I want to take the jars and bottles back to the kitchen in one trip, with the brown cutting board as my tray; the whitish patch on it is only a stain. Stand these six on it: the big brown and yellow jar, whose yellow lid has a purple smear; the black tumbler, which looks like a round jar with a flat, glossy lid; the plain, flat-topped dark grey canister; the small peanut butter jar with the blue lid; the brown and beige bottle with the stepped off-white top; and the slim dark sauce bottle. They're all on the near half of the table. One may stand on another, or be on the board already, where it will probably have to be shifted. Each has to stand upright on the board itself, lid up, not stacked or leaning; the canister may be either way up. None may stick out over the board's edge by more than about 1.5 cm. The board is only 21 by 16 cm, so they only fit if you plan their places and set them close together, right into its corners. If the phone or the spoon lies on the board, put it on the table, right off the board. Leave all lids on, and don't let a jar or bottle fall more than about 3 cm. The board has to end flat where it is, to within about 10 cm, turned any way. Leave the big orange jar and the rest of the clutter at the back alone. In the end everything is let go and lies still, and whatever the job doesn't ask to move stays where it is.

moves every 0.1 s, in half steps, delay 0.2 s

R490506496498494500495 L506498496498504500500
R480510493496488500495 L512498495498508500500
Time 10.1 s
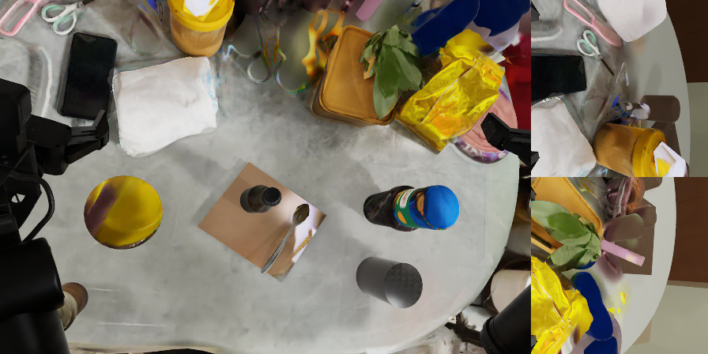C575 R630616298477558578596498529107e619614187 L462645295518556581597502477107e476614170

R461520486494476498500 L527496489496516502493
R449528482492466496500e553490478 L537496482494520502493e447484486
R445534475490462494491e563486479 L543492478494524504494e437480485
R449534476490464492492 L541496474492528506500
R443534475490464494494 L547494474492528504493
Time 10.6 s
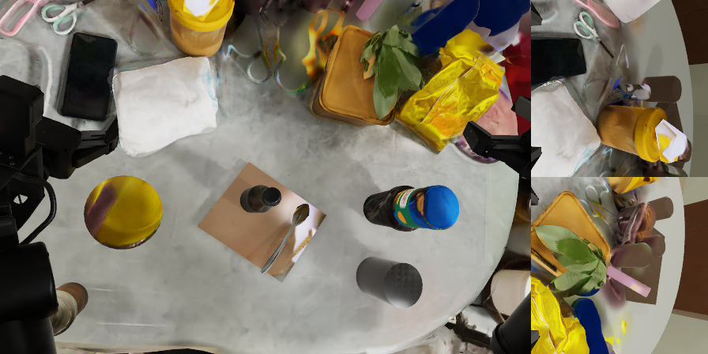C575 R621619295463561570588499547101e625613184 L468644293527558577594502466101e470612169

R443534475490464494500 L545494476492528506493
R443534475490462494491 L547494476492528506494
R443534477492462492492 L545492478492528506500
R445532479492464492494 L545490478494528506492
R443530477492462492500 L545490480494528506493
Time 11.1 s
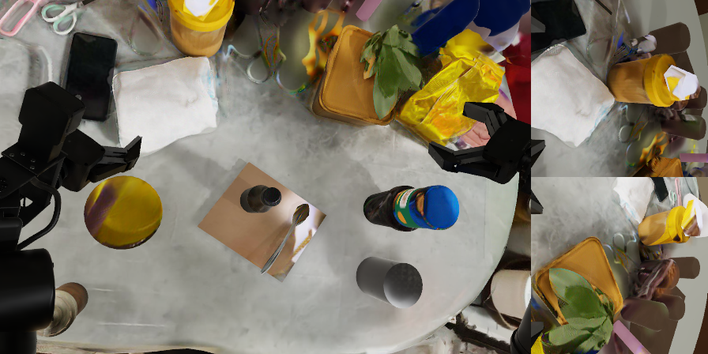C575 R606627289447569550568499573090e635610183 L479642286542565564583502444094e459608168

R443530477494462492492 L547492478494528506494
R443530477494462492492 L545490480496528506500
R443530475494464490494 L545490478496528508493
R445530475496464490500 L545490478496528508493
R449530472496462490491 L545490478496528508495
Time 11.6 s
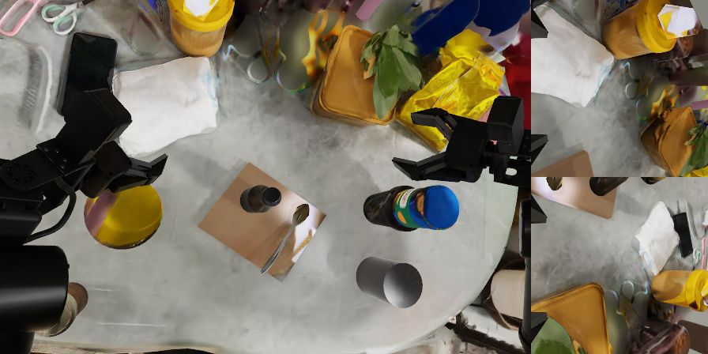C575 R592635283440575527540499592079e641607188 L491640280553570548566502425086e451604172

R453530470496462490491 L545490480496526508500
R455530468498464490494 L545490480496526508492
R458530462498464490500 L545490480496528508492
R460530456499462488492 L545490480498528508494
R464530456501462488492 L545488480498528508500
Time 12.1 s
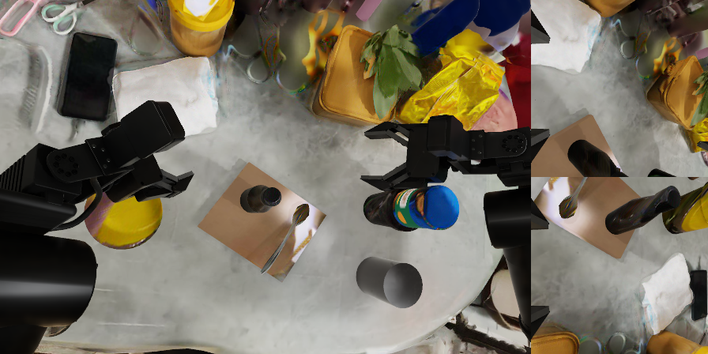C575 R579642275441580506508499600070e643604194 L503638274558575531546501411077e446600179

R466530454500462490494 L545488480498528508493
R468530450500464490500 L543488482500528508493
R466530450502464490491 L545490480500528508495
R466530450502462490492e505490524 L545488480500528508500
R468532450502462490494e503490528 L547488480500528508492
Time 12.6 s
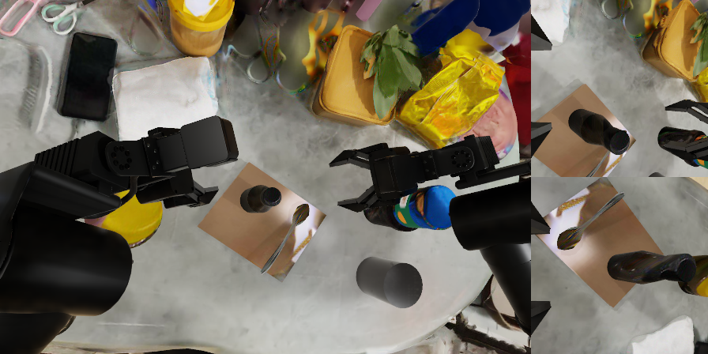C575 R570650264450586488475499597061e643603199 L514636268559580514522501403068e443597188

R468530452505464488500 L545488482500528510492
R466530450504464490491 L547488482502528508495
R464528450504462492492 L547486482502528508500
R466530452504464490495 L547488480502528508492
R468526456504468492500 L543488484502524506492
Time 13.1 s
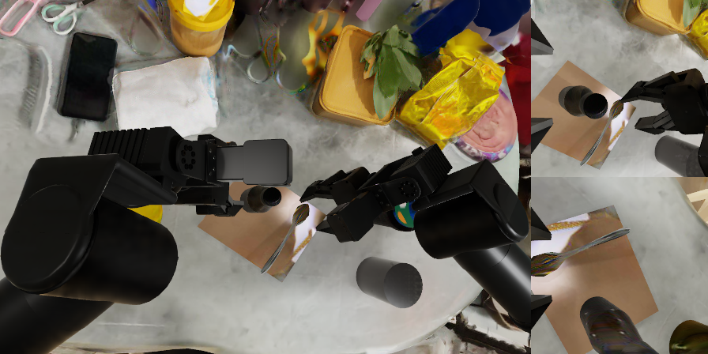C575 R562657251463590477445499583049e642602203 L525634262554584499498500400060e444595199

R477516469502478496500e495494524 L531492489502516504494
R485514475502482496494e499490524 L522494493502512504500
R489514481504482494494 L518496493502512504500
R485514479504484496495 L518496495500510502500
R487510481502486498500 L514496495500508502500
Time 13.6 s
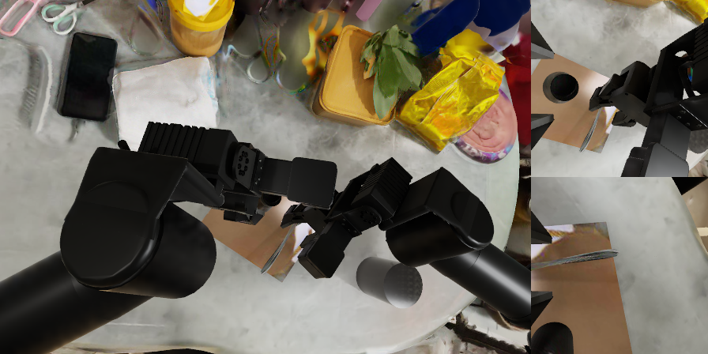C575 R556662242474593472427500569044e639602208 L533632259549587491481501402053e448594207

R491508486502488498500 L512498497502508502500
R494506492502494498500 L508498496
R494504492500494498500e501492514 L506498498500504502500
R494504492500494498500e501490516 L506498498
R496506496502494498500 L508498498500504500500
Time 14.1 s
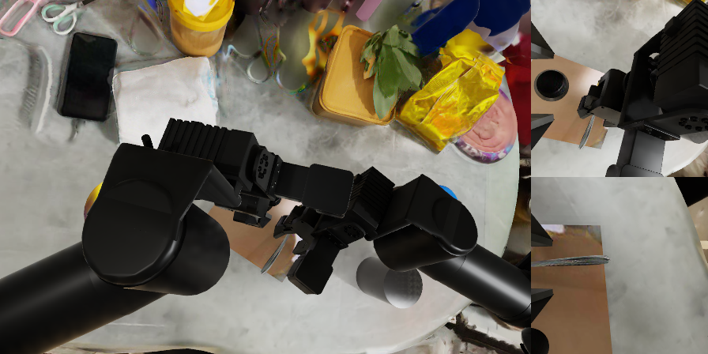C575 R553664239478594472421500561040e637602209 L536632257546588488475501403053e449593209

R496506494502494498500 L508498496
R494506492502494500500 L506498496500504502500
R496502494 L504500498
hold
hold
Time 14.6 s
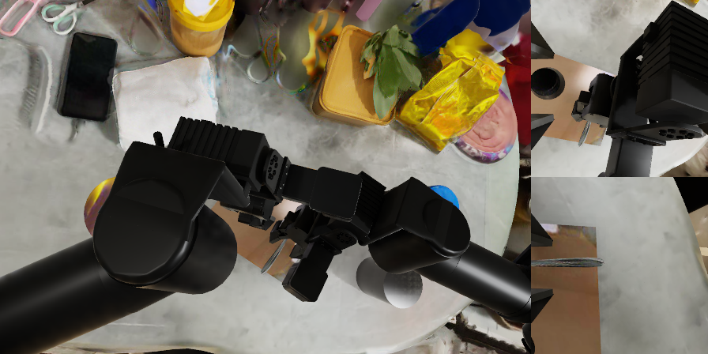C575 R552665237480594472418500557040e637602211 L537632257545588487472500404053e450593211

hold
R508510502500498500500
R516518505
R514532505
R506540502
R502532498
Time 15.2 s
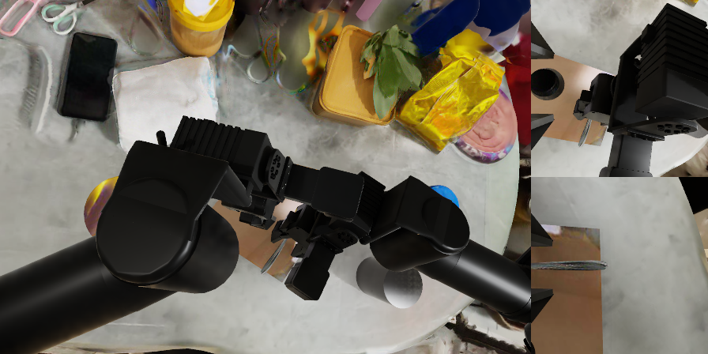C575 R553667237480594472417499556040e637601211 L537632257545588487472500404053e450593211

R502520498
R500510498500498498460
R498504498500498498460
R498500500500500500473
R502500500500500500490
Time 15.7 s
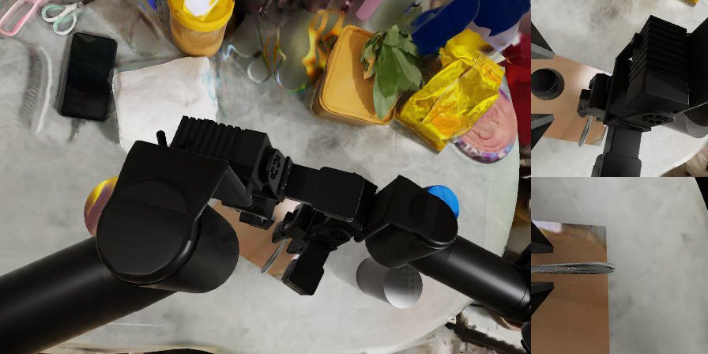C575 R554674238481594472417500556028e636602211 L537632257545588487472500404053e450593211

R502500500500500500490
R502500500500500500490
R504486496
R506472494500504500490
R523472475500512500490
R542480456500518500490
R536492460498514500490
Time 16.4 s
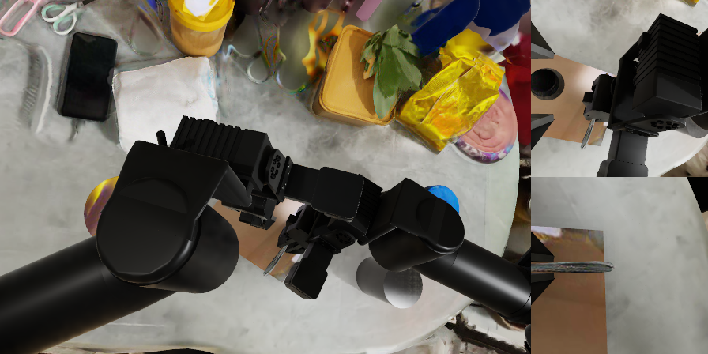C575 R555670236481594473418500558011e639601210 L537632257545588487472500404053e450593211

R534494460498516500490
R540492454500520502490
R546494448500518500490
R528496467500510500490
R517508477500508500490
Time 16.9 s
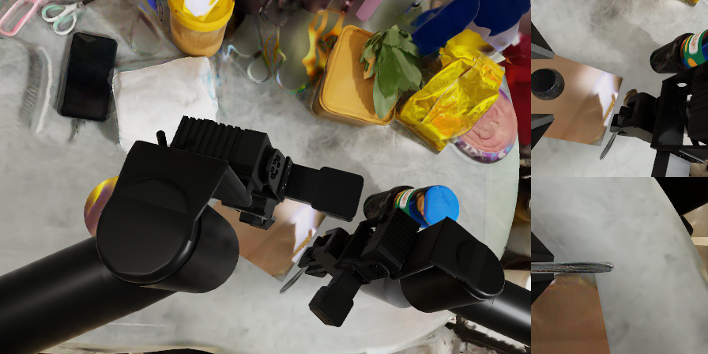C575 R564668227476594476428500569011e650599199 L537632257545588487472500404053e450593211

R517518481500510500491
R521520477498508500490
R517516483498506500491
R511510488
R504510494
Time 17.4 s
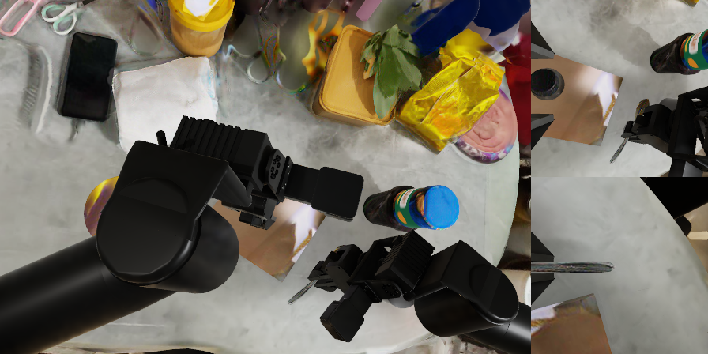C575 R570671220475594478434500575011e656596192 L537632257545588487472500404053e450593211

R502512498
R502514498500502500491
R500512496
R498512496
R498512498
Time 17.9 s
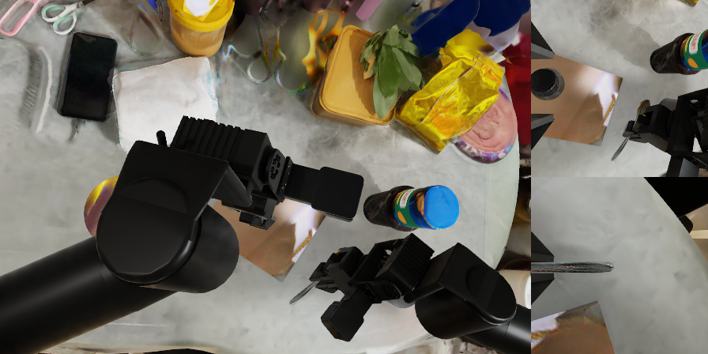C575 R572674219475594478436500576011e656596191 L537632257545588487472500404053e450593211

R498508498
R498504498
hold
hold
hold
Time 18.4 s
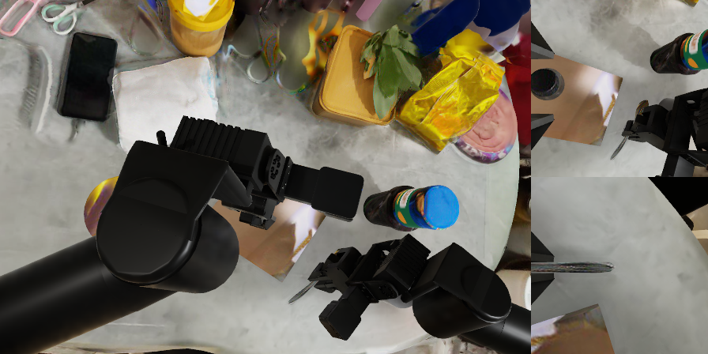C575 R572676219474594478436501577011e656596191 L537632257545588487472500404053e451593211

R496506498 L508506502
R498512500 L514514505
R498514500 L512526503
R498512500 L506536500
R498504500 L500530498
L500520496
R500500502500500500522 L500508498500500500460
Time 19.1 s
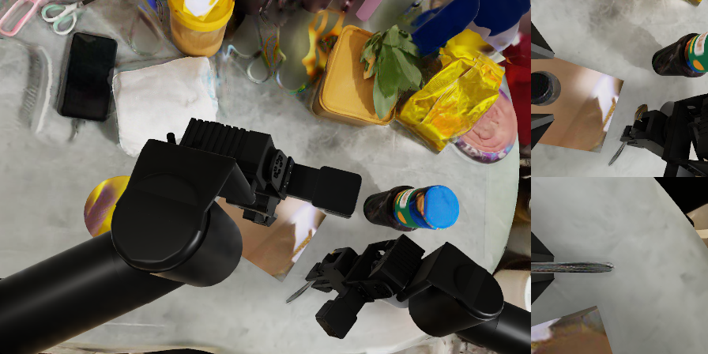C575 R571678218474594478436501577011e655597191 L539636258545588487472501404053e452594211

R500500502500500500522 L502504498500500500460
R500500502500500500518 L502500500500500498469
L500500500500500498482
L500500500500500500482
L500500500500500500482
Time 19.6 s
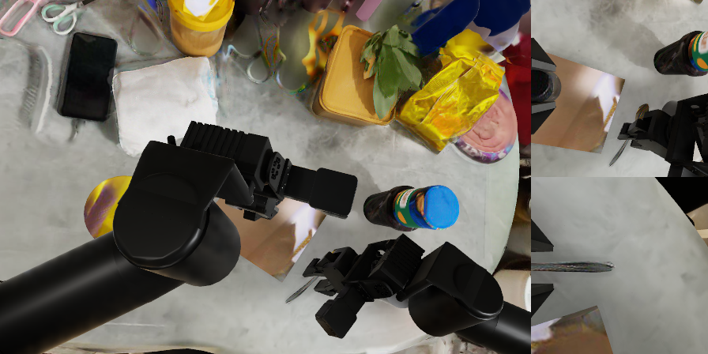C575 R571678219474594478436501577031e655597191 L539638257545588487472500404030e452595210

hold
R502482498 L500494498
R504462498500502502500 L500486498
R520448495498506504514 L500482492
R539444488496508506514 L501480488
R543448486496510504510 L501482486
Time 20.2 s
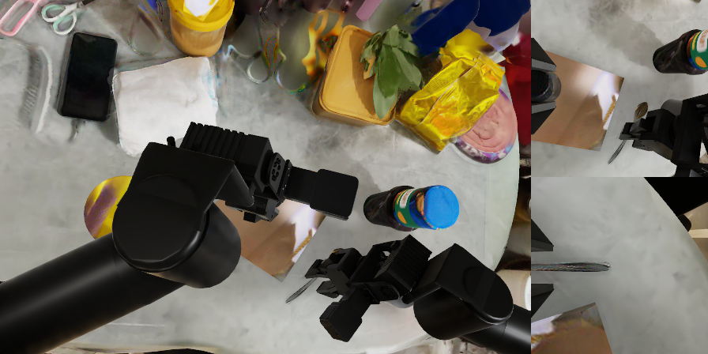C575 R571675218474594478436500577031e656596191 L539638257545588486472500404030e452595210

R549454486496512504522 L501488476502498500490
R553454482496512508520 L500494466
R561456481496512508513 L502500458500498500490
R561456481496512506523 L502500458
R561456483494512506521 L502500454
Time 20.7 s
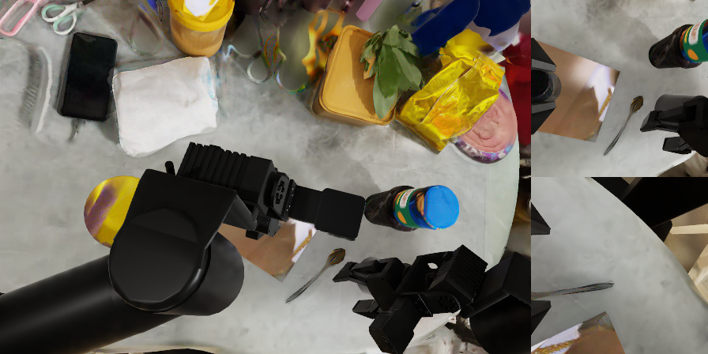C575 R582660214464590477444499583063e670579186 L539634251545588488473501404030e450595208

R561456485494512506514 L502500454500498500490
R564460503496512506520 L502500452
R559464517496510506517 L502498454498498498490
R555472525498508502512 L502500460
R535484516 L501500474
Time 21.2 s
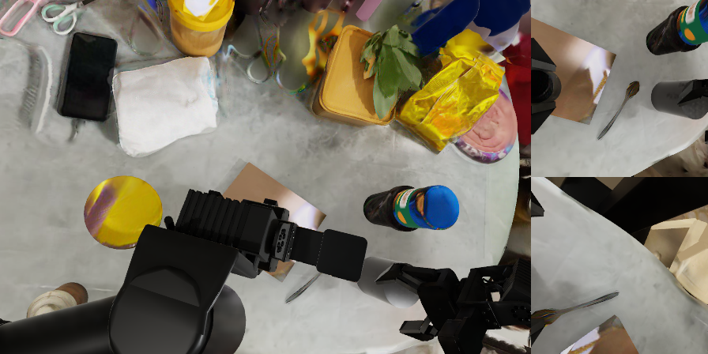C575 R594650211454586476454500589089e680554187 L540635241545589489475501403030e449596203

R523504515500504500506 L501500476
R517518515500504504506 L501498478502498500490
R517522515500504502505 L501500476
R512516507 L501498484
R504514500 L500500492
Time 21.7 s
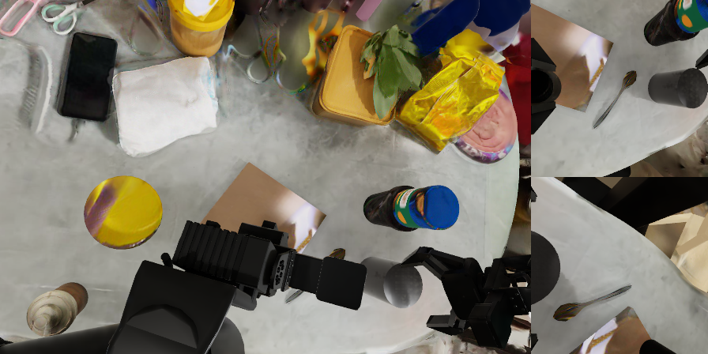C575 R603648217451584478458500591106e681545189 L540635234546588490477501403030e447597200

R502516498 L500502496
R500514496 L500504496
R502514496
R502514496 L502502498
R500514498
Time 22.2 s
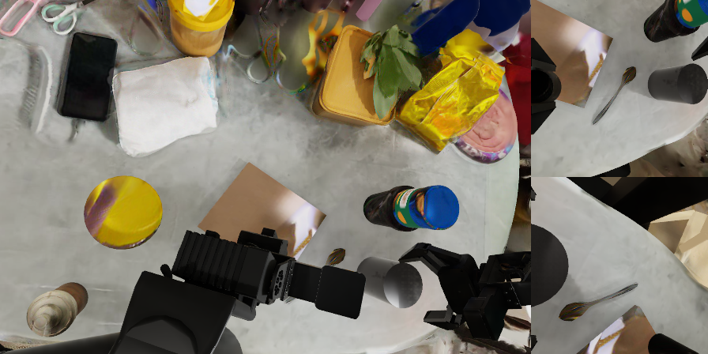C575 R604651217451584478459499591107e681548188 L540635232546588489477500403030e447597198

R500512498 L500502498
R500508498
R502504496
hold
hold
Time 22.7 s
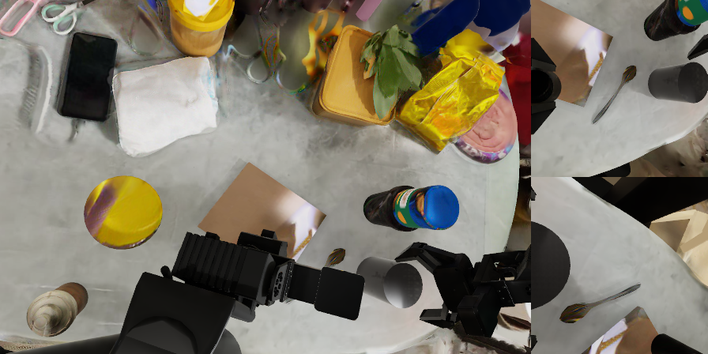C575 R604654217451584478459499591107e681551188 L540636231546588489477500403030e447597198

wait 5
R500512500 L500506500
R500524500 L500512500
R496528498 L498514498
R496526498 L498512498
R496520498 L498506498
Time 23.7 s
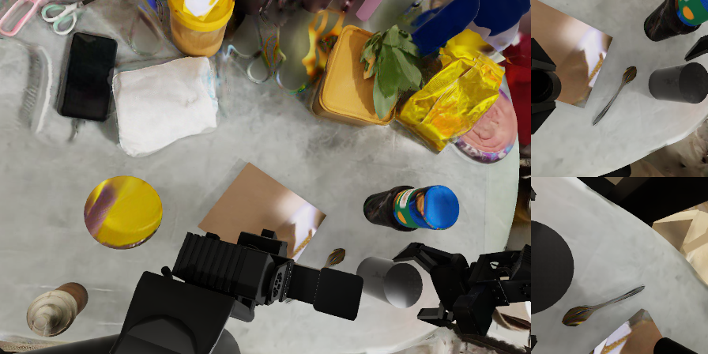C575 R604657217451584478459500591107e680554187 L540637231546588490477501403030e446597197

R498518498498502502500
R498510498498502502460 L498500498498500500514
R500504500500500500460 L500500498498500500511
R498500500500500500467 L500502500500500500509
R498498500500500500484
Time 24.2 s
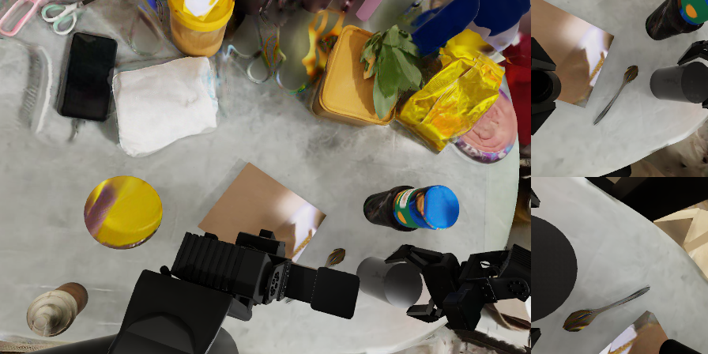C575 R604661217450584478460500592091e679558186 L540638231546588490477501403034e446597196

R498498500500500500484
R498498500500500500484
hold
R498484500 L490490500
R496468502 L482482501
R480462509 L456486506500498500506
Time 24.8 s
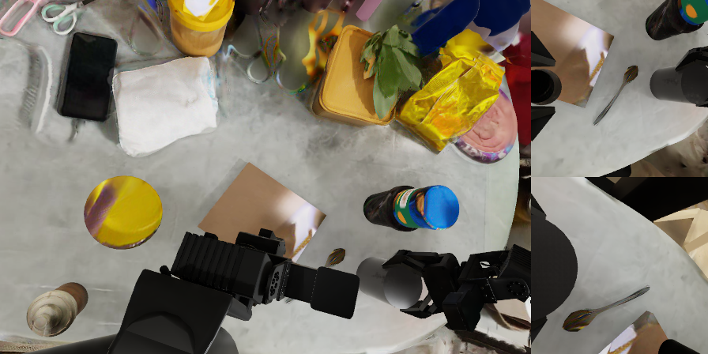C575 R604661217450584478460500591082e679558186 L539638231546588490477501403039e445596196

R465462516 L434498509500498498506
R459464518 L429506511500498500505
R451478522500502502490 L428508509498498500509
R441492525 L425506511498498500508
R431496529 L419506512500498500505
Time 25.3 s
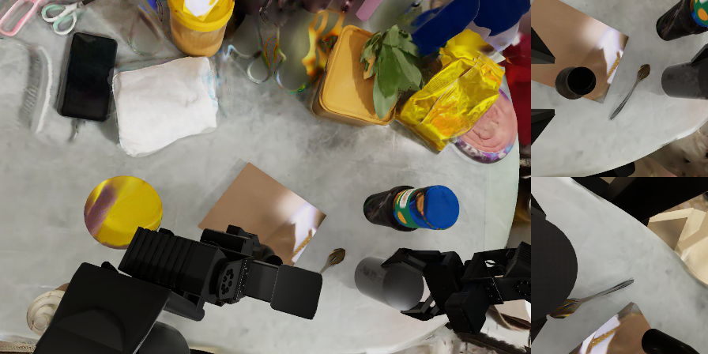C575 R598653219451584478460501592082e679557187 L528636232548587489476501403045e436590189

R453494520 L448506508
R455494520502502502490 L446508502500498502508
R449498526 L438504497498500500508
R431494529 L418508502500498502505
R455496520 L446506502
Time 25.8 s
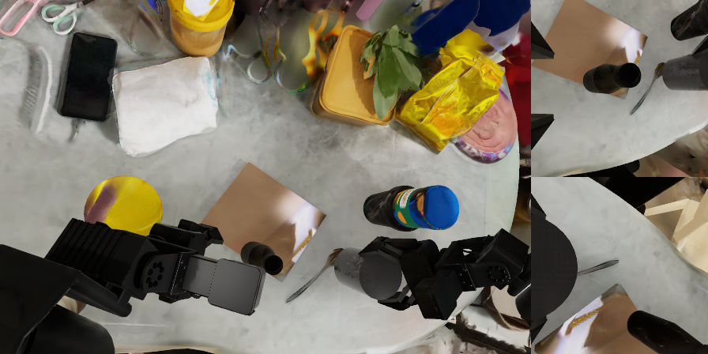C575 R586653224451585478461502592082e675571188 L513637234549586489476501403055e427577181

R459496524502502502490 L446508492498500502508
R452500532 L439504485498500498508
R436496537502502504490e451562518 L419510486498498502506
R459496524e467540511 L445510485
R465496526 L445510477496502504508
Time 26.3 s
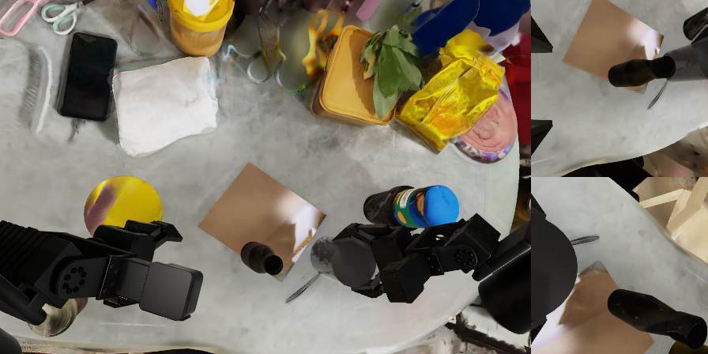C575 R575653229451584479462501593082e667584191 L500637233551585490477502403064e419561178

R458498540500502498490 L441506471498502498507
R444496545 L416512464496502506505e514380549
R463496530 L445510475
R466498533502502502490 L451506478500500502508
R460500542 L447504468500500498508
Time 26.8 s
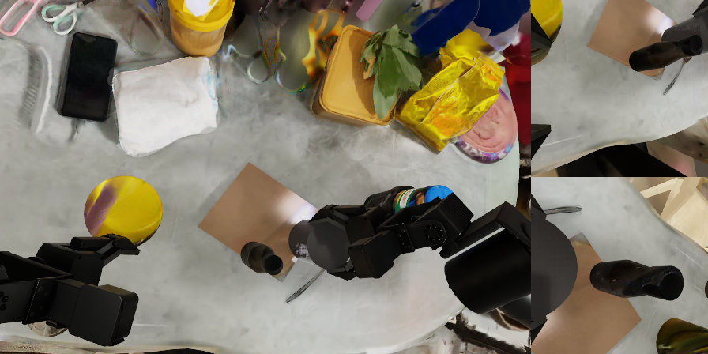C575 R563653237450584480463501593082e657594196 L486639228552585489477501403071e418531188

R450496548 L428506461498500502506
R468496533 L453504476
R473496529500502500490 L459504478500500502510
R473500531 L459502474500500498509
R469496531 L455504474498498500507
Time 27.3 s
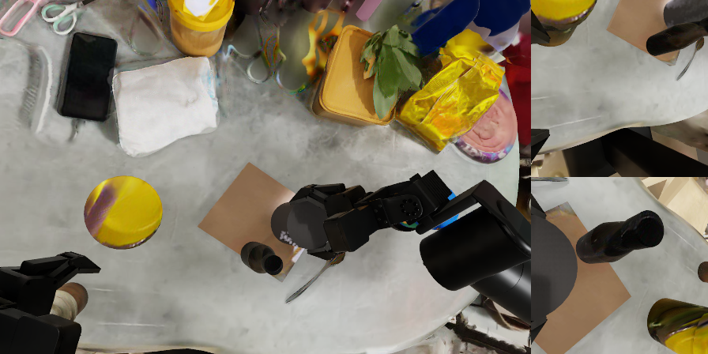C575 R554653246449584480465500594082e647599204 L472640221552585488477501403080e420522190

R477496525 L463504478
R481498521 L471502483
R487498515 L480502489
R492500510 L484500493
R494502508 L486500493
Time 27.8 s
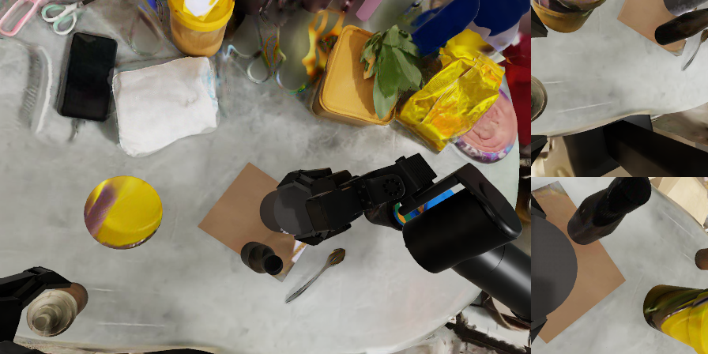C575 R548653252449584481465501594082e641600209 L464641215553584488477500403088e421520189

R494502506502502500490 L486500493
R494502506 L488500493
R492502506 L488500493
R494502506 L488502493
R494500508 L488502493500500498500
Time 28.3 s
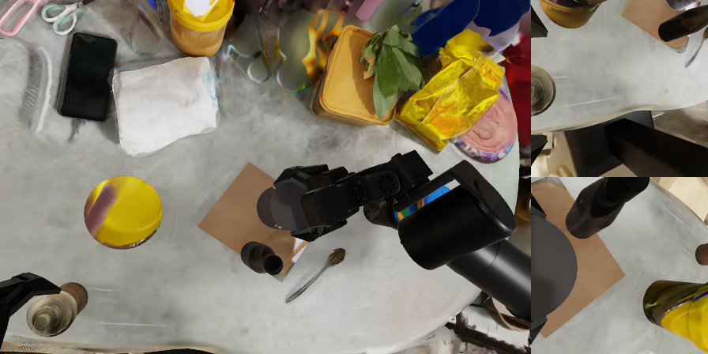C575 R547653253449584482466500594082e640601210 L462641213553584488477500403088e421519189

R496500506 L492500496
R496498504 L496500500
hold
hold
hold
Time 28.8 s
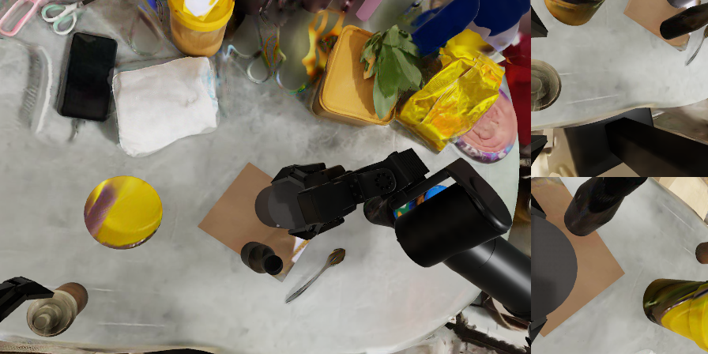C575 R546654254449584481466500594082e639601210 L459641212553584488477500403088e421520189

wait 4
R500504500 L500516500
R502508500 L502530500
R502510498 L502548500
R502510496 L502558500
R502508496 L504562500
R502508498 L506562500
R502504498 L504544502
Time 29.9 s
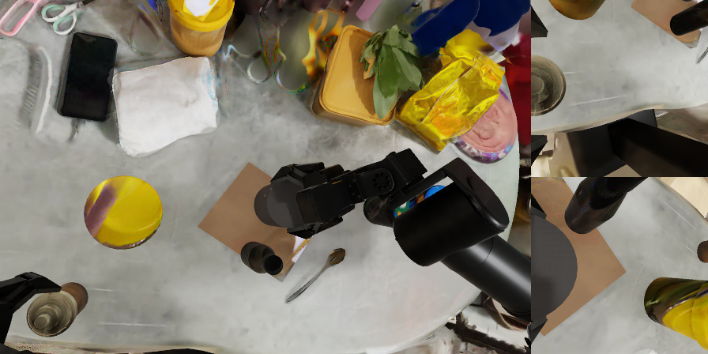C575 R546655255449584482466500594082e639601210 L459651212553584488477500403088e418530186

L504526502
R500502498498500500514 L500512502500500500460
R500502498498500500513 L500504500500500500460
R500500498498500500510 L498500500500500502468
L498500500500500502483
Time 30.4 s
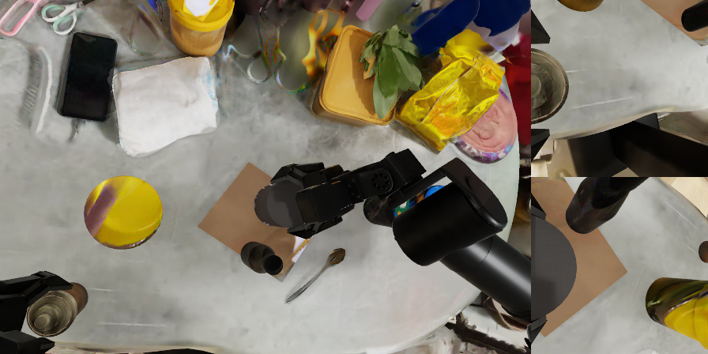C575 R547656255449584482466500594087e639601210 L460659212554583488477500403071e417540182

L500500500500502500483
L500500500500500500483
hold
R500490500 L500480500
R500480500 L502462498
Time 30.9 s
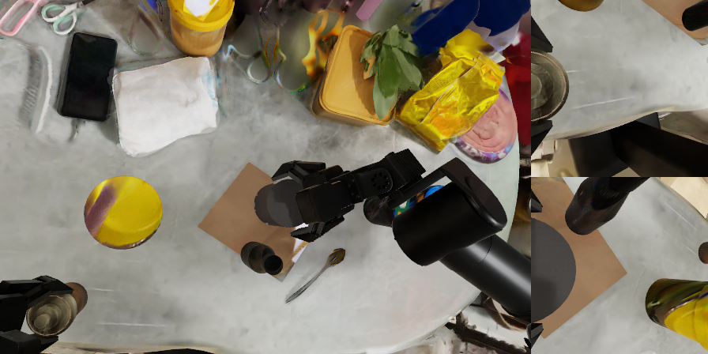C575 R547656254449584481466500594094e639601210 L460659213553584488477500403064e417539183

R504458502 L524436501500504500490
R510444502 L548420502500506500490
R520444505502502500500 L564444505500508500490
R526454505502504500500 L568478505500508500490
R530458503502506500500 L578490508502506498490
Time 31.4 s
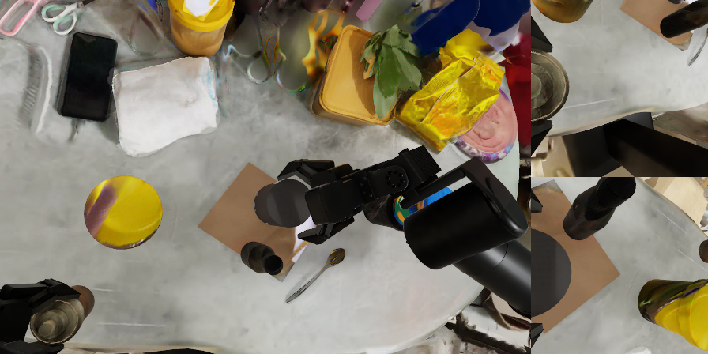C575 R547649254449584481466501594094e640600211 L465647213553584487477500403064e419527188

R520474501 L554492506
R526484499500504500506 L551496512500504498490
R538484498500506500506 L559504521500506500490
R548480502500506500505 L579500526500506496490
R532486501 L553498516
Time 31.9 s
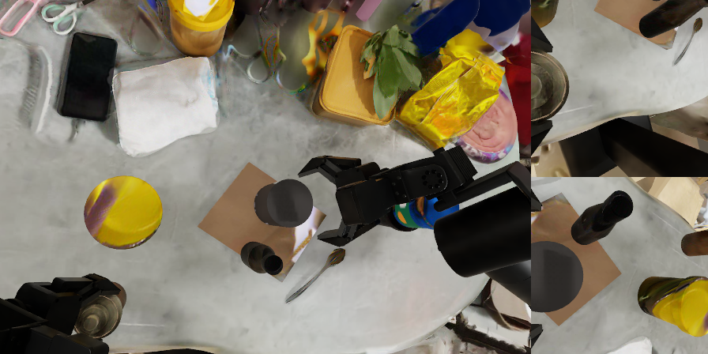C575 R554639254448584483470500595097e646597210 L480645215551585484471499404064e418530187

R534492502500504500500 L549498528502504496490
R542492498500506500500 L550504540502506500490
R554494502502510498500 L570500553504504496490
R534496500502506498500 L552494538504500494490
R534496500500504500500 L550492548504500492490
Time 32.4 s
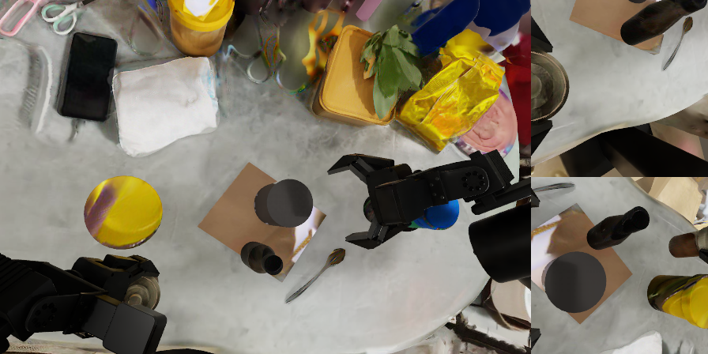C575 R563636254447584485474501596100e653594206 L491646220549585480466498406064e417548180

R542494500500506500500 L544500552502504498490
R554494502500508498500 L559498565502504496490
R534496500e515494475 L540496548
R534498502502506500500e515494473 L540496548504502496490
R540496500500508502500 L544502552502504500490
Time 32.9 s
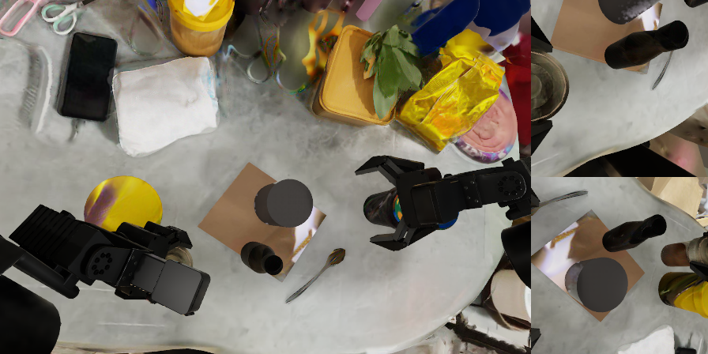C575 R574634254447584488479501598100e660589199 L504647232550584479463499407064e427578177

R554494500500508498500 L555500561502506498490
R536496502 L540496544502504496490
R534496500500506500500 L538496544502504498490
R542494498500506500500 L542500548500506500490
R554494500502508498500 L555498561502506498490
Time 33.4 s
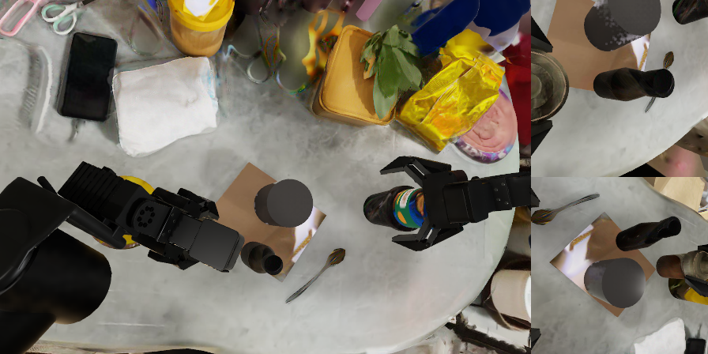C575 R583633254446584491484500599100e665586193 L513648242550584478460500409064e436590186

R534496500 L536498544
R536498500500504500500 L536498542502504498490
R542496500500506500500 L542502548500506500490
R556496503500510498500 L555498559502508498490
R536498500 L538496540502506498490
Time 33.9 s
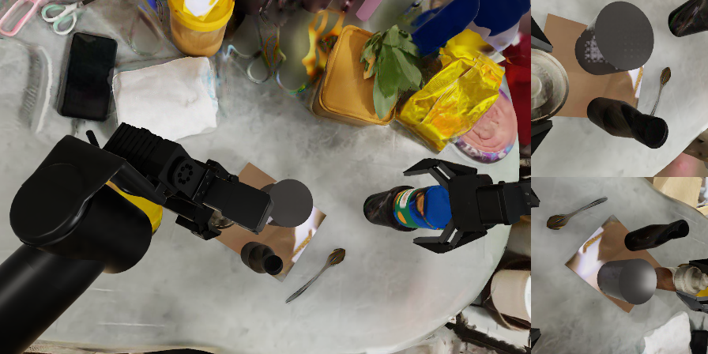C575 R592631254445583494489500599100e670580188 L523649253549584475456499410064e445596197

R530500499 L532496536
R526498499500504500500 L530500535500504500490
R530498501 L532498536
R524498499500504498500 L527498531502504500490
R520498499 L521498523e515490533
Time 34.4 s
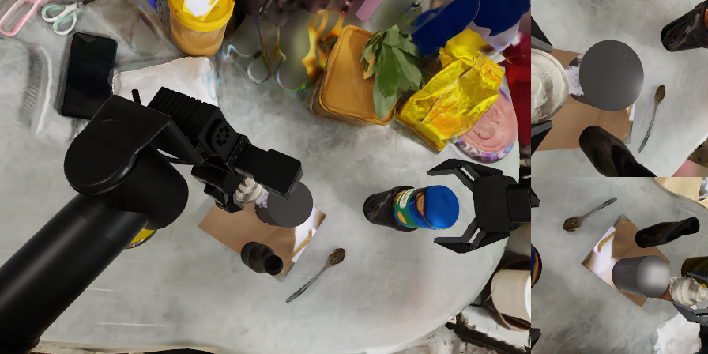C575 R600630254445584496493500600100e673576183 L531650262548584474453500412064e455598207

R514498501e499502488 L519496519e509488528
R508500500e496506492 L509496514
R508500500500502500500 L508498510502502500490
R510500500 L510502508
R510500500 L512502511
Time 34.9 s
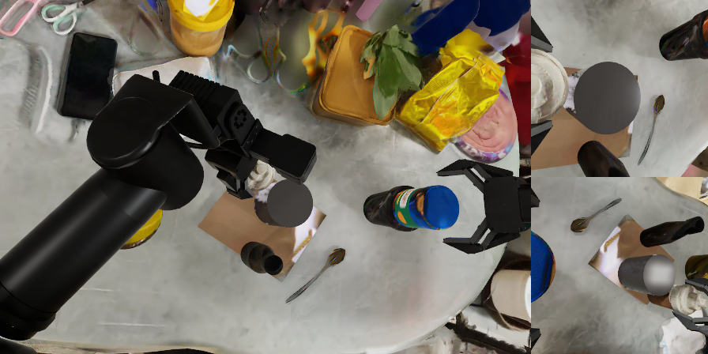C575 R605629254446584497495500600100e673575181 L536650267548584474451500413064e459597213

R508500500500502500500 L510502510
R508500498 L510502510500502500490
R508500498 L510502510
R506500500 L508500506
L504498504e498492508
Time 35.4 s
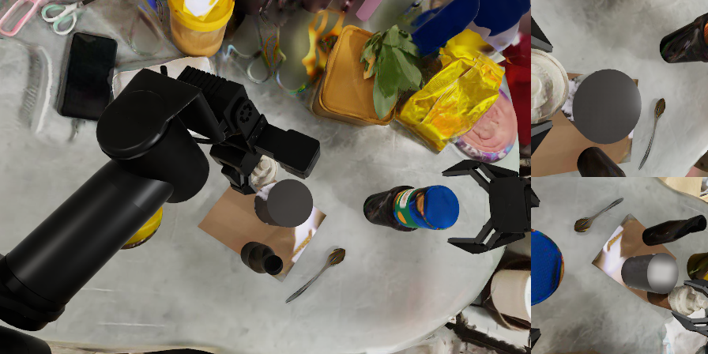C575 R606629254446584498496500600100e674574180 L537651269547584473451500413064e461597215

Le496492508
L498496504
hold
hold
hold
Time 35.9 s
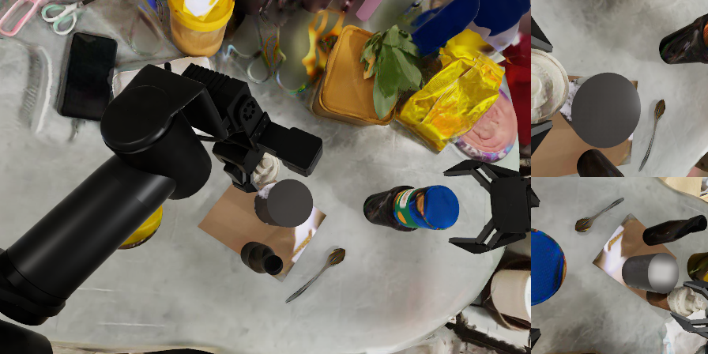C575 R607629255446584498496500600100e674574179 L538651270547584473450500413064e461596217

R500512500 L504504496
R500522498 L506510492
R500526500 L508512490
R500524500 L508510490
R498522500 L504506494
R498518500 L502504496
R498510502500502500460 L502502498500502500515
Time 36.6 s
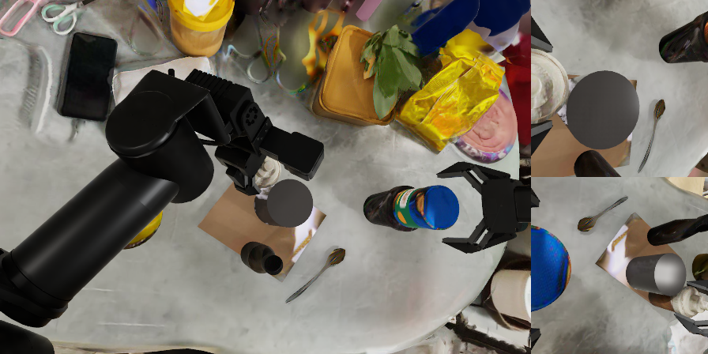C575 R607634254446584498496500600100e673575179 L539653269547584473450500413064e461597216

R500504502502502500460 L502502498500502500515
R500500502502500500467 L502500500500500500512
R500500500500500500484 L500502498
R500500500500500500484
R498500502500500500484
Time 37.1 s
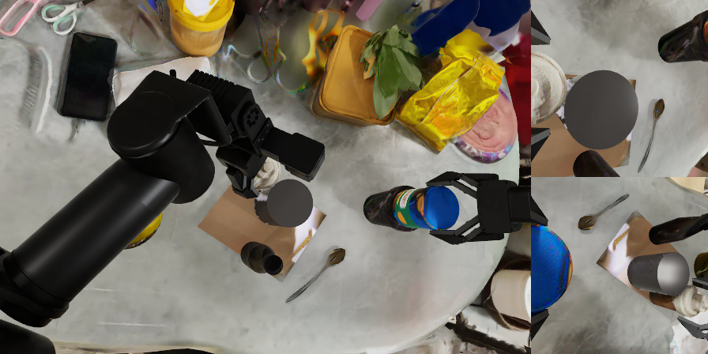C575 R607636254446584498497500600075e673576179 L540653269547584473450500414077e461597216

hold
R500494500 L492490504500498498500
R500488500 L484478507498496496500
R498476500 L459474518494486490500
R494468500 L441478527493480486500
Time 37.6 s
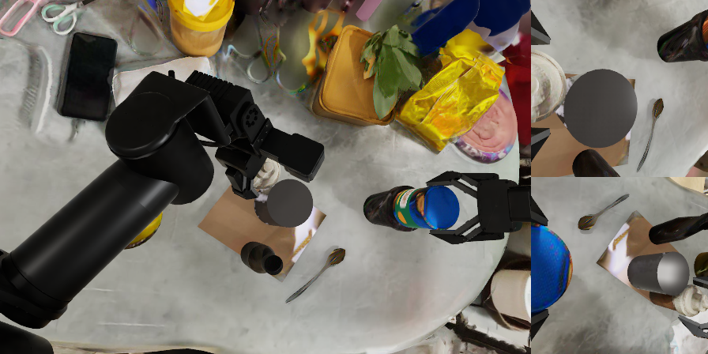C575 R607635254446584498497500600075e673576179 L539652269548583473450500413077e460597215

R496474500 L447488524494484490500
R488478499 L447488520495482488507
R482478497 L441482517495478482508
R480480497 L441490517495480488506
R470492497500500500490 L442488503495478486500
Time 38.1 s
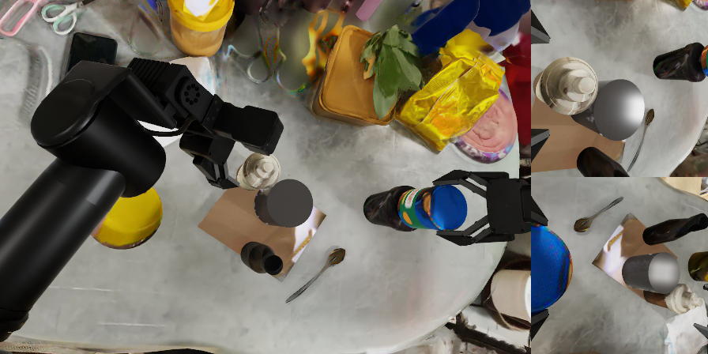C575 R606630254446584498497500600075e673575179 L528646273562575476463501407081e454595211

R456498494500502500490 L438480495495474480500
R466498496 L450490494497484488500
R464504496 L457490482497484488507
R454514496502502500490 L451480470497476480507
R462508494 L455492476497482488505
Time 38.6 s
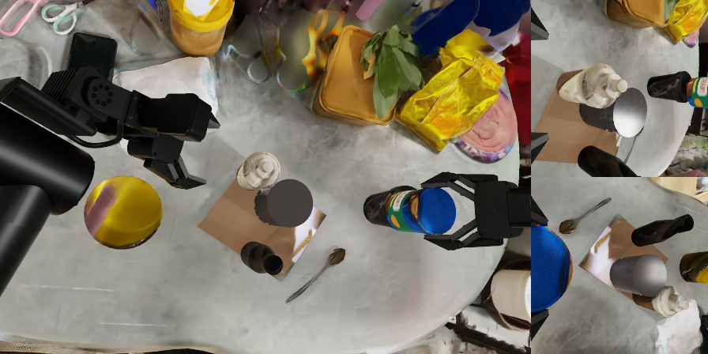C575 R599629253446584499498501600075e672577182 L515643274575565486480501402085e445594201

R462506494 L457494470497484488500
R454512496500502500490 L454480466499476478500
R460508494e480528509 L455492472499482488500
R460506496502502502490 L458496466499484488508
R452512494 L454480466501478480508
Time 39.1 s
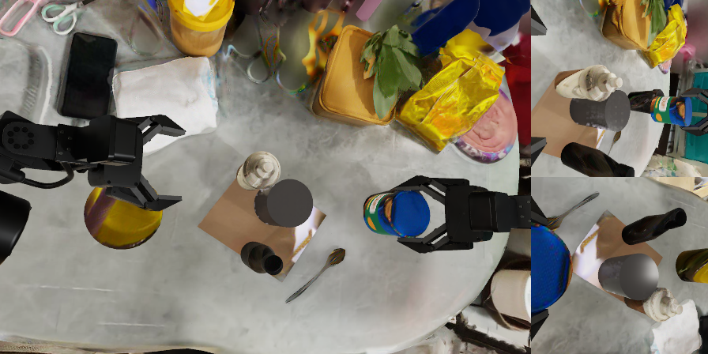C575 R590632251446584499500501600075e669582185 L505638268585552499498502400090e437591188

R460508492 L457494470499484488506
R462510494 L459496468499484488500
R456516496502502500490 L452482466503476480500
R462510494 L459494470501482488500
R464516494 L460498466499484488509
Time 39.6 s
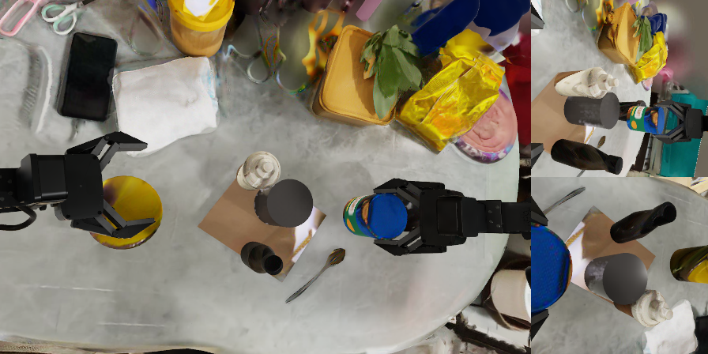C575 R580636250446584501502500600075e664588188 L494634261591538515516502401098e432586174

R460528496500502500490 L450482466505476480509
R468520493 L461496472501482488507e508496450
R474524497 L461516468501484486500e522516453
R474540501 L451516468507478480500
R478530495 L461520474503482488500
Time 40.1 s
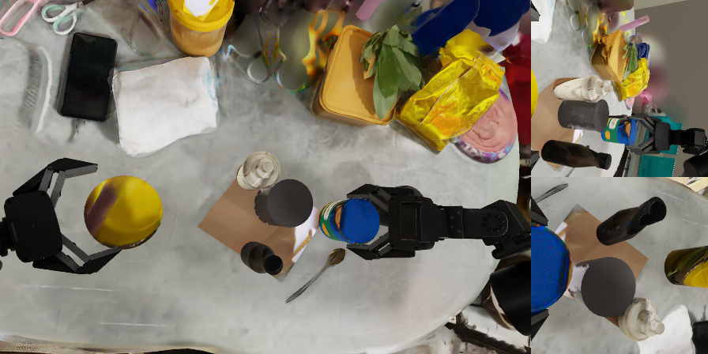C575 R572641249446584501503500600075e658594190 L484632254592526531531501405106e432583161

R488524497 L477538483500488492500
R490528502 L478554491504490492500
R488536497500502500490 L482568489502488492500
R492530496 L490562498502492496500
R496522498 L496554502
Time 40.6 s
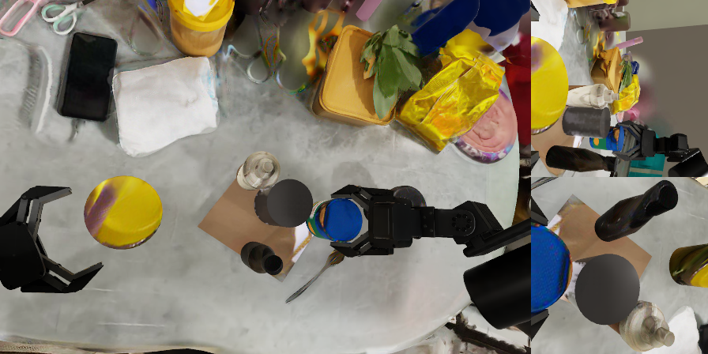C575 R568649249446584502503500600075e655597190 L477641248589516542543500410106e439591156

R498516500 L498544506
R498514500 L500534506
R498510498 L500528506
R498506500 L500518504
R496504500 L500514504
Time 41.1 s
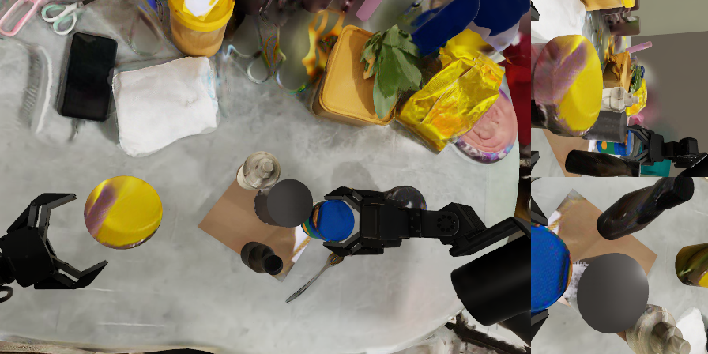C575 R567654248446584502504500600075e654598188 L475654247588515545545500411106e447599161

R496504500 L500514502
R498504500 L502512502
R498504500 L502510502
R498504500 L500510502
R498504500 L500512502
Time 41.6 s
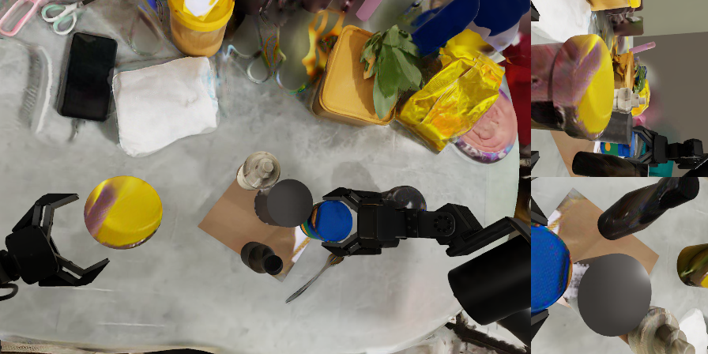C575 R567655248446584502504500600075e654598188 L475658247588515545545500411106e450602164

L502510504
R498502500 L502506502
hold
hold
hold
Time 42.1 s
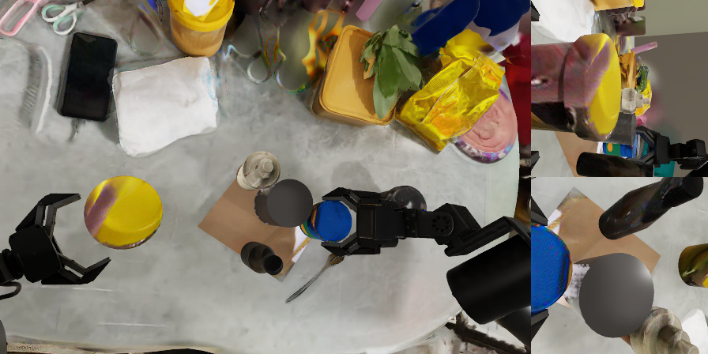C575 R567656248446584502504501600075e654598188 L475660248588515545545500411106e451603166

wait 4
R498502502 L514506509
R496506504 L525510515
R496508504 L535510520
R496506504 L537508520
R498504502 L539504520
R498504504 L535500520
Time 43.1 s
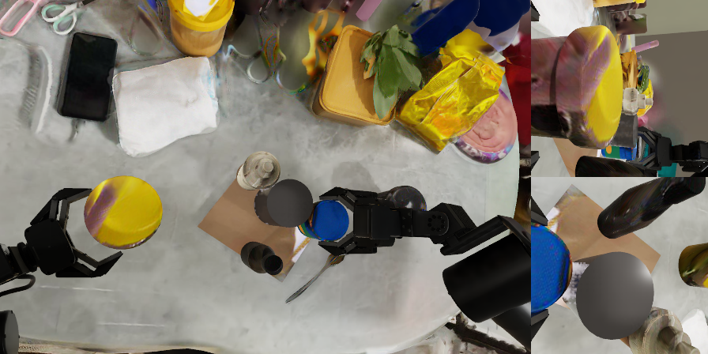C575 R566657249446584502504500600075e653599188 L481662250588515545545501411106e453605168

R498504504 L531498515
R496504504 L527498515
L516500509
L506498504
R500498502500500500514 L500500500500500498475
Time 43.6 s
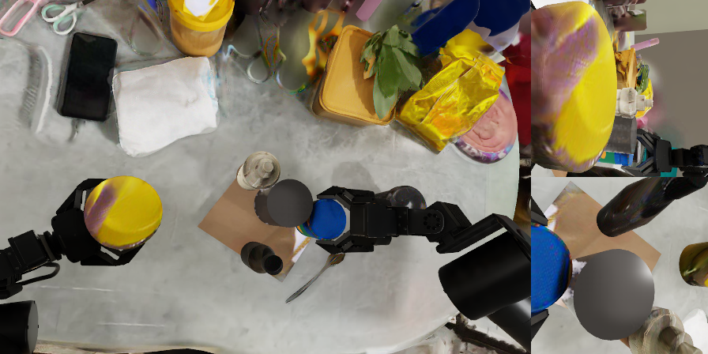C575 R566658249446584502504500600075e652599189 L488662254588515545545501411106e455606168

R500498502500500500513 L500500500500500498475
R500500500500500500510 L500500502500498500480
L500500502500498500483
L500500498500500500483
L498500498500500500483
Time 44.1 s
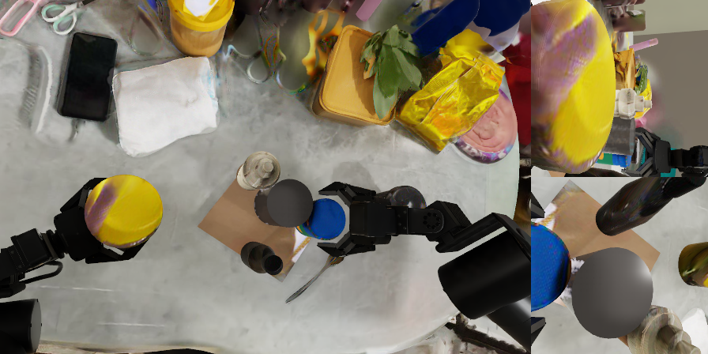C575 R565658249446584502504500600086e652599189 L489662255588514545545501411099e455606168

hold
R508490500 L502482500
R516478501500500502500 L506464498500502500490
R542476508502504506510 L530456497502510500490
R564482511502506510510 L554462494502516500490
R564492509500506506508 L556472495502514498490
R564494509500506504500 L558480495502514498490
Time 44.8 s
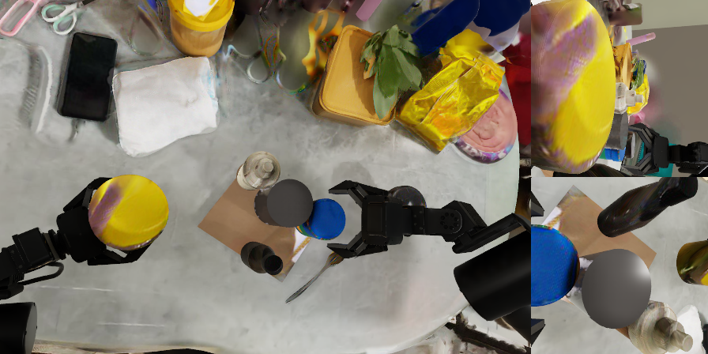C575 R568655250443582502504500600089e655597187 L491658254589515542543500410099e453604165

R566490509500506508500 L566486493502518500490
R575492513500506508500 L574484495502520500490
R548498508 L546486502502512498490
R548496506500506504510 L546484500504512498490e518512507
R556488507502504508510 L560486497502514498490e522514511
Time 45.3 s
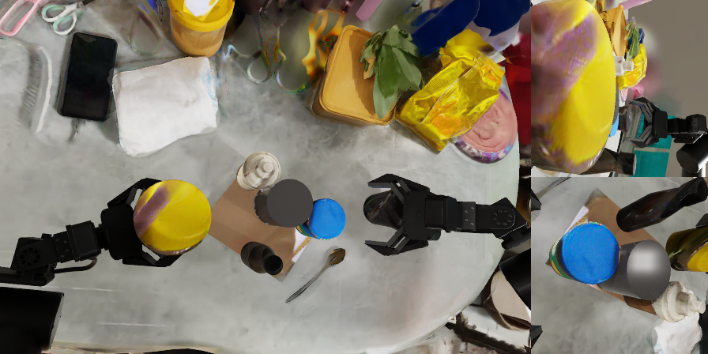C575 R585651252437577505508500600097e664589179 L508654251595515527528499404099e453604166

R574492511502506506508 L574480499504516496490
R548496506e507488480 L548486502504512498490
R538498504498504502500e501496484 L540488502502510498490
R534496506500504506500 L540490502502510500490
R536498506500504504500 L544488500502510498490
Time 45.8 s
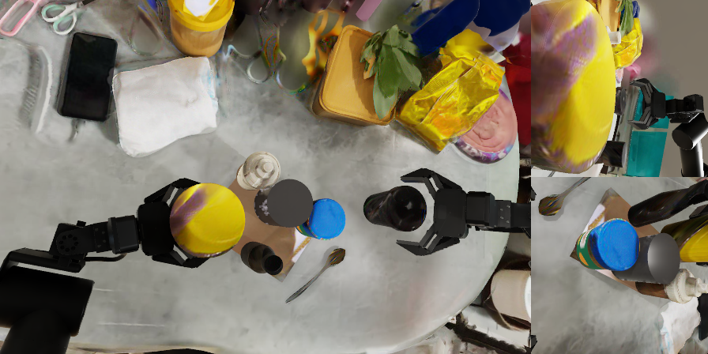C575 R597649254433574508511500599107e668584175 L521653249598515516516500401099e457607168

R530500503500502502500 L536488502502508498490
R524498503500502504500 L530490501502506498490
R518498503 L522490503
R512504501 L514496503502504498490
R508508500 L510502504
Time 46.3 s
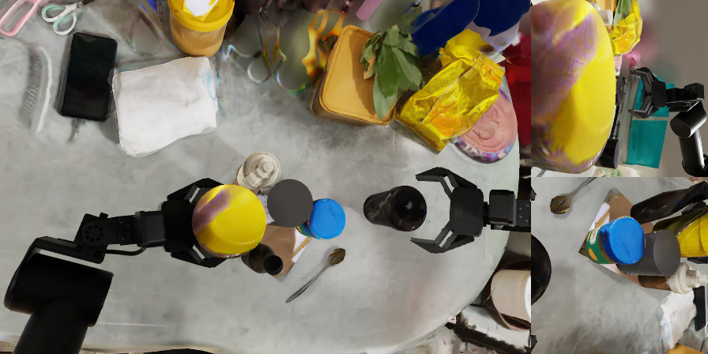C575 R603648255430571509513500599107e668583173 L529652249599515509509500400099e459608171

R506510500 L508504504
R504512500 L508504504
R504510502 L508504504
R504510502 L510504504502502498490
R502506500 L508498504
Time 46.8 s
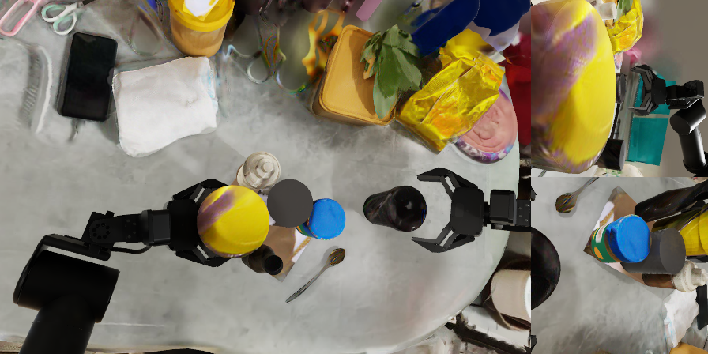C575 R605650255430571509514500599107e668583172 L531654248599515507508500400099e460609172

L504494504
L502494504
L502494504
L502494504
L502492504
L502494504
L502496504
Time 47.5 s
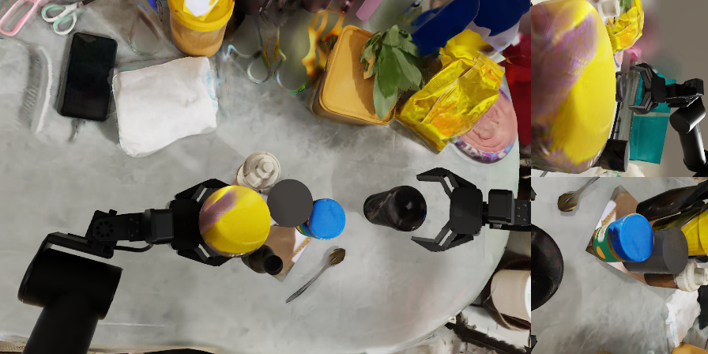C575 R606651255430571510514500599107e668583173 L531655248599514506507500400099e461610173

hold
hold
hold
R500510500 L508506498
R502520500 L516512499
R500520500 L520512497
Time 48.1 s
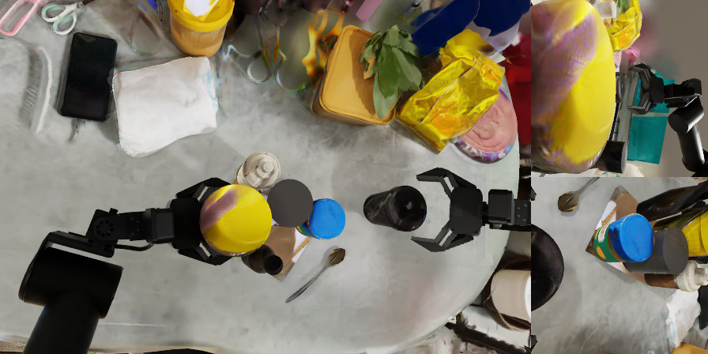C575 R606652255430571509514500599107e668584173 L532655249599514507507500400099e462610173

R500518502 L516510497
R500514504 L508506498
R500512504 L504502500
R500506504502502502463 L502500500500500502514
R500502502502502502463 L502502500500500502508
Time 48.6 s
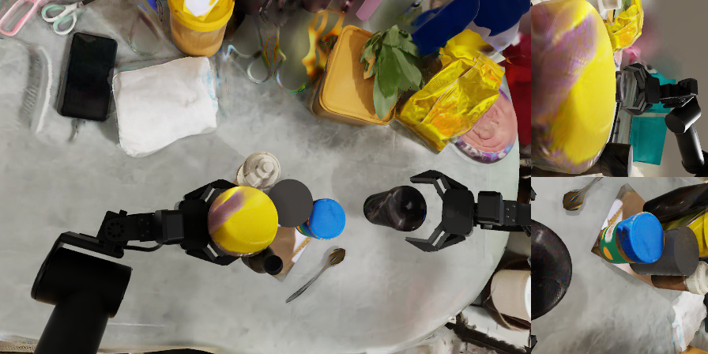C575 R606657255430571509513501599107e666586173 L535657248599513507507500400099e464611174

R502500502500502500471 L500502498500500500507
R502498502500500500482 L498506496
R502498502500500500481 L500506496
R502498502500500500481 L500504498
L500504498
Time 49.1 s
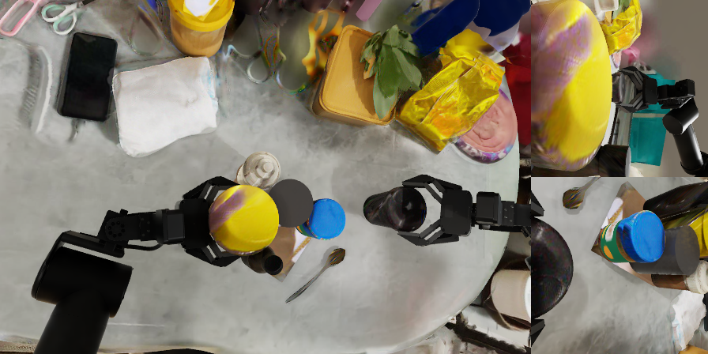C575 R606657255430571510514500599089e666586172 L535656249599513507507501400106e464611174

R498480500 L494502498
R496462500 L488500497
R479454483502502500490 L476498499
R462456466502504500490 L466496498
R464468464 L472496501
R462484462500504500490 L472492501
R452496456500508500490 L468484499
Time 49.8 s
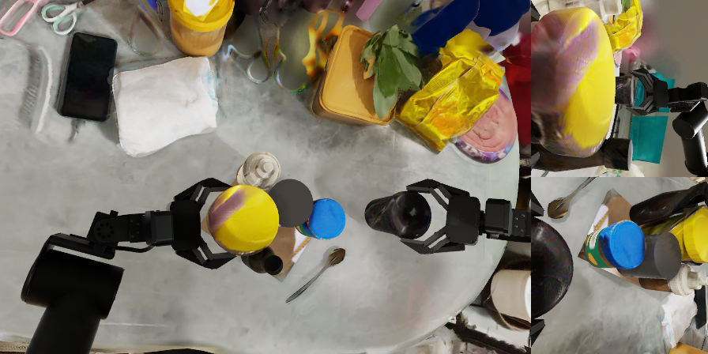C575 R602650252430571512516500599089e668582169 L532656248599513507507500400106e462610174

R440498445500506502490e482508455 L462482498
R442500445500506502490e480510455 L466478498
R440498447500506502490 L470472499
R440498445500506502490 L472468499
R440496445500506502490 L474468499
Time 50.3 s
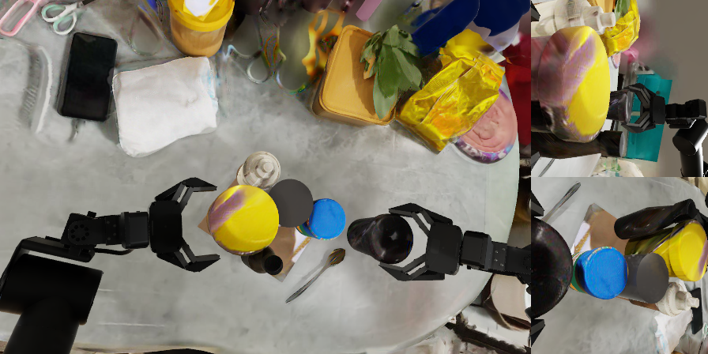C575 R590648240432571516523500597089e666582159 L524652248599513507507500400106e457607171

R440498445498506502490 L474468499
R438496445498506502490 L474468499
R436496447 L474468497
R434496449500504504490 L474468497
R436496453e471514471 L474468499
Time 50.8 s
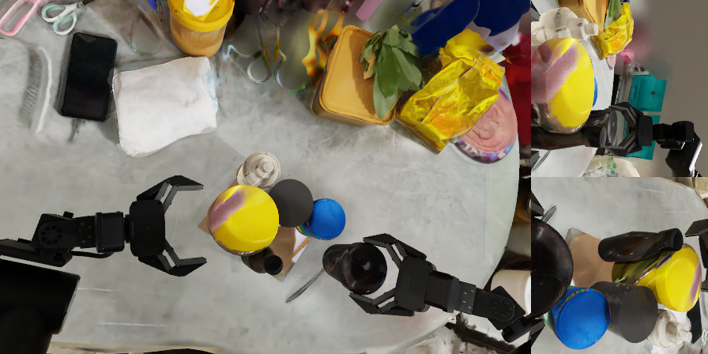C575 R576648228433572520529500596089e661584152 L518643247599513507507500400106e451603168

R429496467 L472462499
R425494485500502502490 L470458499
R446490498 L478472499
R463488518 L484484499
R478494535502504502490 L488486497
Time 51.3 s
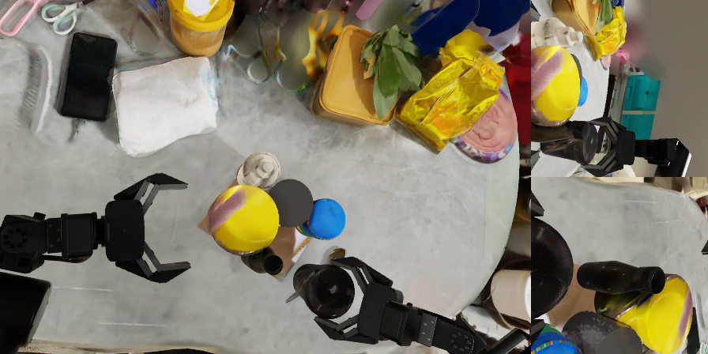C575 R561649220434572521531501595089e654590149 L512634247599513507507501400106e444598166

R478494541 L488486499
R481496531 L490488500
R485494525 L492490502
R487494519502502500490 L494492502e502502496
R491496512 L496496500
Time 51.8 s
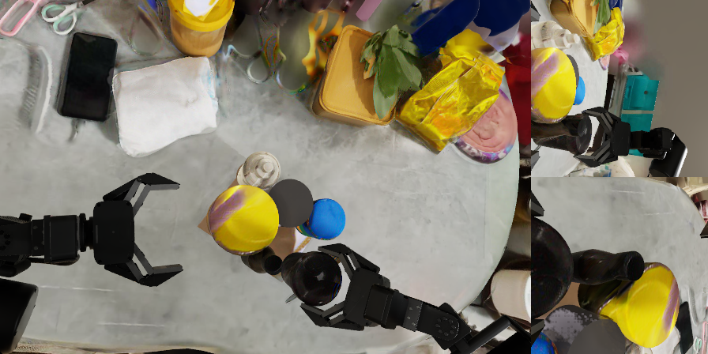C575 R556649226433571523533501594089e649597154 L509631247599513507507500400106e442596165

R492498510 L496496500
R493500512 L496496500
R493500514 L496494502
R491500512 L496494502
R491502512 L494492502
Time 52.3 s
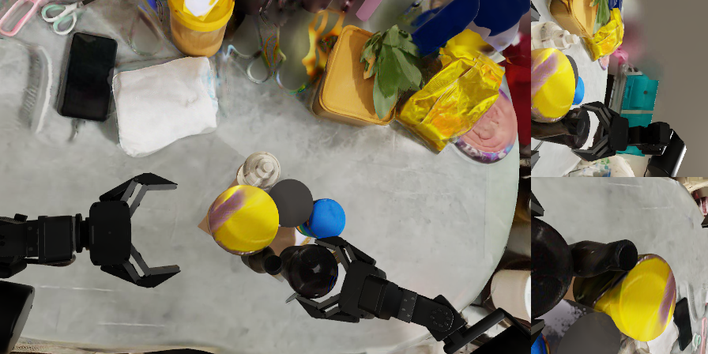C575 R555649229434571524534500594089e647599156 L508630246599513507507500400106e442596164

R494500508 L496494502
R496498504 L496498500
R496496502 L498498500
R496496502
R498498502
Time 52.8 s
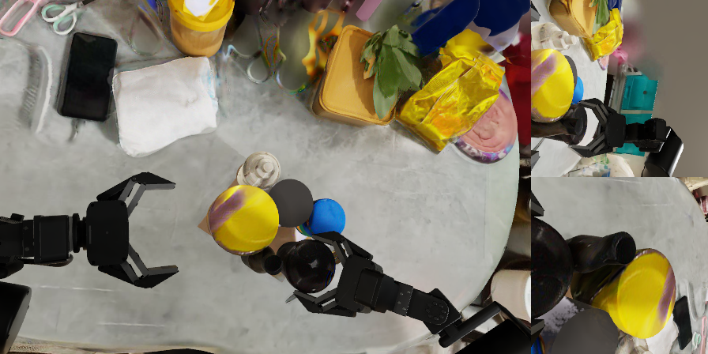C575 R554650231434571524534500594089e646600157 L508629247599514507507500400106e442595164

R498498500
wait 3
R496504506
R491508512500502500490
R489510516
R489508516
R493506514
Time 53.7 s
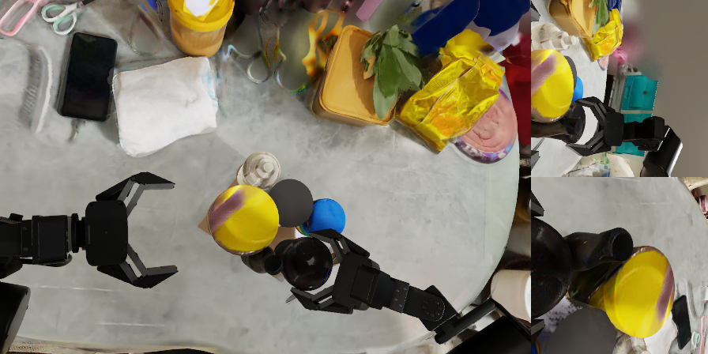C575 R553650232434571524534500594089e645601158 L508629247599514507507501400106e441595164

R493506512
R498504506
hold
R500502500500500500514
R500502500500500500512
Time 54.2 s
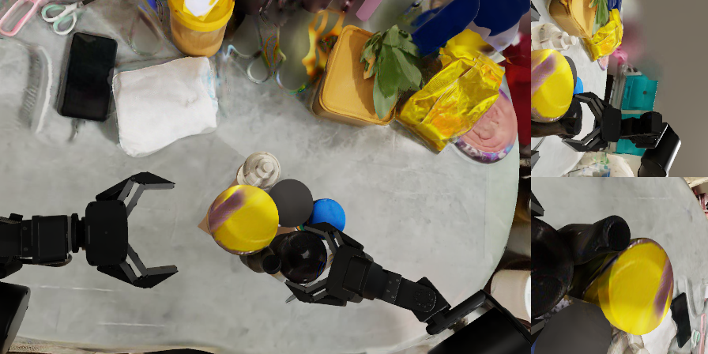C575 R551651235434571524534500594089e643603160 L508629247599514507507501400106e441595164

R500502500500500500510
hold
hold
hold
hold
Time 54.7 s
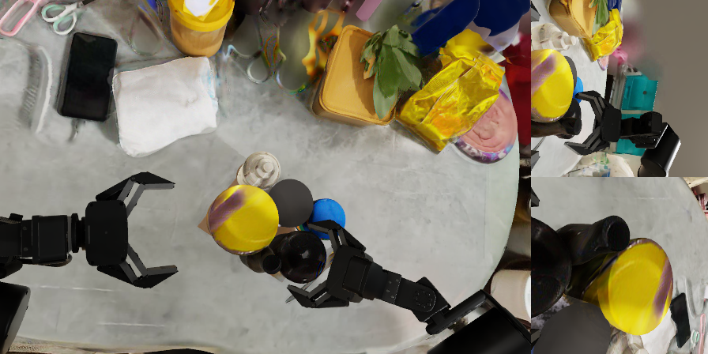C575 R551651235434571524534500594100e643603160 L508629247599514507507501400106e441595164

R506488498
R510474496
R537460488
R559454479
R575452473500500498507
R577450470498500500506
R577450470498500500505
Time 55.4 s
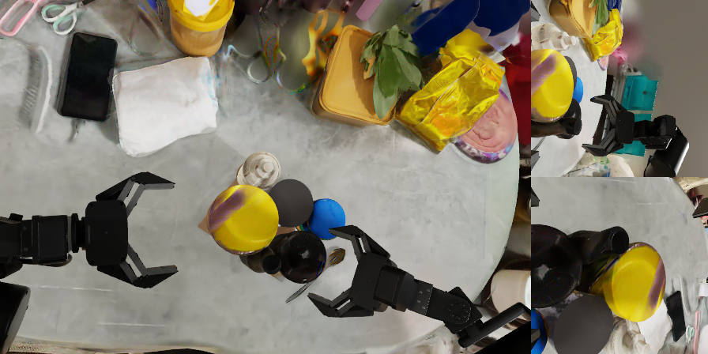C575 R559643232433570525534500594101e649597156 L508629247599514507507501400106e441595164

R577454472
R559466479
R543480484
R520490491e495484474
R508498496e493496486
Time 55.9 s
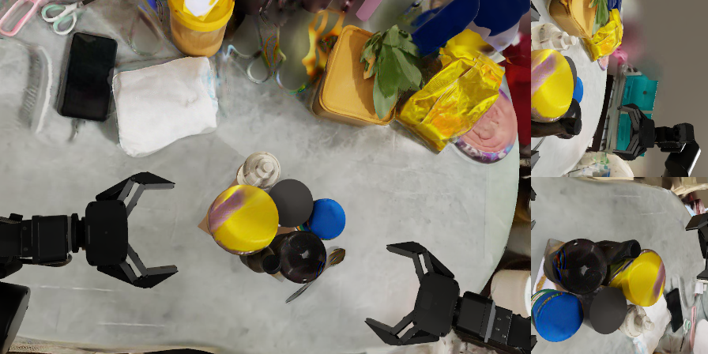C575 R575632226433570524534500594107e657583144 L508629247599514507507501400106e441595164

hold
hold
hold
hold
hold
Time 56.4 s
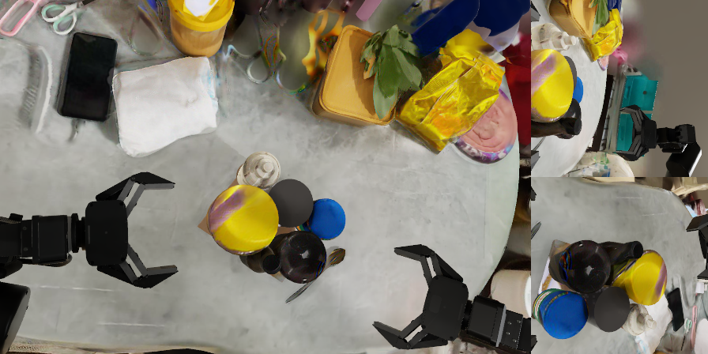C575 R577631225433570524534501594107e657581141 L508629247599514507507501400106e441595164

hold
hold
hold
hold
hold
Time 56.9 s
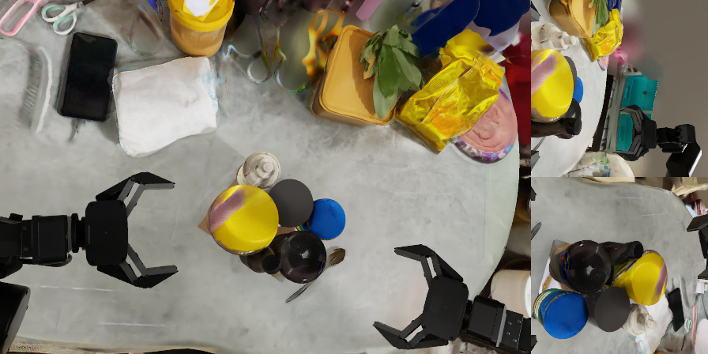C575 R577631225433570524534501594107e657581141 L508629247599514507507501400106e441595164

hold
hold
hold
hold
hold
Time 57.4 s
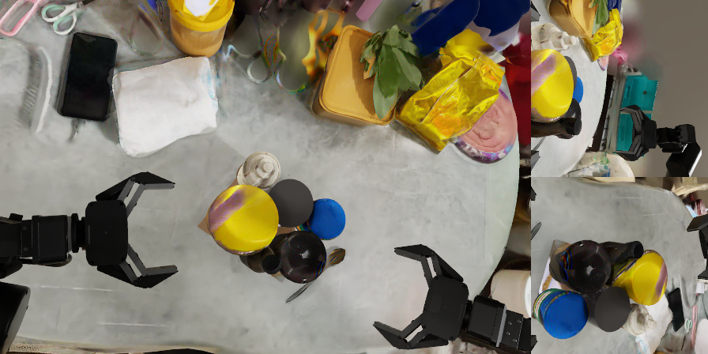C575 R577631225433571524534501594107e657581141 L508629247599514507507501400106e441595164

done
